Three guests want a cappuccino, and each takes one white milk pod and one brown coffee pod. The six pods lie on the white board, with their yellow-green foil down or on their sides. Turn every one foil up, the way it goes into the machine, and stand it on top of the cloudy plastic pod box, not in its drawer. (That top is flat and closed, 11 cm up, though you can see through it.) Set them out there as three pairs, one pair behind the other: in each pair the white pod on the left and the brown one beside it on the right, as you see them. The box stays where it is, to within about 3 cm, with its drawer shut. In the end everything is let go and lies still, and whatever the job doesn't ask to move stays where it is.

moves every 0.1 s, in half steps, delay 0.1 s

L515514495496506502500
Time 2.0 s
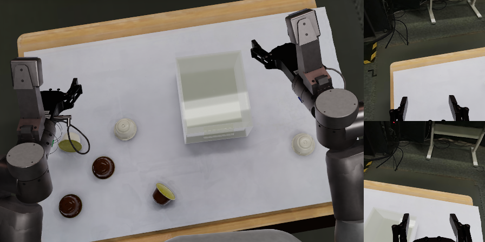C576 R548737353473556578594500533071e586732231 L438744332501562579600498501071e427728205

L529528489494512503500
L538540484489518507500
L542546482487522507500e455478507
L542550482485522507500e450476515
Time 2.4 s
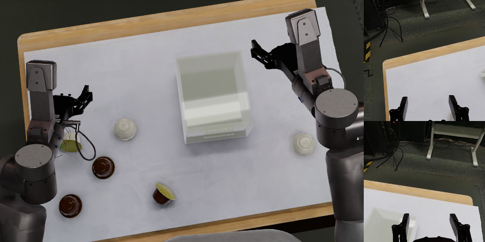C576 R548737353473556578594500533071e586732231 L446751329508567574599501489071e422726205

L540548484487522509500
L540548486487522509500
L540548486487522509500
L538546486487522509500
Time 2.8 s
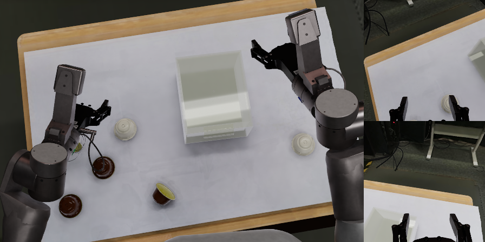C576 R548737353473556578594500533071e586732231 L454761326515574566596504474071e415722209

L538546486487522507500e464478537
L531544487487522507500e462474540
L525542490487522509500
L525538490487522509500
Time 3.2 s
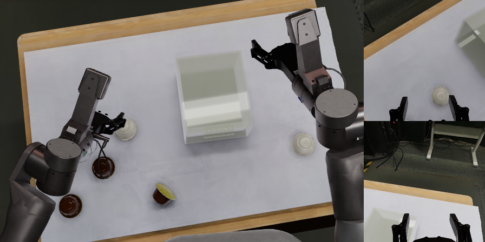C576 R548737353473556578594500533071e586732231 L462770323522580556591505458071e410718216

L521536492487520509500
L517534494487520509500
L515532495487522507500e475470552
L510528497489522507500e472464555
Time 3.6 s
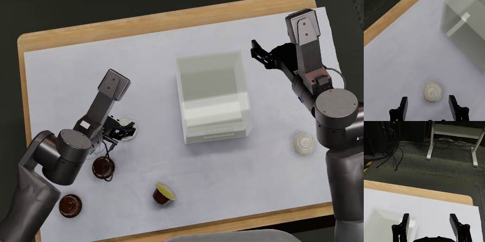C576 R548737353473556578594500533071e586732231 L467777321526586544583503445071e407715224

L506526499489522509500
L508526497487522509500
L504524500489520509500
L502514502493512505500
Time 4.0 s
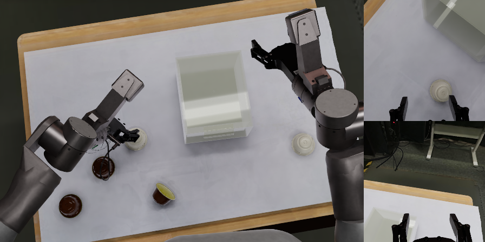C576 R548737353473556578594500533071e586732231 L469782320527590533574502432071e404710233

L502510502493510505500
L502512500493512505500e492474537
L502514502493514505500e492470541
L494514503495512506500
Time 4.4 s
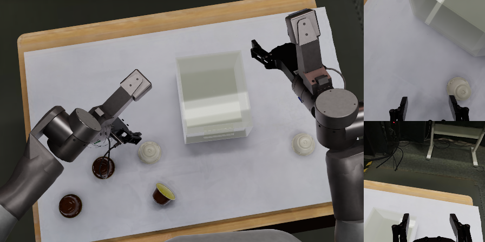C576 R548737353473556578594500533071e586732231 L470785319528593526568500426071e403707240

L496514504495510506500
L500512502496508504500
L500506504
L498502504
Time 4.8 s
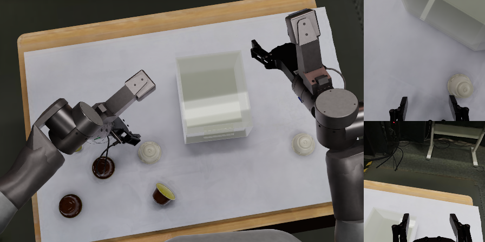C576 R548737353473556578594500533071e586732231 L470787319527594522564500423071e403704243

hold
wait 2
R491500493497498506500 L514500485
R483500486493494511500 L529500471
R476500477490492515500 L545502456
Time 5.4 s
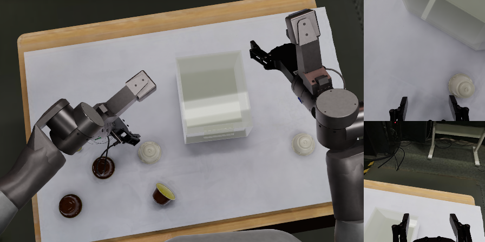C576 R546737352469557576593505535071e586732231 L471787317526594522564501423071e404705243

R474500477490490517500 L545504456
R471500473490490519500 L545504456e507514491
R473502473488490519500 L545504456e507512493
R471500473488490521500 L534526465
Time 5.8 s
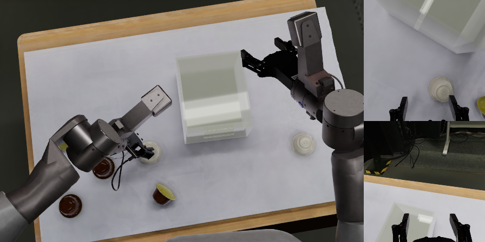C576 R539737346456558569589519541071e585732230 L479787310526594523564501423071e406709240

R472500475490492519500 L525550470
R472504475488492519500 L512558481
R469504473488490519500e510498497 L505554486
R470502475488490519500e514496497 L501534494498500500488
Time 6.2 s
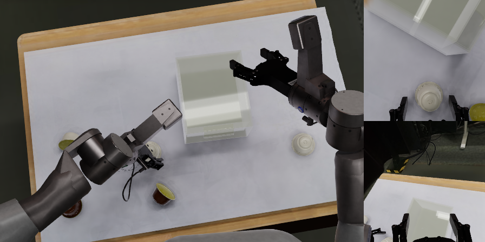C576 R533737341442555561582536545071e584732229 L483797306527594522563500423071e408711240

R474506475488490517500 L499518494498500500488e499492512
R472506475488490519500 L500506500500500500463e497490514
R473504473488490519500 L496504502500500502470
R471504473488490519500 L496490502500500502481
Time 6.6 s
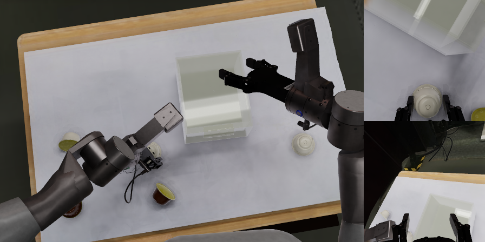C576 R527737336431551551572549548071e585732229 L483799306527594522563500423040e408711241

R472504475488490519500 L498478500500500500491
R472504477488490519500e518496500 L500460502507502491491
R474504477488490519500e524494500 L500450504514502485491
R478508478488490517500 L498442502518504480490e451458469
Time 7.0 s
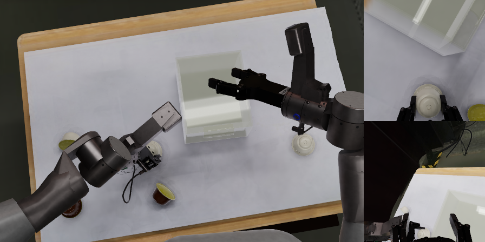C576 R520736331421544542561563549071e586732228 L483792306532591525562500422040e404708238

R476506479486490517500 L502438498521506476490e450454463
R476504481488490517500 L498436498521506476490
R476500481488490519500e529492507 L502436498523506474490
R480502482488490519500e539490508 L502436498523506474490
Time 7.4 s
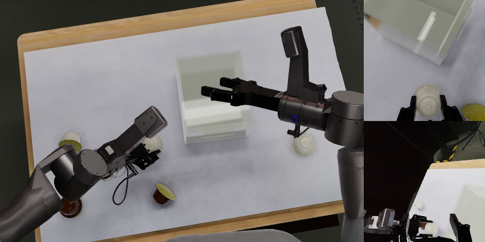C576 R516736327414537534550573547071e588732229 L485781307547581536560501420040e396701232

R484510482488490517500 L500438496521504476490
R482506484488490517500 L502438498521504476490
R481504486488490519500e530490517 L504436498521506474490
R483502486488488519500e540488520 L504440498521506474490
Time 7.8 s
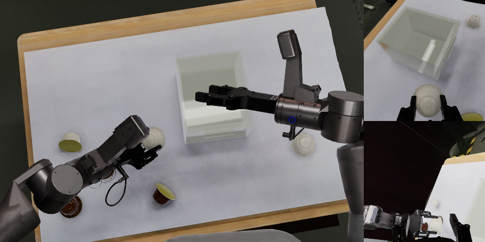C576 R511736323406524524533584543071e593730231 L487766307565561546556503417040e391694224

R487510485488488515500 L502442500521504476490
R485504488488490517500 L502448498521504476490
R483502488488490519500 L504450498521506476490
R485502490488490519500e531486527 L502460500521506476490
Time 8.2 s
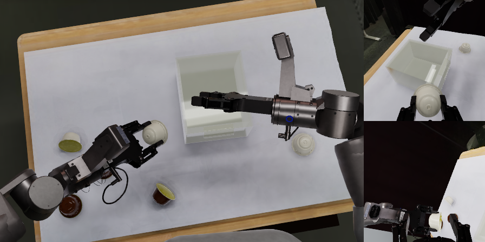C576 R508736320402514514518591538071e598728235 L488753307576540551554506416040e389690220

R487502491488490517500e537484532 L500462502521504476490
R489510489488488515500 L500468502521504476490
R487504491488488517500 L506468501521506474490
R488502495488490517500 L506472503521504474490
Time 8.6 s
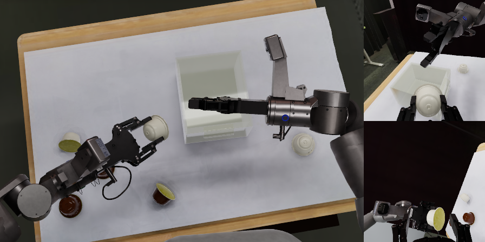C576 R505736318400501506503595531071e601727240 L489745307584516552552510415040e390693219

R488500495488490519500e511492533 L504474502521504476490
R486502495488490519500e510490535 L504476502521506476490
R491506493490490515500 L504478504521504476490e526544503
R494502497493494509500 L502490504512502485490e520534500
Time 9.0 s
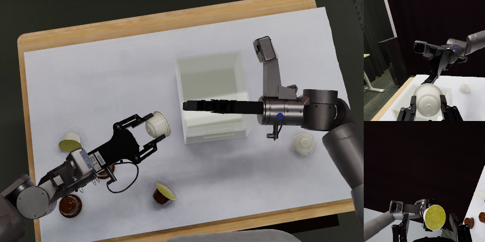C576 R503736316401488499488596524071e601726245 L491738308586493550550514415040e393699220

R494502499495496506500 L502494502509502487490
R492500497495496508500 L502488504514502483490
R490500497495496508500e504494521 L504488504514502483490
R494502499e510492519 L506490505512502485490
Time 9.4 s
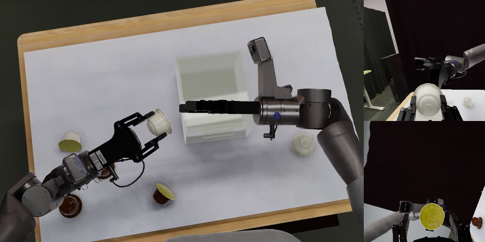C576 R502735316402483497482596520071e601726248 L491736308586479547550516415040e397705222

L507490507509502487490
L505492507507502491490
L501496506
Le507510493
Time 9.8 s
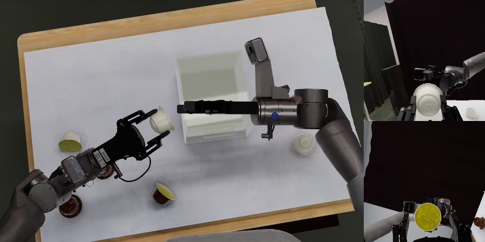C576 R501736316402483497482596520071e602725249 L492735309585472544550517415040e400709223

Le505508490
hold
hold
hold
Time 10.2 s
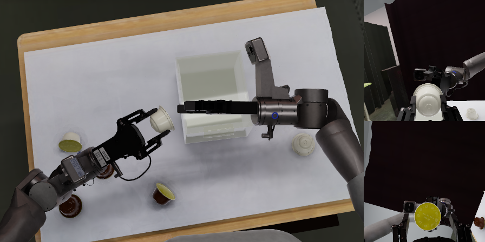C576 R502736316402483497482596519071e602725249 L492735309585471544550517415040e401710223

hold
R477498486500500502500
R455498469
R446496460498498504500
R453494467
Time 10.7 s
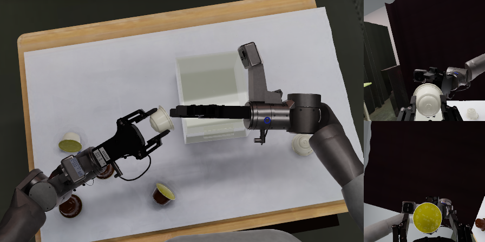C576 R496736313402482497482596519071e600726248 L492735309585471544550517415040e401710223

R472496481
R485496488 Le507510487
R494498495500500500475e506496505 Le508512485
R494498495500500500475e507496507
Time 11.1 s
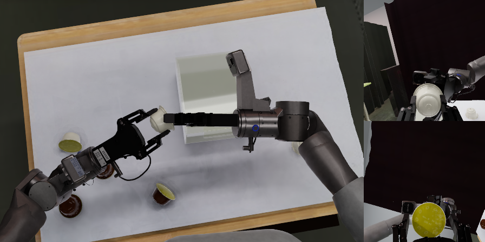C576 R492736310402481497481596518067e598728246 L492735309585472544550517415040e402711222

R498500498502498500483 L500498498500498500519
R500500498502498500491 L500498498500500500519
R513502507500500500491 L485498488500500500527
R526502517500500498491 L470498481502500500516
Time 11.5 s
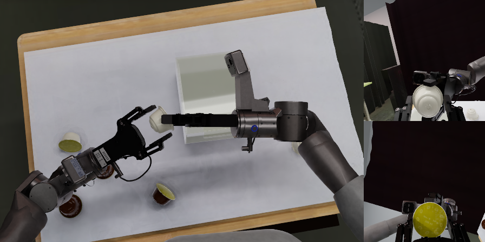C576 R492735310402481496480596519056e599727247 L491734308585471545550517415061e401710219

R532506525507500491490 L467508472493498509510
R529506531514498483490 L473516467484496516500e467458452
R528508539521496476490 L484528460477494524500e465450448
R527508547523496472490 L495540455475492528500
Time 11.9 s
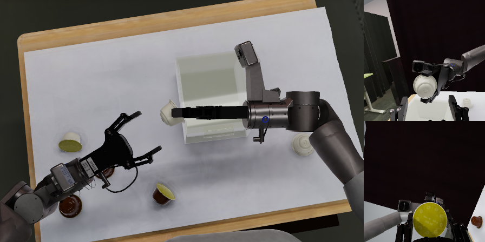C576 R498737315401491494490596526056e603724252 L486739303585485550552514416070e396703214

R525510551525496470490 L505546454473494527500
R521512552525494470490e520466558 L510548457473494527500
R519512552525494472490e518464560 L514548459473494529500
R519514554525496470490 L516548459473494527500
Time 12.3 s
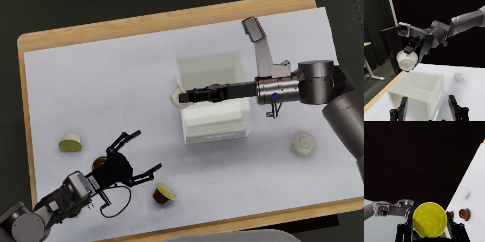C576 R502740325401513490508590542056e606718262 L487750296582514555554509417070e391695208

R517514552525496470490 L518546462473494527500
R515512550525494472490 L520550464473494527500
R513514546525494472490 L520546466475494528500
R512514541523496470490 L519544468475494528500
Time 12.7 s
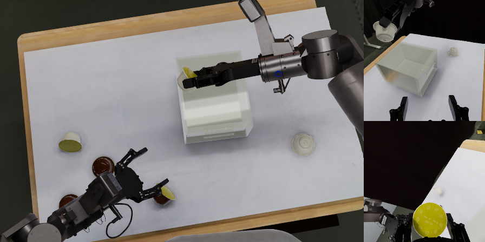C576 R506744334407535491524578558056e607713271 L489761289573541554558504419070e390692207

R510514537523496470490 L521538474473494527500
R507510535525494472490 L520534478473494525500
R505510533525494472490e503470534 L520528484477494526500
R505510529525494472490e503470530 L518528486475494526500
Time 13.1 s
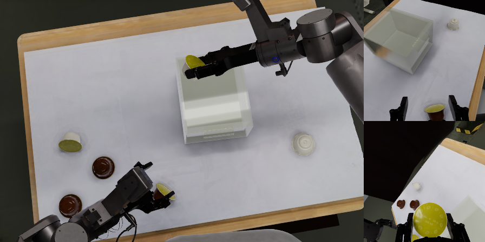C576 R508748342416554496537562570056e607708277 L491771284559566547562501421070e393697208

R505512527525494470490 L519524488475492526500
R504512524525494470490 L517522492477492526500
R500510520525492472490 L517518494477494526500
R498510516523492474490 L514518499477494526500
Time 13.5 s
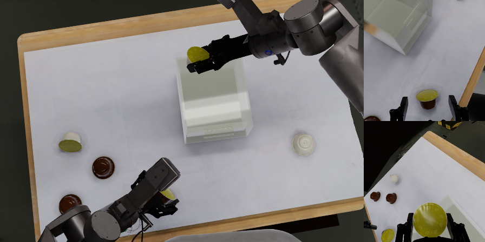C576 R510751347430571504544540580056e606704281 L493778280541585534566498425070e401709213

R499512514523494472490 L512518503477492526500
R499512512523494474490 L510518503477492524500
R494506503516494486490 L507508507488496517500e511502590
R496506502514496485490e499484512 L497510510490498519500e510490596
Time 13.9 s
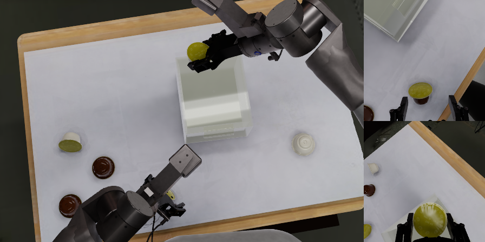C576 R510754350441580512547522586056e605702284 L495781278527594522570496429070e410718222

R498508504514496481490e499484514 L497512508486498521500
R500506504516496482490 L499512510486498521500
R498508504514496485490 L501512510488498517500
R494510499511496487490 L499512508490496515500
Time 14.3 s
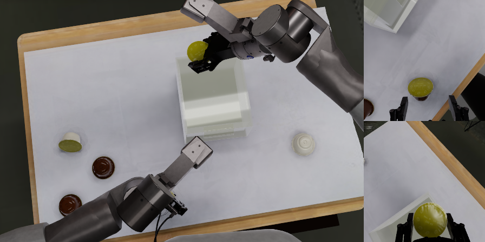C576 R511756351452585520547506588056e604700286 L494784278513599510572498431070e414718238

R494510499509496489490 L499510506493496513500e509472571
R494502497505498494490e499490508 L497504508499500508500e501474550
R496498498e503490506 L495500512
L496502504
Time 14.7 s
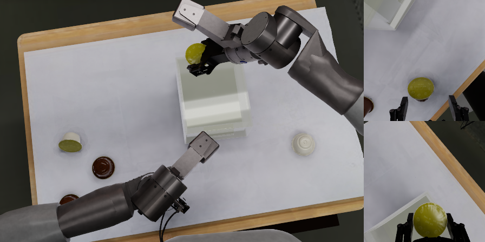C576 R511758351456587522546501589056e603699287 L495786279508599507573499432070e417715247

L496500504
L496500502
L496500502
hold
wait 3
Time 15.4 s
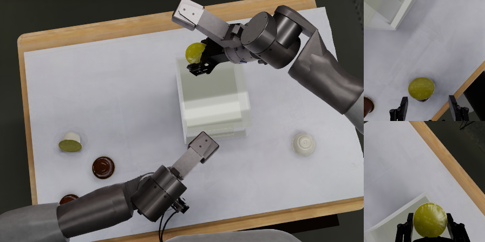C576 R510757351456587523546500589056e603699287 L494786279507599507573500432070e416715246

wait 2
R498526502502500498490 L491528507500498500500
R494552503504500496490 L483554512500496500500
R496560498 L482562500496494502500e494496501
R496552496 L490554495e496488518
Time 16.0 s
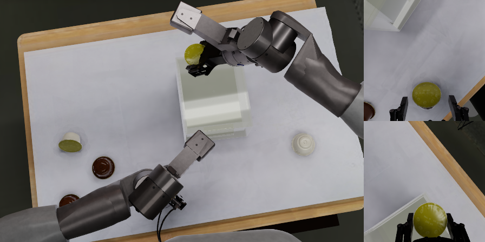C576 R510764352457587524546498589056e602701287 L493793280508599507575499434070e416716245

R500532500 L494532503
R500520498 L496516502
R500508500500500500514e501490506 L502506500500500500475e495480526
R500506498498500500510e501488508 L502504498500500500475e495474534
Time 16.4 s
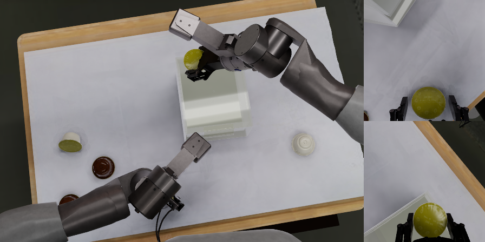C576 R509768351456587524546498589057e601702287 L492798280507599507575499434063e416714248

R506484503500500498508 L498490504502502500483
R504462504 L500478502500502500491
R502452502502500504506 L504464504504500496491e484472520
R506454503503500506506 L509454509509500491491e478466520
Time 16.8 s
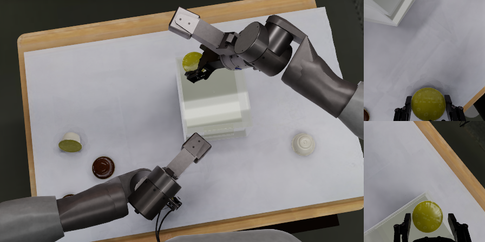C576 R509763351456587524546498589067e603699287 L492794280508599509575500434056e414710252

R520458498505500509500 L514448518513500489490
R527456493505498511500 L520446522515500487490
R535462490505500511500 L527446527518498486490
R539464490505500511500 L529448529516498486490
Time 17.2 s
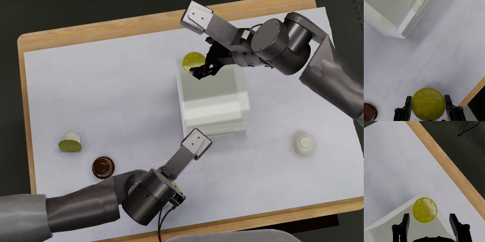C576 R514754350450583527545498589070e611696284 L496784285516597519575501434056e411705253

R544468486505500511500e556470467 L531452531516500486490e495486510
R546470487505500511500e556468465 L533454535518500486490e497488510
R549474489505500509500 L533456533517500488490
R548476487505500511500 L535458532515498487490
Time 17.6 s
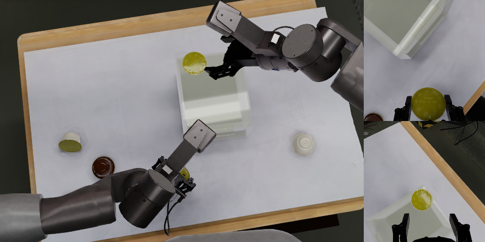C576 R522747348444577530545498589070e621691277 L502775291525592530576501435056e410704254

R550476487505500511500 L539458536516498486490
R550480485503500510500 L541460536516500486490
R548480487503500510500 L541460536516500486490
R546484487503500508500 L541460536516500486490
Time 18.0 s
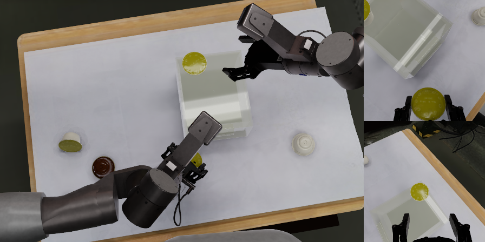C576 R531742345437571532545499590070e630685268 L509767299533585541577501436056e411704255

R543486488505500509500 L540462538516500486490
R539486488505500511500 L542464538516498486490
R539488488503500510500 L538470538516498486490
R537490488503500508500 L539472536516498486490
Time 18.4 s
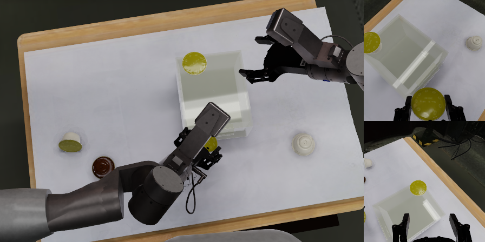C576 R538739343432565534544499590070e635679261 L517760306541576551577501437056e413704257

R535492490505500509500 L533478533515498487490
R531492489505500511500 L533482528515500487490
R531496489503500510500 L532488525513500487490e513518493
R529498491503500508500 L530490523513500487490e513520491
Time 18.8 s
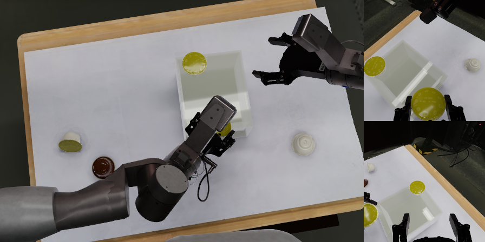C576 R543736341426557536544499590070e638673256 L523755313547565560578502437056e415706257

R529498493503500508500 L528492523513498487490
R527498493503500510500 L526494523513498487490
R529500493503500508500 L524498519513498487490
R527500493503500508500 L522502518515498487490
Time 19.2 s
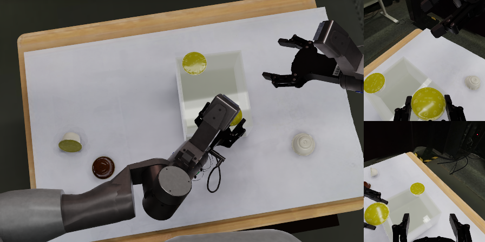C576 R547734340423551538543499590070e640670253 L528752318551555566579501438055e417709257

R523500494503500510500 L520506516513500487490
R521502496503500508500 L519510514511500489490
R516504498 L511510509509500493490
R514502497500502504500 L510512503507500493490
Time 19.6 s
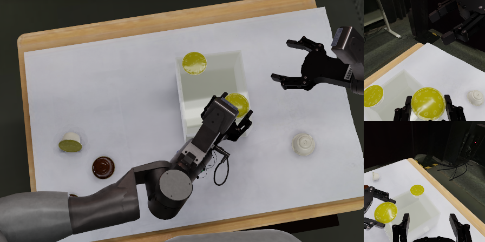C576 R551733339419545539543499590070e641667251 L532752322555542572579500439055e419711256

R512500497502502504500 L508514503509500493490
R515504495502500502500 L510516503509500493490
R508504497 L508518501507500493490
R506504501 L504518500507500495490
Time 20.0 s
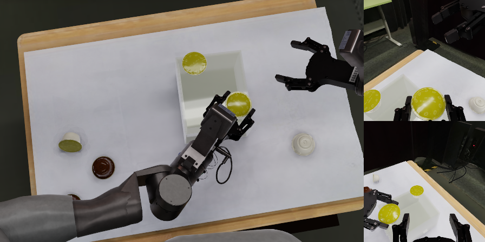C576 R553733339418542539543499590070e641666250 L533753323557534575580500439055e420713254

L502518500504500496490
L502512498
L502506498
L504504498
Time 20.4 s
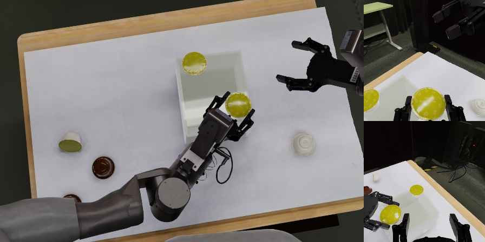C576 R553733339418542539543499590070e641666250 L533755323557532576580500440055e421714254

L504502498
L502502498
L502502498
L502502498
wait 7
L496524498495500493490
L492546497491500485490
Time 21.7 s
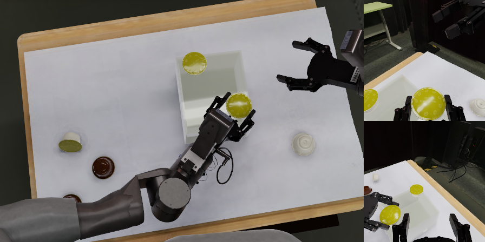C576 R553733339418542539543500590070e641666250 L534756323559531575579498439055e421714253

L488556499493498491490
L488550501
L498528498
L500514498
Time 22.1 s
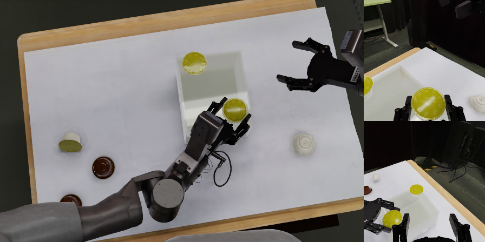C576 R553733339418542539543500590070e641666250 L532765323559531574579493440055e422716251

L500506500498500498514
L500506500498500498510
L498484500500498500507
L498460502
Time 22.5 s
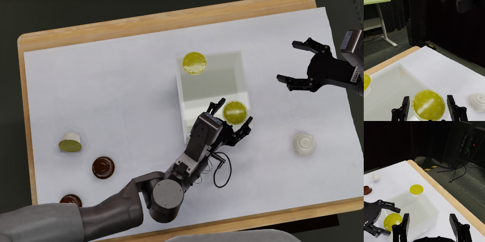C576 R553733339418542539543500590070e641666250 L532766322559531574580492440065e421716251

L490448499498502504506
L480452498495506506506
L461462492495508510500e451470489
L445472486495508512500e442466480
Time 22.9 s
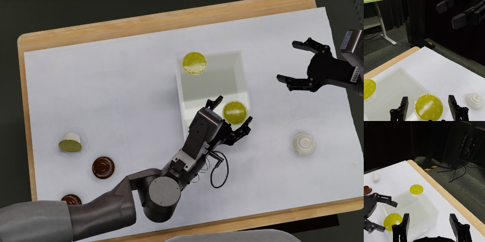C576 R553733339418542539543500590070e641666250 L529758321561536571577494437070e415711251

L435486483493508511500
L437492484493508511500
L435498485495508514500
L438502482493508513500
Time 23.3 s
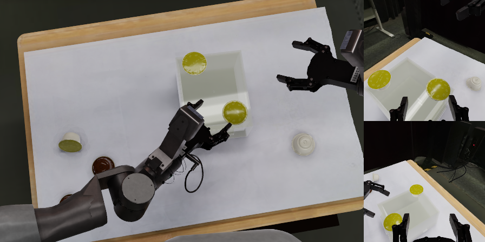C576 R553733339418542539543500590070e641666250 L517757317562545565574497432070e405704246

L436508481493508513500
L438508482493510513500
L436512481493510513500
L438512482493508513500e467466465
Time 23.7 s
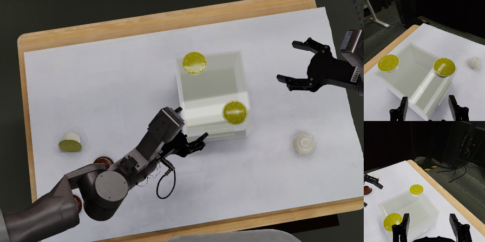C576 R553733339418542539543500590070e641666250 L505759313562554557569499427070e396695241

L438516482493508513500e472470463
L440514482493508511500
L437516484493508513500
L437516484495508514500
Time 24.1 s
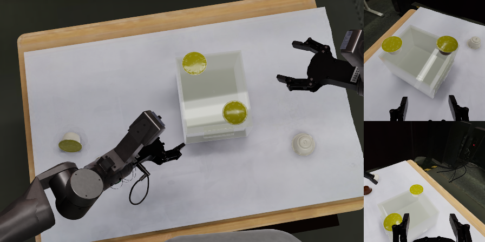C576 R553733339418542539543500590070e641666250 L493763308560563550564501423070e391689235

L439518484495508514500
L440522482493508513500
L439522484493508513500
L435526485492508515500
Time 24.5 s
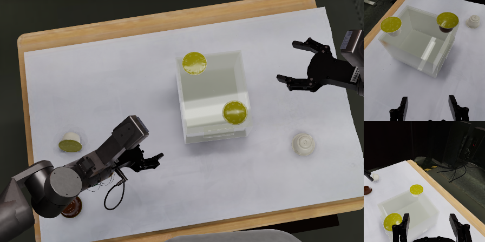C576 R553733339418542539543500590070e641666250 L482767304558570542558502418070e388683231

L439526486492508515500
L441524488493506513500
L447524489493506513500
L449524489493508513500
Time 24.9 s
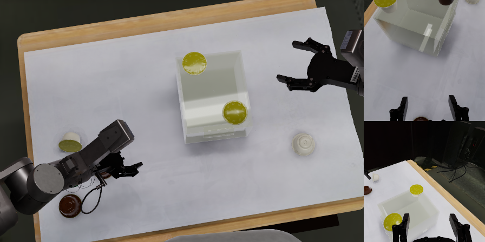C576 R553733339418542539543500590070e641666250 L471772300553577535552503415070e386680228

L457522490493508513500
L457522492495508514500
L465522492495508514500
L465522492493508513500
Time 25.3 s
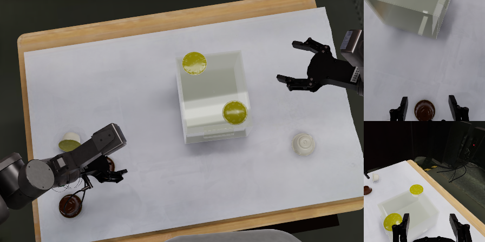C576 R553733339418542539543500590070e641666250 L464777298547584528546503411070e386678228

L473520493493508513500
L474518495493508513500
L480518496493510513500
L482518500493508511500e505512511
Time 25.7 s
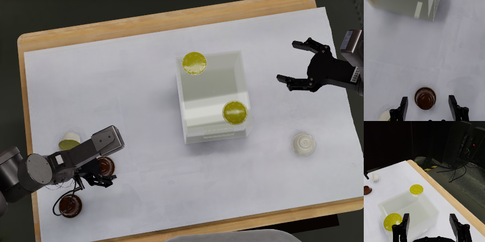C576 R553733339418542539543500590070e641666250 L458782296541589519540502408070e386678230

L490510501495504508500e504510504
L492510499497504506500
L494510499497506508500
L492512499495506508500
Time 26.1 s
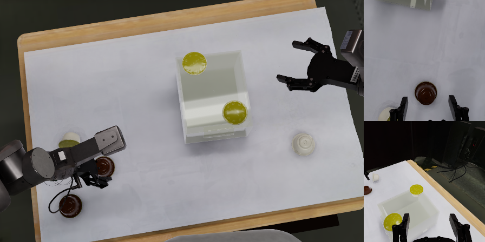C576 R553733339418542539543500590070e641666250 L456784295536592515536501407070e387680232

L494512501495504508500
L494514501497504508500
L498510502497504506500
L498504500
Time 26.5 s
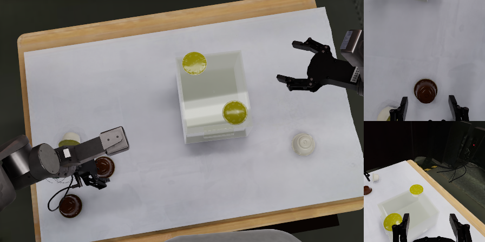C576 R553733339418542539543500590070e641666250 L456787295533594511533500406070e388681235

hold
hold
hold
R488500495494498503500 L498528504
R475498489489498507500 L495554506
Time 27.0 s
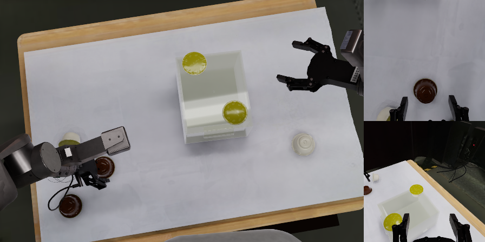C576 R553733338418543538543502590070e641667251 L456788296532594511533500406070e389682236

R463494488487498509500 L496562500
R455494483483496510500 L498554498
R451492483483494512500 L500534498500500500488
R453492483483494512500 L500518496500500500488
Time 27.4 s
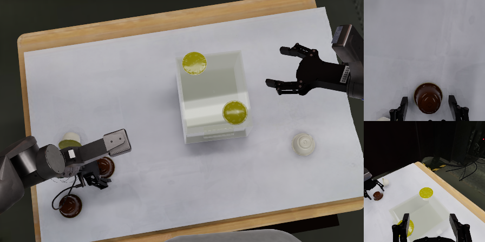C576 R545733335414541531541515590070e640670253 L455798296532594511533500406067e391686239

R455494485483494510500 L500508498500500500464
R455494485483496510500 L500506498500500500470
R455492487483496510500 L500492500500500498481
R453494483483496510500 L500478500500500498491
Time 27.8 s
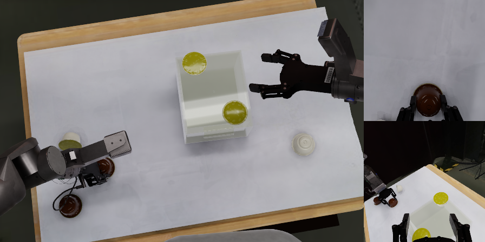C576 R537732332411539524537529589070e638674255 L455799296532594511533500406041e391686239

R453492485485496513500 L502460502505500492491
R455494485483494512500 L506448505510498485491
R455496485483494510500 L510440505514496479490
R457496486483496510500 L511436507516496478490
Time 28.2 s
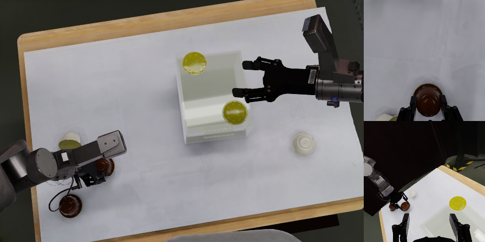C576 R527731329407534516530544585070e636680259 L456790296540590517534502406041e388682233

R455496483483496510500 L514436505517498476490
R455496483481496510500 L514436505515498475490
R455494485481496510500 L516436506515496475490
R457496486483496510500 L517436508517496476490
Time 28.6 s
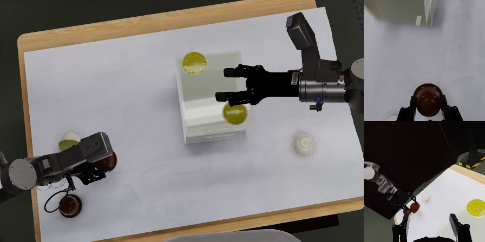C576 R518730325405528509524557578070e633686262 L459777298555579527536507407041e385677224

R457498486483496510500e479538512 L519438506517496476490
R459498486483496510500e477538510 L519438506517496476490
R461496488483496512500 L519438506515498475490
R463496486481496512500 L521438508515498475490
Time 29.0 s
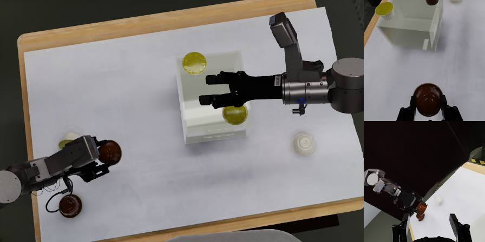C576 R510730322402522503517568571070e629692264 L464764299567564536539511408040e384673219

R465498488481496510500 L521438510517496476490
R467498489481494510500 L521440508517496474490
R469498489483494510500 L521442506515498475490
R471498491483496510500 L521446508515498475490
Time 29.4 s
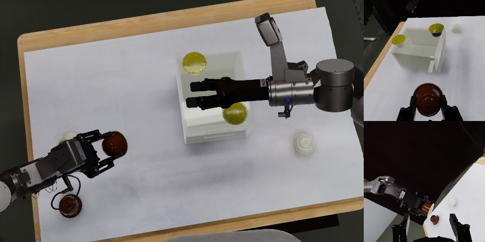C576 R504729320401514497509578562070e625697267 L468752301577547544542514411040e384672216

R473498491481496510500 L521448510517496476490
R473498491481496510500 L517454508515496475490
R475498491483496510500 L518460506515498475490
R477498492483496510500 L518462506515498475490
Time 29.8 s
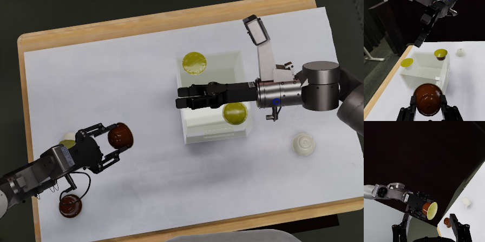C576 R499728318400506493502586551070e620701269 L472741303583527550547517413040e384673216

R477500492481496510500 L516466506515496475490e506528505
R479500492481496510500 L516470506515496475490e505532507
R481500492481496510500 L514474505515496475490
R481500494481496510500 L514474505515498475490
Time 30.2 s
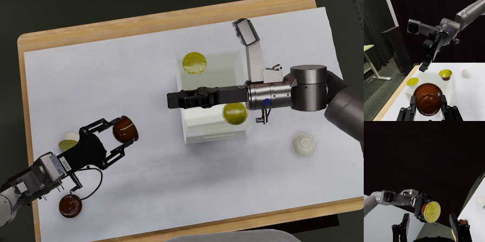C576 R494728317401497490494592539070e616705270 L476734304584506553552518416040e385678218

R481502492481494510500 L513476507515498475490
R482502494483496510500 L511480507514498477490
R490502497489498505500 L508490505510498485490
R492502497491498505500 L506492505507498487490
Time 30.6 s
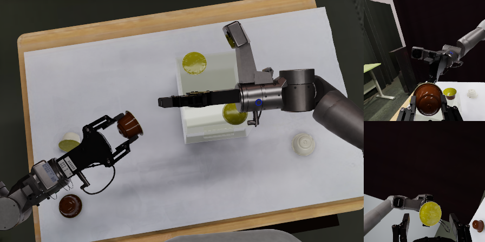C576 R492727316401490488487595529070e612708271 L478729305584489554555518418040e387684221

R492500497489498505500 L506488505510498485490
R490500495487496507500 L508488505510498483490
R490500497489496505500e482516496 L508490505508498485490
R488502499491498505500 L509492507507498489490e514534499
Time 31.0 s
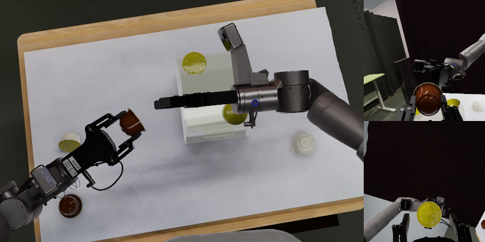C576 R490727315402485486482596521070e610710272 L479727306581476553558517420040e389690224

R490500499494500503500 L507492507507498491490e513530495
R496502498 L502496502503498494490
hold
hold
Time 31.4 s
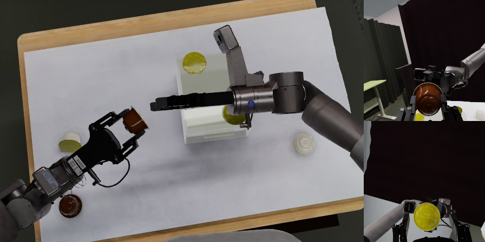C576 R489727315402483486481596518070e608712271 L480726306580471553559517421040e391694224

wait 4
R478496482
R458494462502498496500
R452492455
R458492462
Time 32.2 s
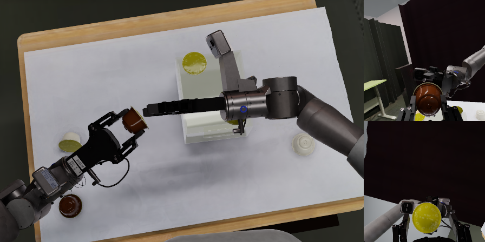C576 R484727311402485486483597519070e608712270 L480726306580471553559517421040e391694224

R472498477
R485498486
R494500495500500500476 Le503510488
R496500496500500500476 Le503510488
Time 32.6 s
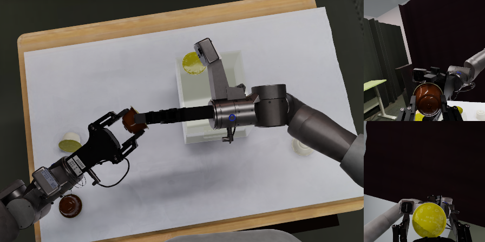C576 R479726307402485486482597519063e606714270 L480726307580472553559517421040e391694223

R498498496500500502483 L500500500500500500519
R500500498500500500491 L500498500500502500519
R511500509500500500491 L487498489500502500527
R524500519500500500491 L474498477502500500515
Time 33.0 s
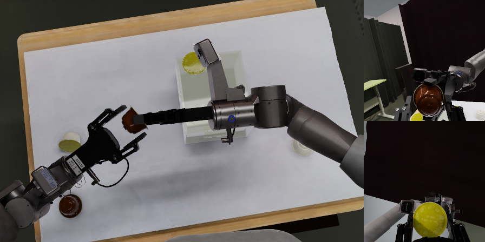C576 R479726307402484486482597518055e606714270 L479726306580472553559517421058e391694221

R533504530507500493490 L467508470495500506509e487476467
R535508532513500487490 L465516468491502513500e484464462
R538508538518500484490e519478510 L459524470488502519500
R542510542520498480490 L457532467486502523500
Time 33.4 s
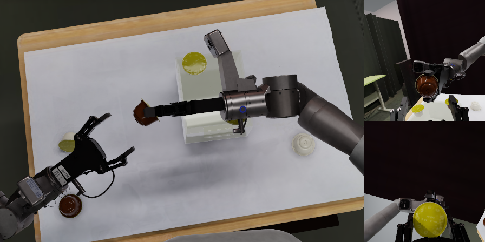C576 R486728312402493484489596525055e609710272 L472728300582480554557518420070e388687216

R543510547520498478490 L459538466485502525500
R543510549522500478490 L461542466483502524500
R541512548522500478490 L463544466484504522500
R542514546520498478490 L463544468484504522500
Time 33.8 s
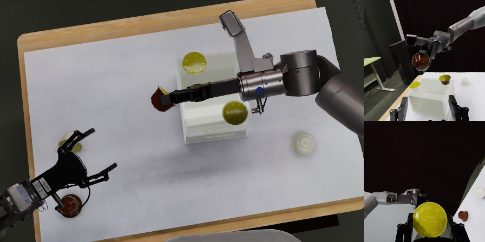C576 R494730320402510482503592539055e613705275 L464736294584500554553518417070e385677211

R542516546520498478490 L463546470486502523500
R542516546520498478490 L465546472486502523500
R540516544520498480490 L467550470485502525500
R540516544520498480490 L467550470485504525500
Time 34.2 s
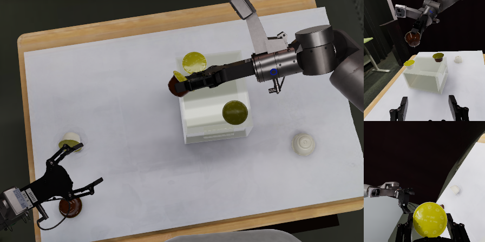C576 R502734329405528483515584551055e614699278 L456746289583520552549517415070e384670208

R540520544520498478490 L467550470484504522500
R540520544520498478490 L467550472484502522500
R538520544520498478490 L466550474486502523500
R538520542520498478490 L471550473486504523500
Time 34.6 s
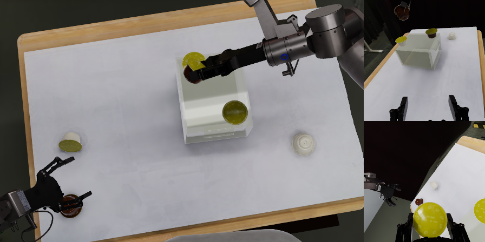C576 R510739337411544487527573563055e615695281 L450756284579539547545515412070e384666206

R534520540520498480490 L470552475485504525500
R533520535520498480490 L472548477486502523500
R529520533520498480490 L476544481486502523500
R527520531520498478490 L480542482486504523500
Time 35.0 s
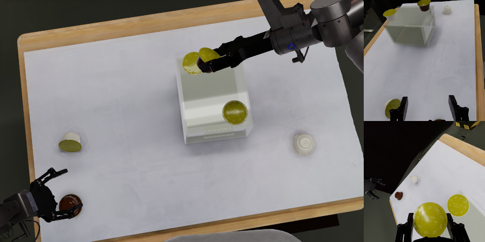C576 R516744344419558493536558573055e615691283 L444767279572557541542512410070e384664205

R523520527520498478490 L481536486486504523500
R522518524520498478490 L483534488486504523500
R518518520520496480490 L487530491486502523500
R516518518520496480490 L489530493486502523500
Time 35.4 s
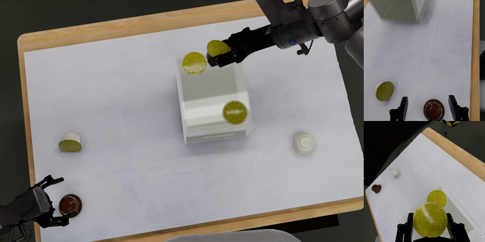C576 R521748349429571501542541581055e615689284 L440775276561572532538508408070e384663205

R514518516520496478490 L491526493488504521500
R513518513520496478490 L492526495488504521500
R511518511520496480490e498506500 L496524496486504521500
R509518507518498482490e498508498 L500520500488504521500
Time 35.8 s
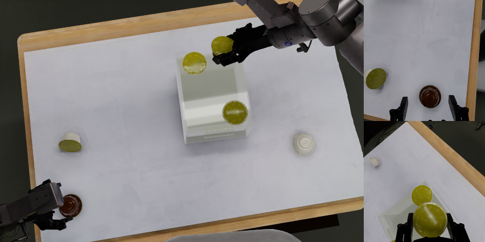C576 R525752353441580511546522586055e615688285 L437781273549584523536504407070e384665206

R500510502509498489490 L502510502493502513500
R498510500509496489490 L504508502493502509500
R502510504513498487490 L500512500493502513500
R500512500513498487490 L504512502493504513500
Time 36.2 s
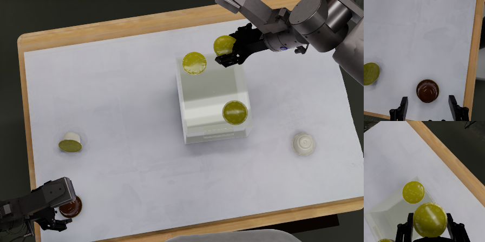C576 R525754354449584518547510588055e615689285 L436784273539590517535502406070e384668208

R498514498509496489490 L504510502493504511500
R498514498507496489490 L504512504493502509500
R498510500507498491490 L504510504495502508500
R496504500504498496490 L504504504
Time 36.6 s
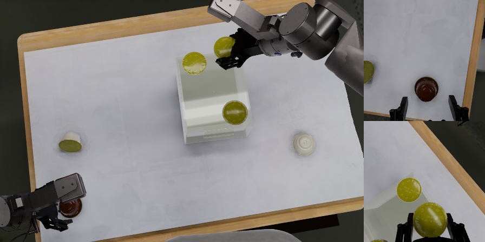C576 R526757354455587522546501589055e614690285 L436787272533594511533499406070e384671209

R498502498 L502500504
hold
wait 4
R502526500 L500528500
R506550501 L500556500
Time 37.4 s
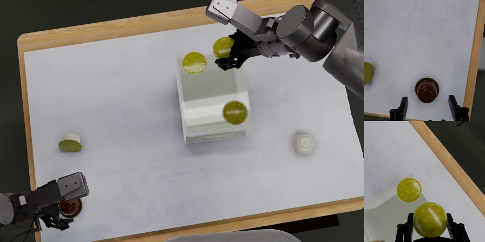C576 R525758354455586523545500589055e614690285 L436788274532594512533500405070e384674211

R508558499 L501562494
R504550498 L501556494
R500530500 L500534496498500500488
R500516500 L499518494498500500488
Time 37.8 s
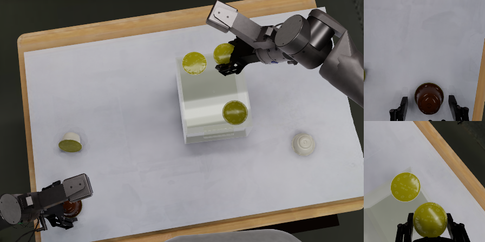C576 R526768354455587522545500589055e613693284 L436798274533594511533500405067e385679213

R500506502502502500514 L498508496500500500464
R500504502502502500511 L499508494500500500470
R498482500500500500508 L500494496500500500481
R498460502 L500480496498500500491
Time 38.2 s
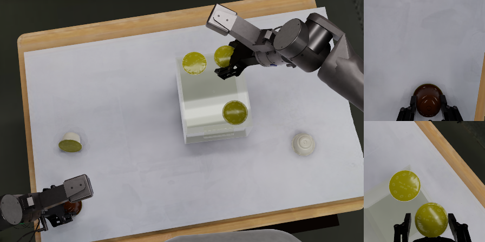C576 R527768353456587523546500589065e613693284 L436798274533594511533500405040e385679213

R494446501495500508506 L502464498503498494491
R490448497489500513506 L505452507511496487491
R485450488484502516500 L507446507514496481490
R478452482482504518500 L514444505514496479490
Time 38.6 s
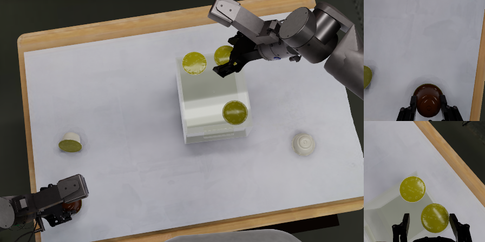C576 R525759352450585517545508589070e614691285 L438791274539591516534502406040e384674211

R473456473480502520500 L515444512516496480490
R467460468480502520500 L519444512516496480490
R465468466480502520500 L521444514514496479490
R461470464480502520500 L522446516514496477490
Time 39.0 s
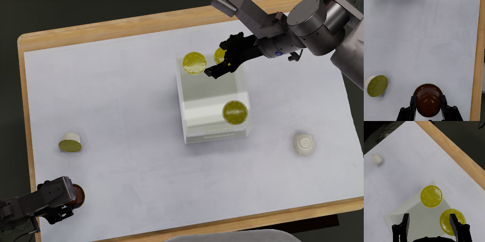C576 R518750345437578505543530585070e614691284 L442778278553580528537508408040e384666207

R460474462480500520500 L524446519516496478490
R458474462480500522500 L524450517516496480490
R458478460478502522500 L527450515514496479490
R458478460478502520500 L528450517514496477490
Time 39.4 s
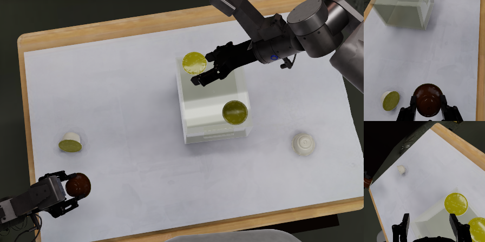C576 R510745337426567494538548579070e614693283 L448767282564567538541513410040e384663205

R458480460480500520500 L528450519514496477490
R456480459480500522500 L528452517514494477490
R458482460478502522500 L528454519514494479490
R458484460478502520500 L530454517514496477490
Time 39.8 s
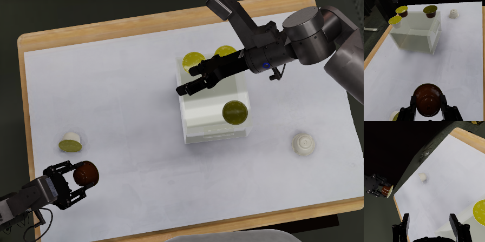C576 R501741329417554486530565570070e612697281 L454756287572551547546516413040e384663205

R460486462480502520500e492514495 L530454519514496477490
R460484462480500522500e492512497 L528458519514496477490
R465490464478500520500 L526462519514496477490
R467492468478500520500 L524466517514496477490
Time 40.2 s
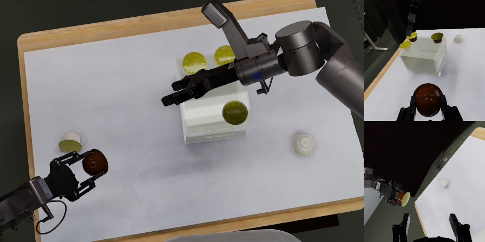C576 R494737321410539479520578559070e611701280 L460746291578533554550518416040e384666206

R469492473478502520500 L521470514514496477490
R470492475478502520500 L521472514514496477490
R474492477478502520500 L519476514514496477490
R476494479478502520500 L519478512514496477490
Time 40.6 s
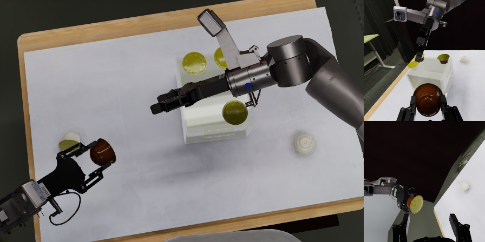C576 R488735316406522475508588546070e608706278 L464739295580513558556519419040e384672209

R476494481478502522500 L517482510514496479490
R476496481478502522500 L517484510514496477490
R480498484478502520500 L515484512514496477490
R481498486480500518500 L513488509514496479490
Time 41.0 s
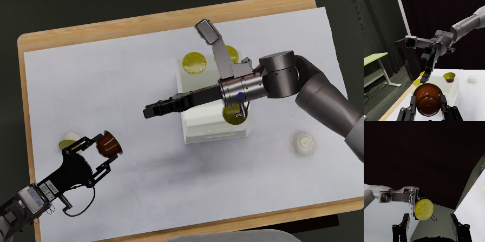C576 R483733312403503474495594532070e605710276 L468734297579493561561519423040e386681211

R487500493487500511500 L508494505509496487490e513538495
R489500493489502511500 L506496505507496489490e513536493
R491498493487502513500 L504494504507496487490
R489500493485500513500 L505494507510498485490
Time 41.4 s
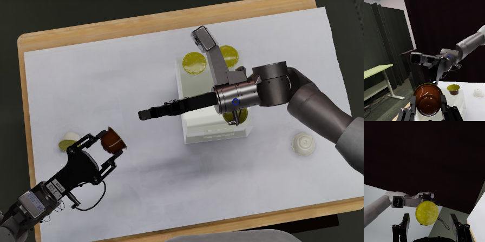C576 R481732310404492475486596524070e601713275 L470732298577481561564518426040e388688212

R486500495487500511500 L507494507509498487490
R487500493489500511500 L507496509507496489490
R488498495491502509500 L505496507505498490490
R492500497494502503500 L502500504
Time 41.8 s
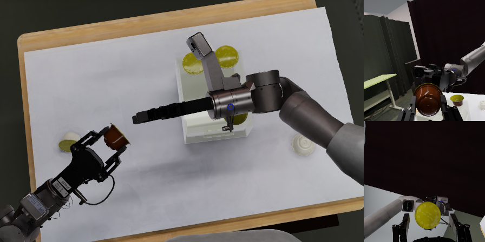C576 R479732309404483476479596516070e599715274 L471731300574472561566517427040e390694213

Le505508490
Le503504490
hold
hold
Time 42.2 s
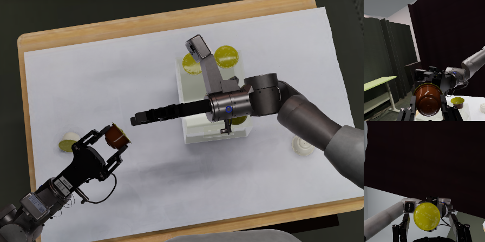C576 R479732309404483477479597515070e598716273 L472731300574471560566517427040e391696212

hold
R482496480504500496500
R464494460507502493500
R462492456
R470496463
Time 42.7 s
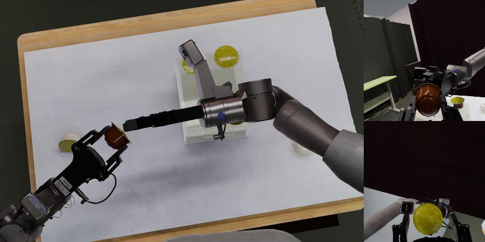C576 R473731303404487477482597518070e598717272 L471731300574471561567517427040e391696212

R480498480
R489498487
R496500496502500500476 Le503504486
R496502496502500500476 Le504506484
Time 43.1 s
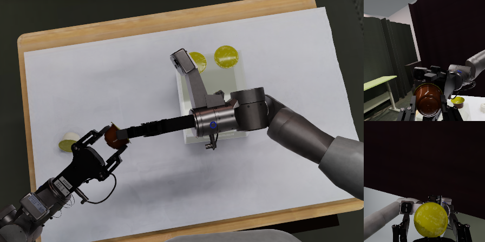C576 R471731301404486477482597519063e598718270 L471731300574471561567517427040e391696212

R498502498500500500483 L500500498500500500519
R500498500500500500491 L498500498500500500519
R511500511500500500491 L487500487500500500527
R524500521500500500491 L476500475500500500516
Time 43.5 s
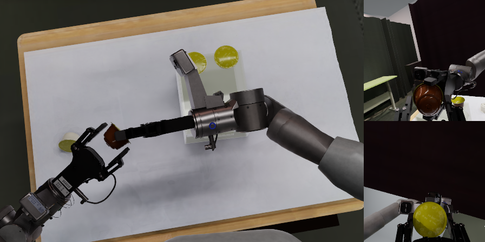C576 R471731300404486477482597519055e598718270 L470731299574470561567517428061e391695210

R531504529505502492490 L470504475503504512509
R531506529507504487490 L474508479506508521500
R535502530510504483490 L469516487509512529500e489472491
R539504530512504481490 L467524493510514535500
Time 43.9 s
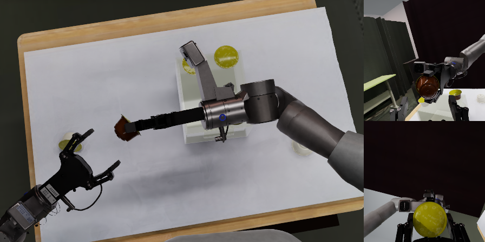C576 R477732305403495478490597522055e602715271 L465733295580478556560527425070e389691209

R543504535514506479490e532480497 L462532502510514537500
R543506533514506479490e531482495 L463534504510514535500
R543506531514506479490 L465534510512514535500
R543508529512506479490 L467534513512514535500
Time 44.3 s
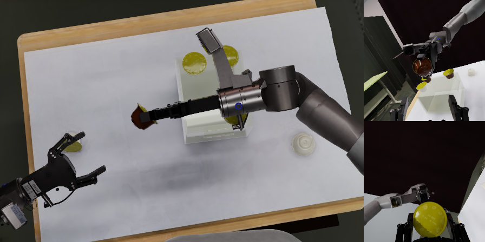C576 R485734311402512482505595531055e609711271 L459740295589495546543546422070e388688210

R543506529512506481490 L468534515512514537500
R543508529514504479490 L470534515512514537500
R545510529514504479490 L470534517512514535500
R545508531514506479490 L472534519512514535500e503512508
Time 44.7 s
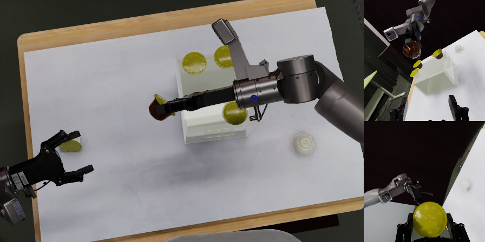C576 R493736317404527487520590539055e614706271 L453748297592515537521560423070e388687212

R545510529512506479490 L474536519510514535500e505514509
R543508529512506479490 L474534519511514533500
R543510529514506479490 L476536518513514533500
R543510529514504479490 L476534520513514533500
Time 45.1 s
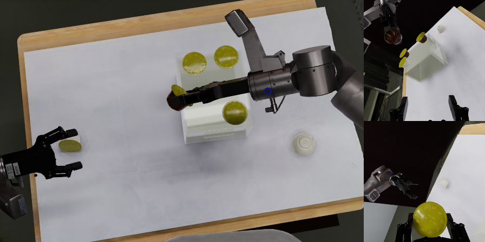C576 R501738322409540493533583545055e618702271 L448755299589533530499568426070e388689213

R543514529512504479490 L478532520513514533500
R543512529514506479490 L478532520512514535500
R542514526514506479490 L482530518511514533500
R540514524512504479490 L486528517511516533500
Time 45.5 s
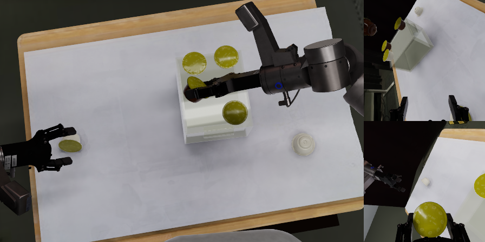C576 R510742327416555501548572551055e622698270 L443764302580555524472569434070e389691216

R536514524512504479490 L488526517513516533500
R534512524514506479490 L488524515513516533500
R530514519514506479490 L491524513513516533500
R530514517512504479490 L491522513513514533500
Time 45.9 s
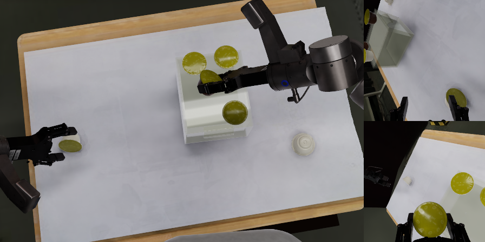C576 R516745331425565508558561554055e623696270 L440770305569570521451565442070e389692218

R527512515512504479490 L493520511513514533500
R527514515512506479490 L495520510510516535500
R523514512512504479490 L497518508510516535500
R521516512512504479490 L499518508511516533500
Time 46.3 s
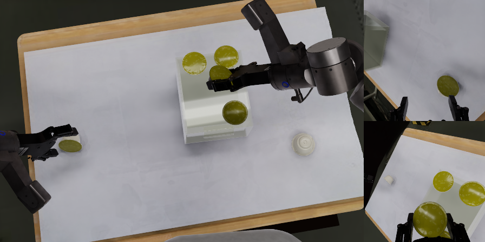C576 R523749335437576518570544556055e624694270 L437776307548585521428552454070e389692219

R517514512514504481490e501490508 L497518506511518533500
R513514507512504481490e499490508 L499518506511518533500e499498510
R517514508512504479490 L501516506511516533500e501500510
R511514507512504479490 L500516504511516533500
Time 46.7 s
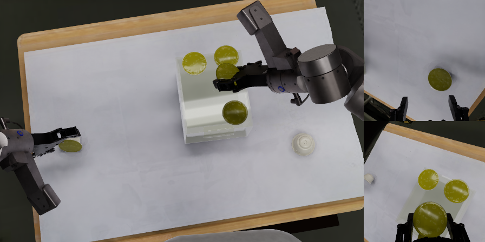C576 R526752337448581526576530557055e624694271 L435779308531592523415538465070e390693220

R508516505512504479490 L502516502511516533500
R504514502512504481490 L504514500511516531500
R500508498507502489490 L508506501506510519500
R498508498505502490490 L506508501506510519500
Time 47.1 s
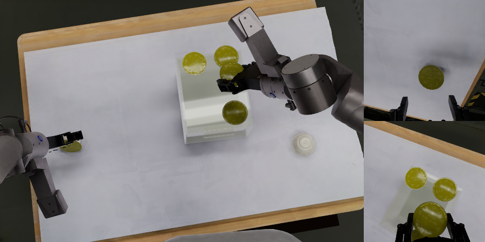C576 R528754338462585535582513556055e621696273 L435783309512595528405519476070e391695222

R504512502508502485490 L500510502509512527500
R500510500507500489490 L506508499506510521500
R496510500507502491490e491498511 L508510497505510515500
R502512502507504489490e491500513 L500512500506510519500
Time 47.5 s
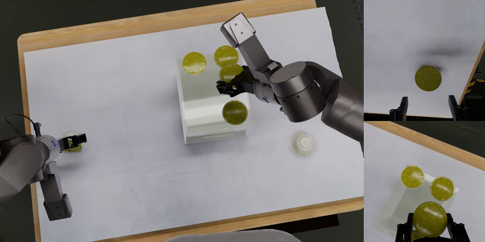C576 R529757339470586541584503554055e619697274 L434784309499595532402505483070e392697223

R496508498503500492490 L504508496503506512500
L508504497
hold
hold
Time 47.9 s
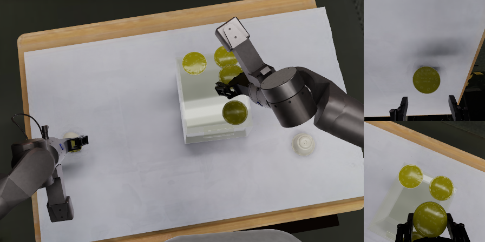C576 R529758338473587542584500555055e618698276 L435786309495594534401500486070e393699224

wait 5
R502526498 L500526502500498500500
R502550496 L501554506500494500500
R503558492 L502562500
R501550492 L502556496
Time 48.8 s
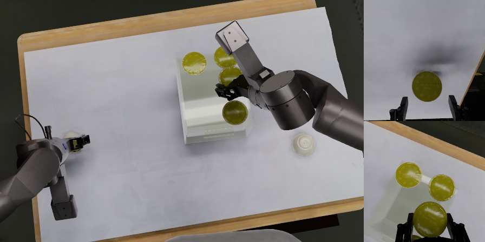C576 R529765339473587542584500555055e618699275 L435793310494594534401500484070e395701225

R500530496 L500534496
R500516496 L501518494
R500506500500500502514 L500508498500500500475
R498506500500500502511 L500506498500500500475
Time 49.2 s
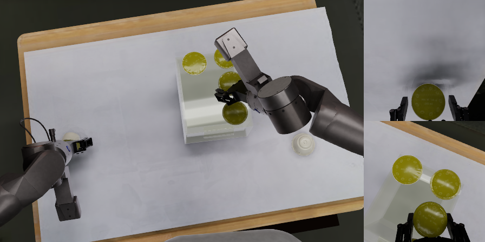C576 R529769338473587542584500555057e617700274 L435797310494594534401500483063e396703225

R502484500500500500508 L500492498500498500483
R502462500 L500480498500498500491
R502452500502498500506 L508464501499490492491
R506460501502494500506 L512454503497482488491
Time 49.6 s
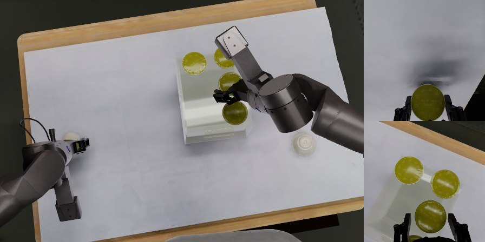C576 R529764338473587541584500555067e619698274 L436794309495595532402501480055e396703225

R521470492500492498500 L523448512498474484490
R532472485500492498500 L535448516496468479490
R540484480500490498500 L544450521496466478490
R542494478500490498500 L546452523496468479490
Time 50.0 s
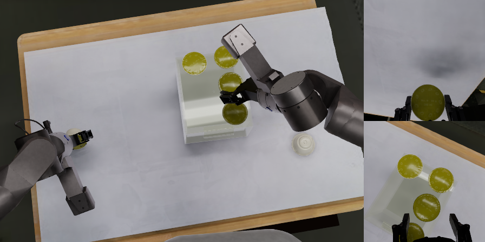C576 R534759335471587539580500561070e623693272 L441785311501596528410513459055e397704226

R547504477498492498500 L550456521496468479490
R545508474496492498500 L552458523496468479490
R545512476498492496500 L554460522496468479490e509502527
R543512476498490496500 L554460522498468478490e505496529
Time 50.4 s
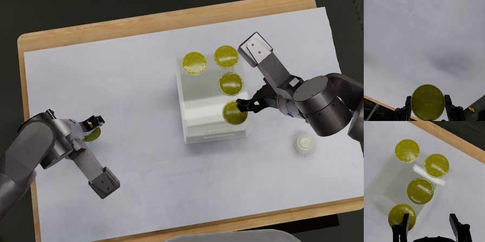C576 R541760331470588536576500565070e629688267 L450778314507597525422521441055e400707229

R541516472498490498500 L552464521496468479490
R543516476498492498500 L554466520494468479490
R543520474496490498500 L558466522496468479490
R541520476498490498500 L556466522496466479490e507494531
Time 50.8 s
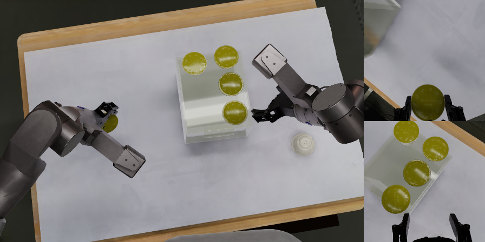C576 R550763326468589532570500571070e635681262 L462771318516596524445529422055e403708235

R543522476498492496500 L558468520496468478490e503486534
R541524474498492496500 L550468521496470481490
R539522476498490498500 L556472520494468479490
R539524476496490498500 L560470520494468477490e515502530
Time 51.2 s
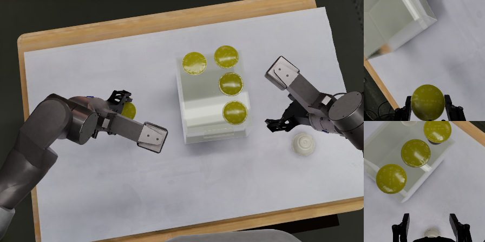C576 R556767322468590530566499575070e637676258 L472766322523594525467532411055e405708240

R538524480496492496500 L558474520494466479490e511494529
R536524480498492496500 L552474521496468481490
R532522481498492498500 L558476520496468479490
R532524481496492498500 L558478520496468479490
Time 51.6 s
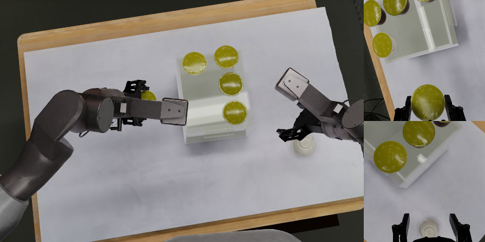C576 R563772318467591526560499580070e639673255 L484760326531590529497531405055e410710246

R530522485498490496500 L561480516494468477490e526510523
R528522485498490496500 L557482516494466477490e526510519
R525520487498492498500 L546484519494468481490
R524520486496492498500 L549486515494468479490
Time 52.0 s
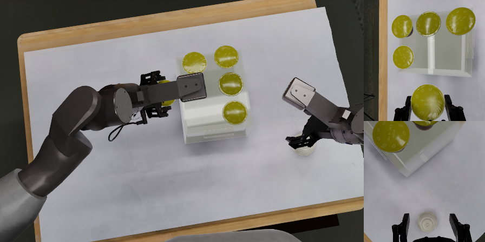C576 R568775315467591524555498583070e639671254 L494756330537587533521527406055e416713248

R521520488496490498500 L545490513494466477490
R519520490498490498500 L543494508492468477490
R517520490498492496500 L539496508492468477490
R515520489498492498500 L537498510492466477490
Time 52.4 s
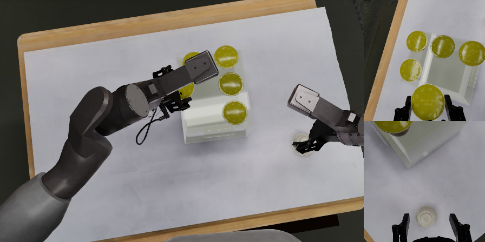C576 R571779314467592520550499587070e640671253 L503754333541583539546519413055e427721246

R513518491498490498500 L535500508492466477490
R513518491498490498500 L534502505492466477490
R509516493498490498500 L530506503490466477490
R507516493498492498500 L530510499489468475490
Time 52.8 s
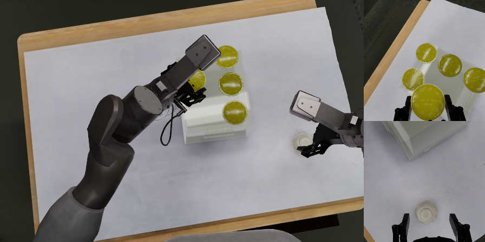C576 R574783312468593517543499590070e639672254 L509753336542578547569507428055e447730238

R502510496 L520510498494480483490
R502510496498494500500 L510512499495480487490
R502510496498492498500 L508512503495478487490
R504510498498494498500 L512512499493478485490
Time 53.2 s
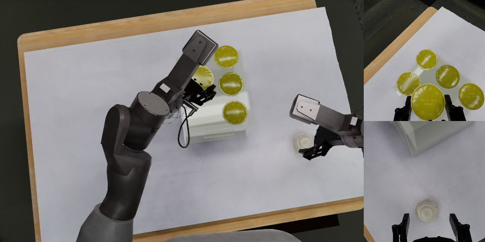C576 R575785311468594514539499592070e639673254 L513754336543574551580496440055e462733230

R500510498498494500500 L508516499495480487490
R502510498 L504518498495482487490
R500508498500496500500 L500518498495488491490
R500506498 L498512498496494498490
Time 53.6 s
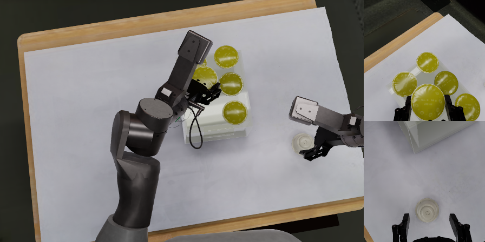C576 R575786311468594513536500593070e639674255 L514756337542572554585488449055e469733226

L498506498
L500504498
L500504498
hold
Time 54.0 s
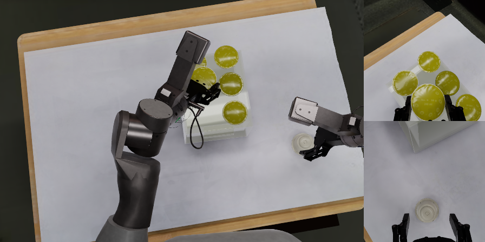C576 R575787311468594512535500594070e638675255 L514757337542573554586488450055e469733225

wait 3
R502528498 L497526492502498498490
R504554498 L491548485504498496490
R505560494 L492558481
R502552496 L491552489e476506481
R500532498500500500489 L496532498e470506497
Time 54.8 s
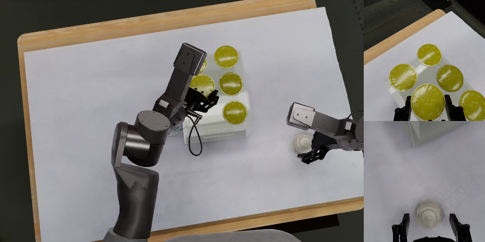C576 R576797311468594512535500594070e637679257 L514765335544570556586486451055e469733220

R500516498500500500489 L492518499
R502506502500500498464 L498504502502502500514
R502504502500500498470 L498502502502500500511
R500490502500500500480 L498482500500500500508
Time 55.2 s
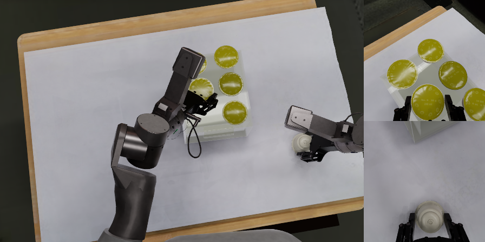C576 R576799310468594512535500594046e636681258 L513768335543571556586487450061e465734220

R500476502500500500490 L498462500e476502518
R496460504503500506490 L500456504501502494506e466502521
R489452505509498513490 L496466504501504490506
R486446503511496515490 L490470497498504484500
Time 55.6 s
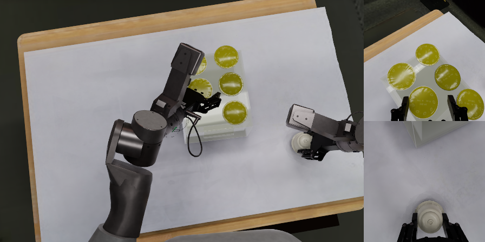C576 R575794310465593513534500594041e637678256 L514762334546570555585483450068e462734222

R480444500510494517490 L488466495498504480500
R472444501512494519490 L484464494498504480500
R470446501512494519490 L483464492496504479500e459500506
R466448499512494519490 L481466490496504479500e455500503
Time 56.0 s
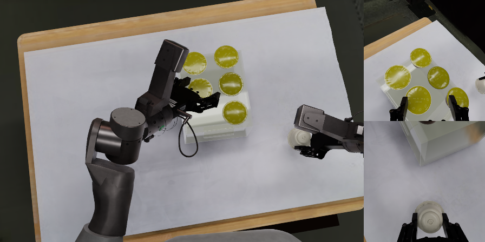C576 R569782310451585519530496595041e640671252 L514755331561562550578466447070e457734222

R466448501512494519490 L477468492498504484500
R464450498512494519490 L481468488498506482500
R464452500512496519490 L481468486496506479500
R462452500512494519490 L481472488496504479500
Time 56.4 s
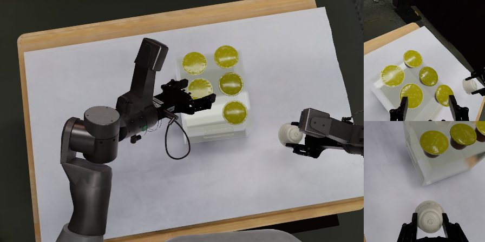C576 R561772311438575524527491596041e641668250 L511749328571554545570454445070e450734222

R460454498512494519490 L483474488496504479500
R460454498512494519490 L483476486496504479500e465496492
R460454496510494519490 L483480486496504479500e461496492
R460454498510494519490 L479486488496504481500
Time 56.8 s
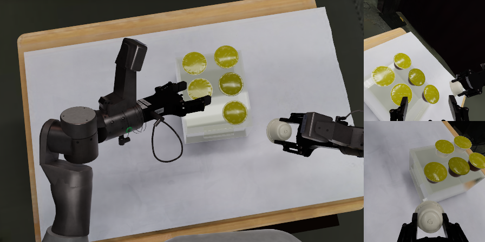C576 R553763310427563527524487596041e641666249 L509743325581543541559442444070e446734221

R458454498512494519490 L483484488496504479500
R456456498512494519490 L485486488496504479500
R454456497512494521490 L487486487494504479500
R454456497512494521490 L485486488494504479500e470494495
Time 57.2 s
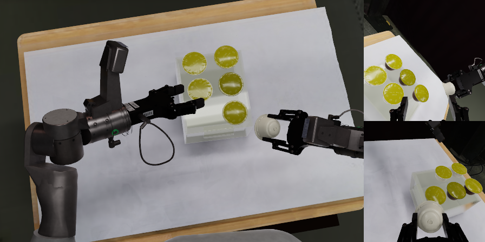C576 R544754310418550528522482596041e641667250 L507739322588531536547432444070e441733220

R454458497510494519490 L487486489494504479500e466492497
R454458497510494519490 L485494490496506483500
R452456499512492521490 L491488489496506481500
R454458499512492521490 L489488491496506479500
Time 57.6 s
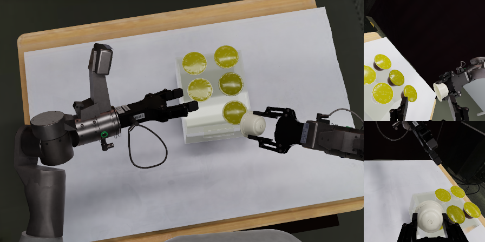C576 R535745309410535527520477595041e640670251 L506735320593519531534424445070e437732219

R460462502512494519490 L489488491496504479500
R464464502512496519490 L489492493494504479500
R466466503512494521490 L491488491494506479500e474492501
R468472503512494521490 L491492493494506479500e470490503
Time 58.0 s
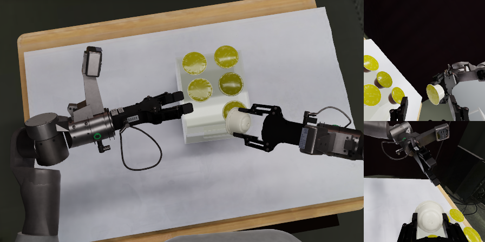C576 R528739309406522526519473594041e639674253 L504732318596506528520418446070e436732219

R470474503512494519490 L491494493496506481500
R472476501512494519490e487542505 L495494491496506479500
R474476503512496519490e485544505 L495492493496504479500
R476482502510496521490 L495492493494504479500
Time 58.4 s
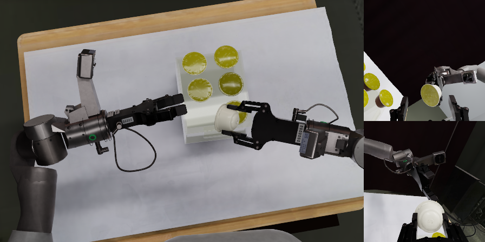C576 R522732309403504522520466592041e636682256 L503730316597490523504414448070e432731220

R476482502510494521490 L497490494494506479500e477490510
R478482504512494519490 L497490494496506479500e473488513
R481484504512496519490 L497498494496506483500
R487490505507498513490 L498500496497504490500
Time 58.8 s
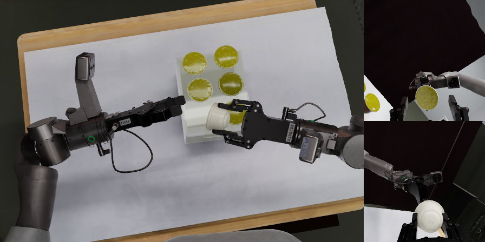C576 R517729309402488517520462590041e632690258 L502728314595476520488413452070e429730221

R490494503505498511490 L500498500499502492500
R490488503509496513490 L502492498499502492500e483492508
R490490503509496513490 L504494498497502492500e479490510
R489492505507498511490 L502502498
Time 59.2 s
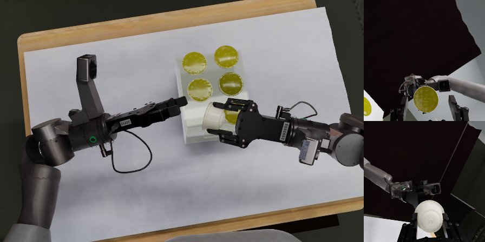C576 R515727309403479513521459589041e629695260 L503726314594470519482413453070e428729222

R487492505505498511490
R489492505503498508490
R494494503e493516493
R500496504e499508492 Le489494505
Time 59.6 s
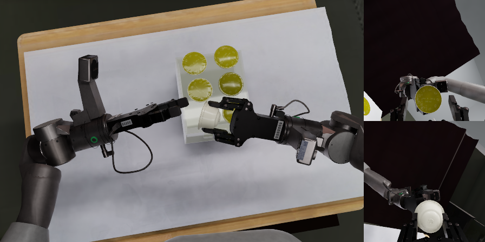C576 R513726309404474511521458588041e627699260 L503727314594470519482413454070e427729223

R502498504 Le489494505
hold
hold
hold
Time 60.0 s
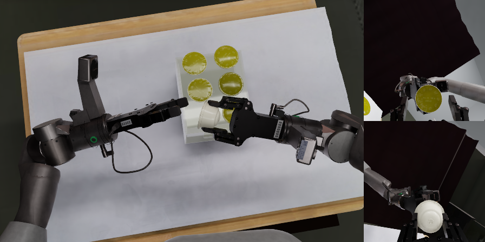C576 R513726309404474512522458588041e626700260 L503727314594470519482413454070e427728223

hold
L525500489500502496500
L553498477499502494500
L563498474499502494500
L555494477
L531496487
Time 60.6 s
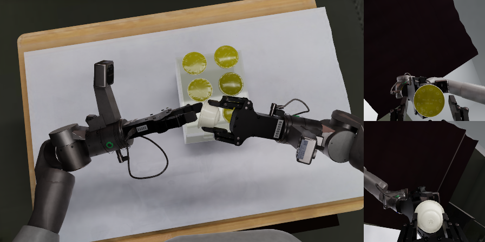C576 R513726309404474512522458588041e626700260 L512726311593468519479414454070e430730221

L517496492e498500500
L508498497500502500475e492496503
L506500497500502500475
R500500500500500500519e499508488 L500498498500500500483
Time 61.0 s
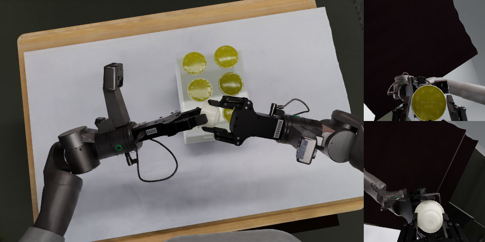C576 R513726310404474512522458588041e626700259 L515726310593468518479414454055e430730221

R502500498500500500519e501508488 L498500498500500500491
R519500494500502500527 L484502502500500500491
R533500487500500500515 L469502507500500500491
R543502494494502495509 L470512515503498512490
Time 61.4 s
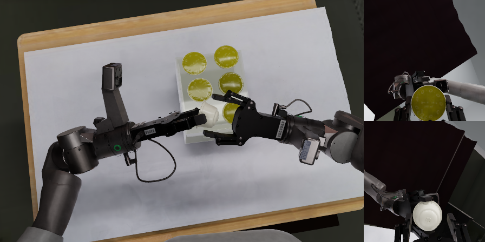C576 R517725309404473512523458588069e628699257 L512726310593468518479414454055e429729221

R542504502491504491500 L478518516504498522490
R547506511487506487500 L490526515507496533490
R550508519486508484500 L498534516508496539490
R550510527486508484500 L507532513508496539490
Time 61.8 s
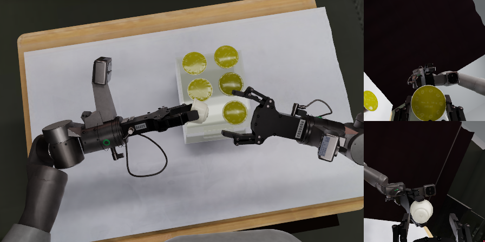C576 R526726312404481519525464590070e633691256 L510733313597488520499413451055e425728222

R545510531485506486500e519464488 L509530513508496539490
R543510535485506486500e515468487 L509528509508496539490e485492507
R545508537483508486500 L509526509508496539490e485492509
R541510534484508484500 L512524505508498539490
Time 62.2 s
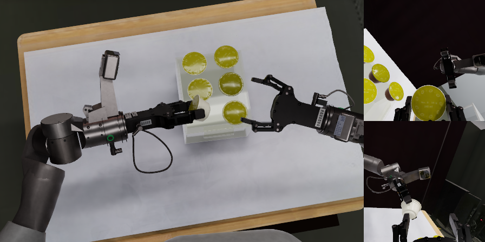C576 R534728318404491525526471592070e636684254 L511740316596512523523417448055e423727223

R537508532486508484500 L514522505508498539490
R533506530485508486500 L514520505508498539490
R531506527485508486500 L514516503508498539490
R528506525485508486500 L514514503508498537490e504498522
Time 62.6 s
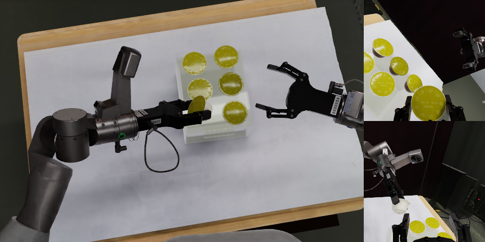C576 R542730326405506532530480593070e638677253 L512747318587542527550432446055e423727226

R526504525485506486500 L514514503508498537490e503498526
R522502522485506486500 L512516501508498539490
R522502524487508487500 L514512501508498537490
R520502520485508486500 L514510501508498537490e527504533
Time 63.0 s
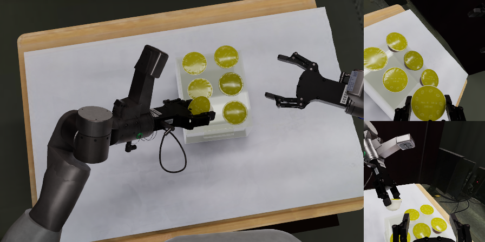C576 R546731331408517536534487593070e640673252 L513751319573561532566449445055e426727230

R518502518485508486500 L512510503508498537490e503488549
R516500516485506486500 L512510501508498539490
R514500516487506489500 L510510501508498537490
R509498509493504493500 L512502499506502523490e500484544
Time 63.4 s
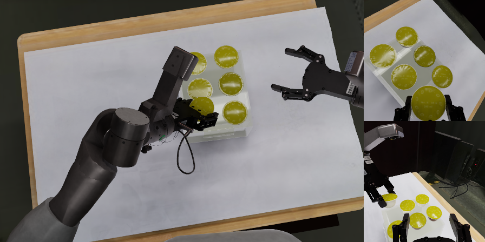C576 R550732336413531539539494592070e640669251 L514755319549578538581475446055e429726239

R505500507493504493500 L508502501504502521490e504486539
R507502507489504491500 L497508506505498527490
R507498509491504491500 L508508501506498525490
R507498509493504491500 L510508497504500521490e517490532
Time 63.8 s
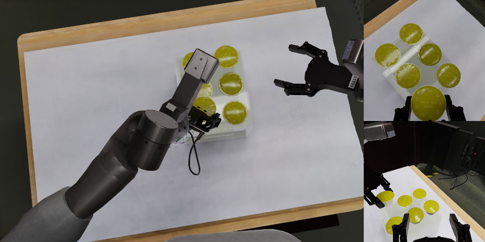C576 R552733337416538539541498591070e641667250 L514757320535584541584491447055e432724246

R509500509493504493500 L506508499502500518490e508484537
R507500509494504495500 L502506504502500516490
R504500502 L504502502501500506490
L504500498e495494510
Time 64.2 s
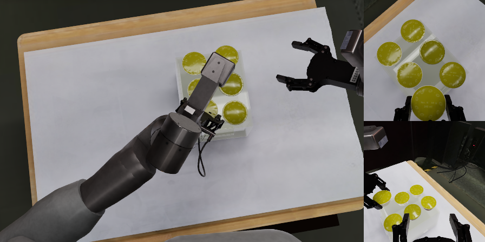C576 R553733339418542540544500590070e641666250 L515758320527587542585499447055e434723250

Le493494507
hold
L502498500
L502498500
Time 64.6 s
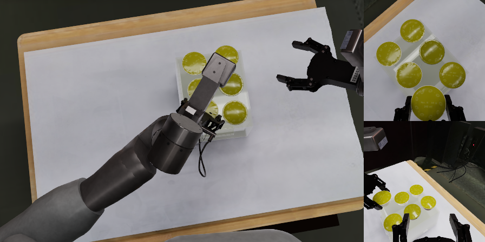C576 R553733339418542540544500590070e641666250 L515758320527587542585499447055e434722251

hold
hold
L500522498504498502490
L496546496504494504490
L497558486e479490504
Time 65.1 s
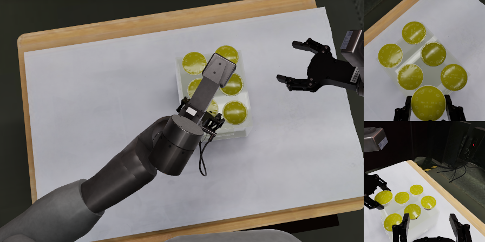C576 R553733339418542540544500590070e641666250 L515762320525586545586502449055e433722251

L499550490500498502490e474480515
L494528501
L498516500
L498506502500500500514
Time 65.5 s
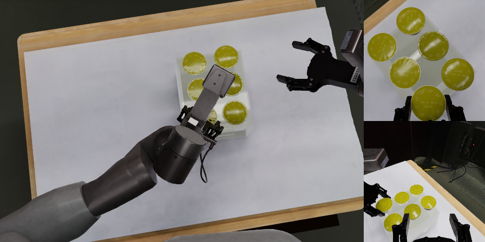C576 R553733339418542540544500590070e641666250 L514768319524586545586502449055e430720252

L500504500500500500510e486480521
L498482502500498500507e485474529
L496460504
L493452509506500497506
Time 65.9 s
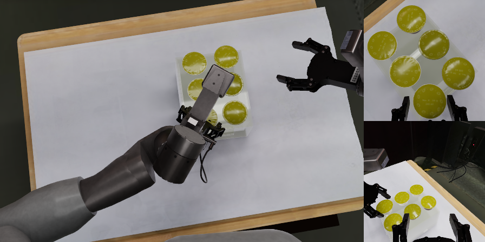C576 R553733339418542540544500590070e641666250 L514767319524587544587502450065e428717254

L487460513513502493506
L468456519517500490500e440468494
L458448520519500488500e431462489
L443432530521500490500
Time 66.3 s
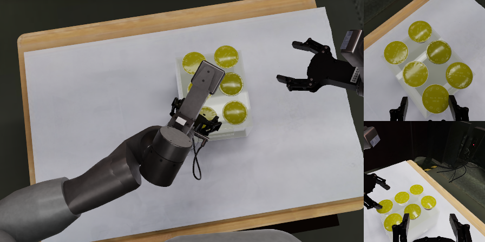C576 R553733339418542540544500590070e641666250 L509756322530579553587501450070e419712253

L439428530519500490500
L432420537521500490500
L430422535521500490500
L436432532521500490500
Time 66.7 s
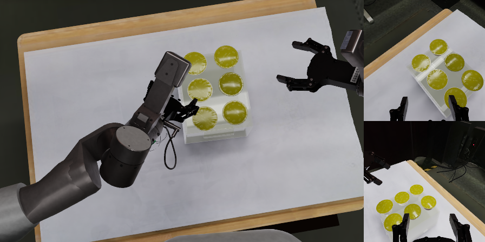C576 R553733339418542540544500590070e641666250 L498744327535571561586501449070e407705248

L445440529521500490500
L456456520517500492500
L466466515513498493500
L483484506506498497500
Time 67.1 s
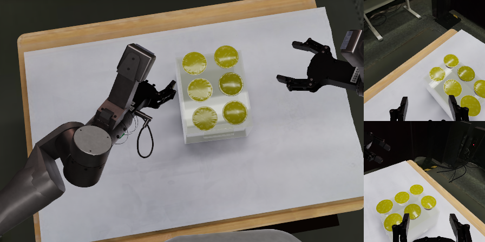C576 R553733339418542540544500590070e641666250 L488733333540558571586502450070e397698241

L494496501
hold
hold
hold
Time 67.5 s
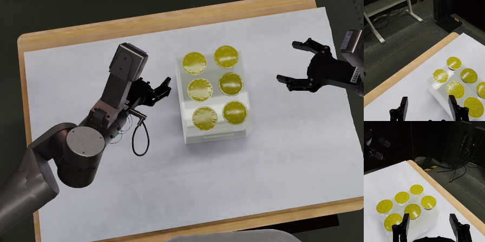C576 R553733339418542540544500590070e641666250 L487732333540558571587502450070e396696239

hold
hold
hold
hold
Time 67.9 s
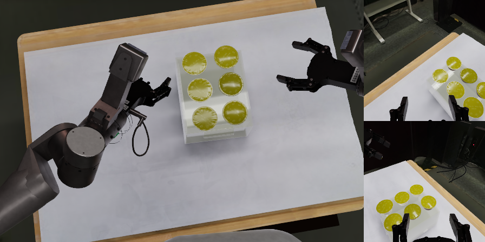C576 R553733339418542540544500590070e641666250 L487732333540558571587502450070e396697239

hold
hold
hold
hold
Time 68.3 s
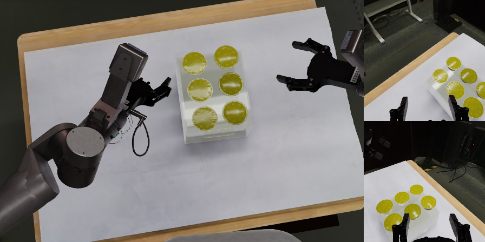C576 R553733339418542540544500590070e641666250 L487732333540558571587502450070e396697239

hold
hold
hold
hold
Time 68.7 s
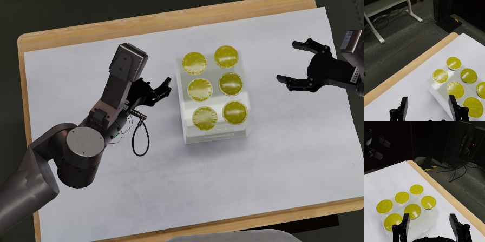C576 R553733339418542540544500590070e641666250 L487732333540558571587502450070e396697239

done
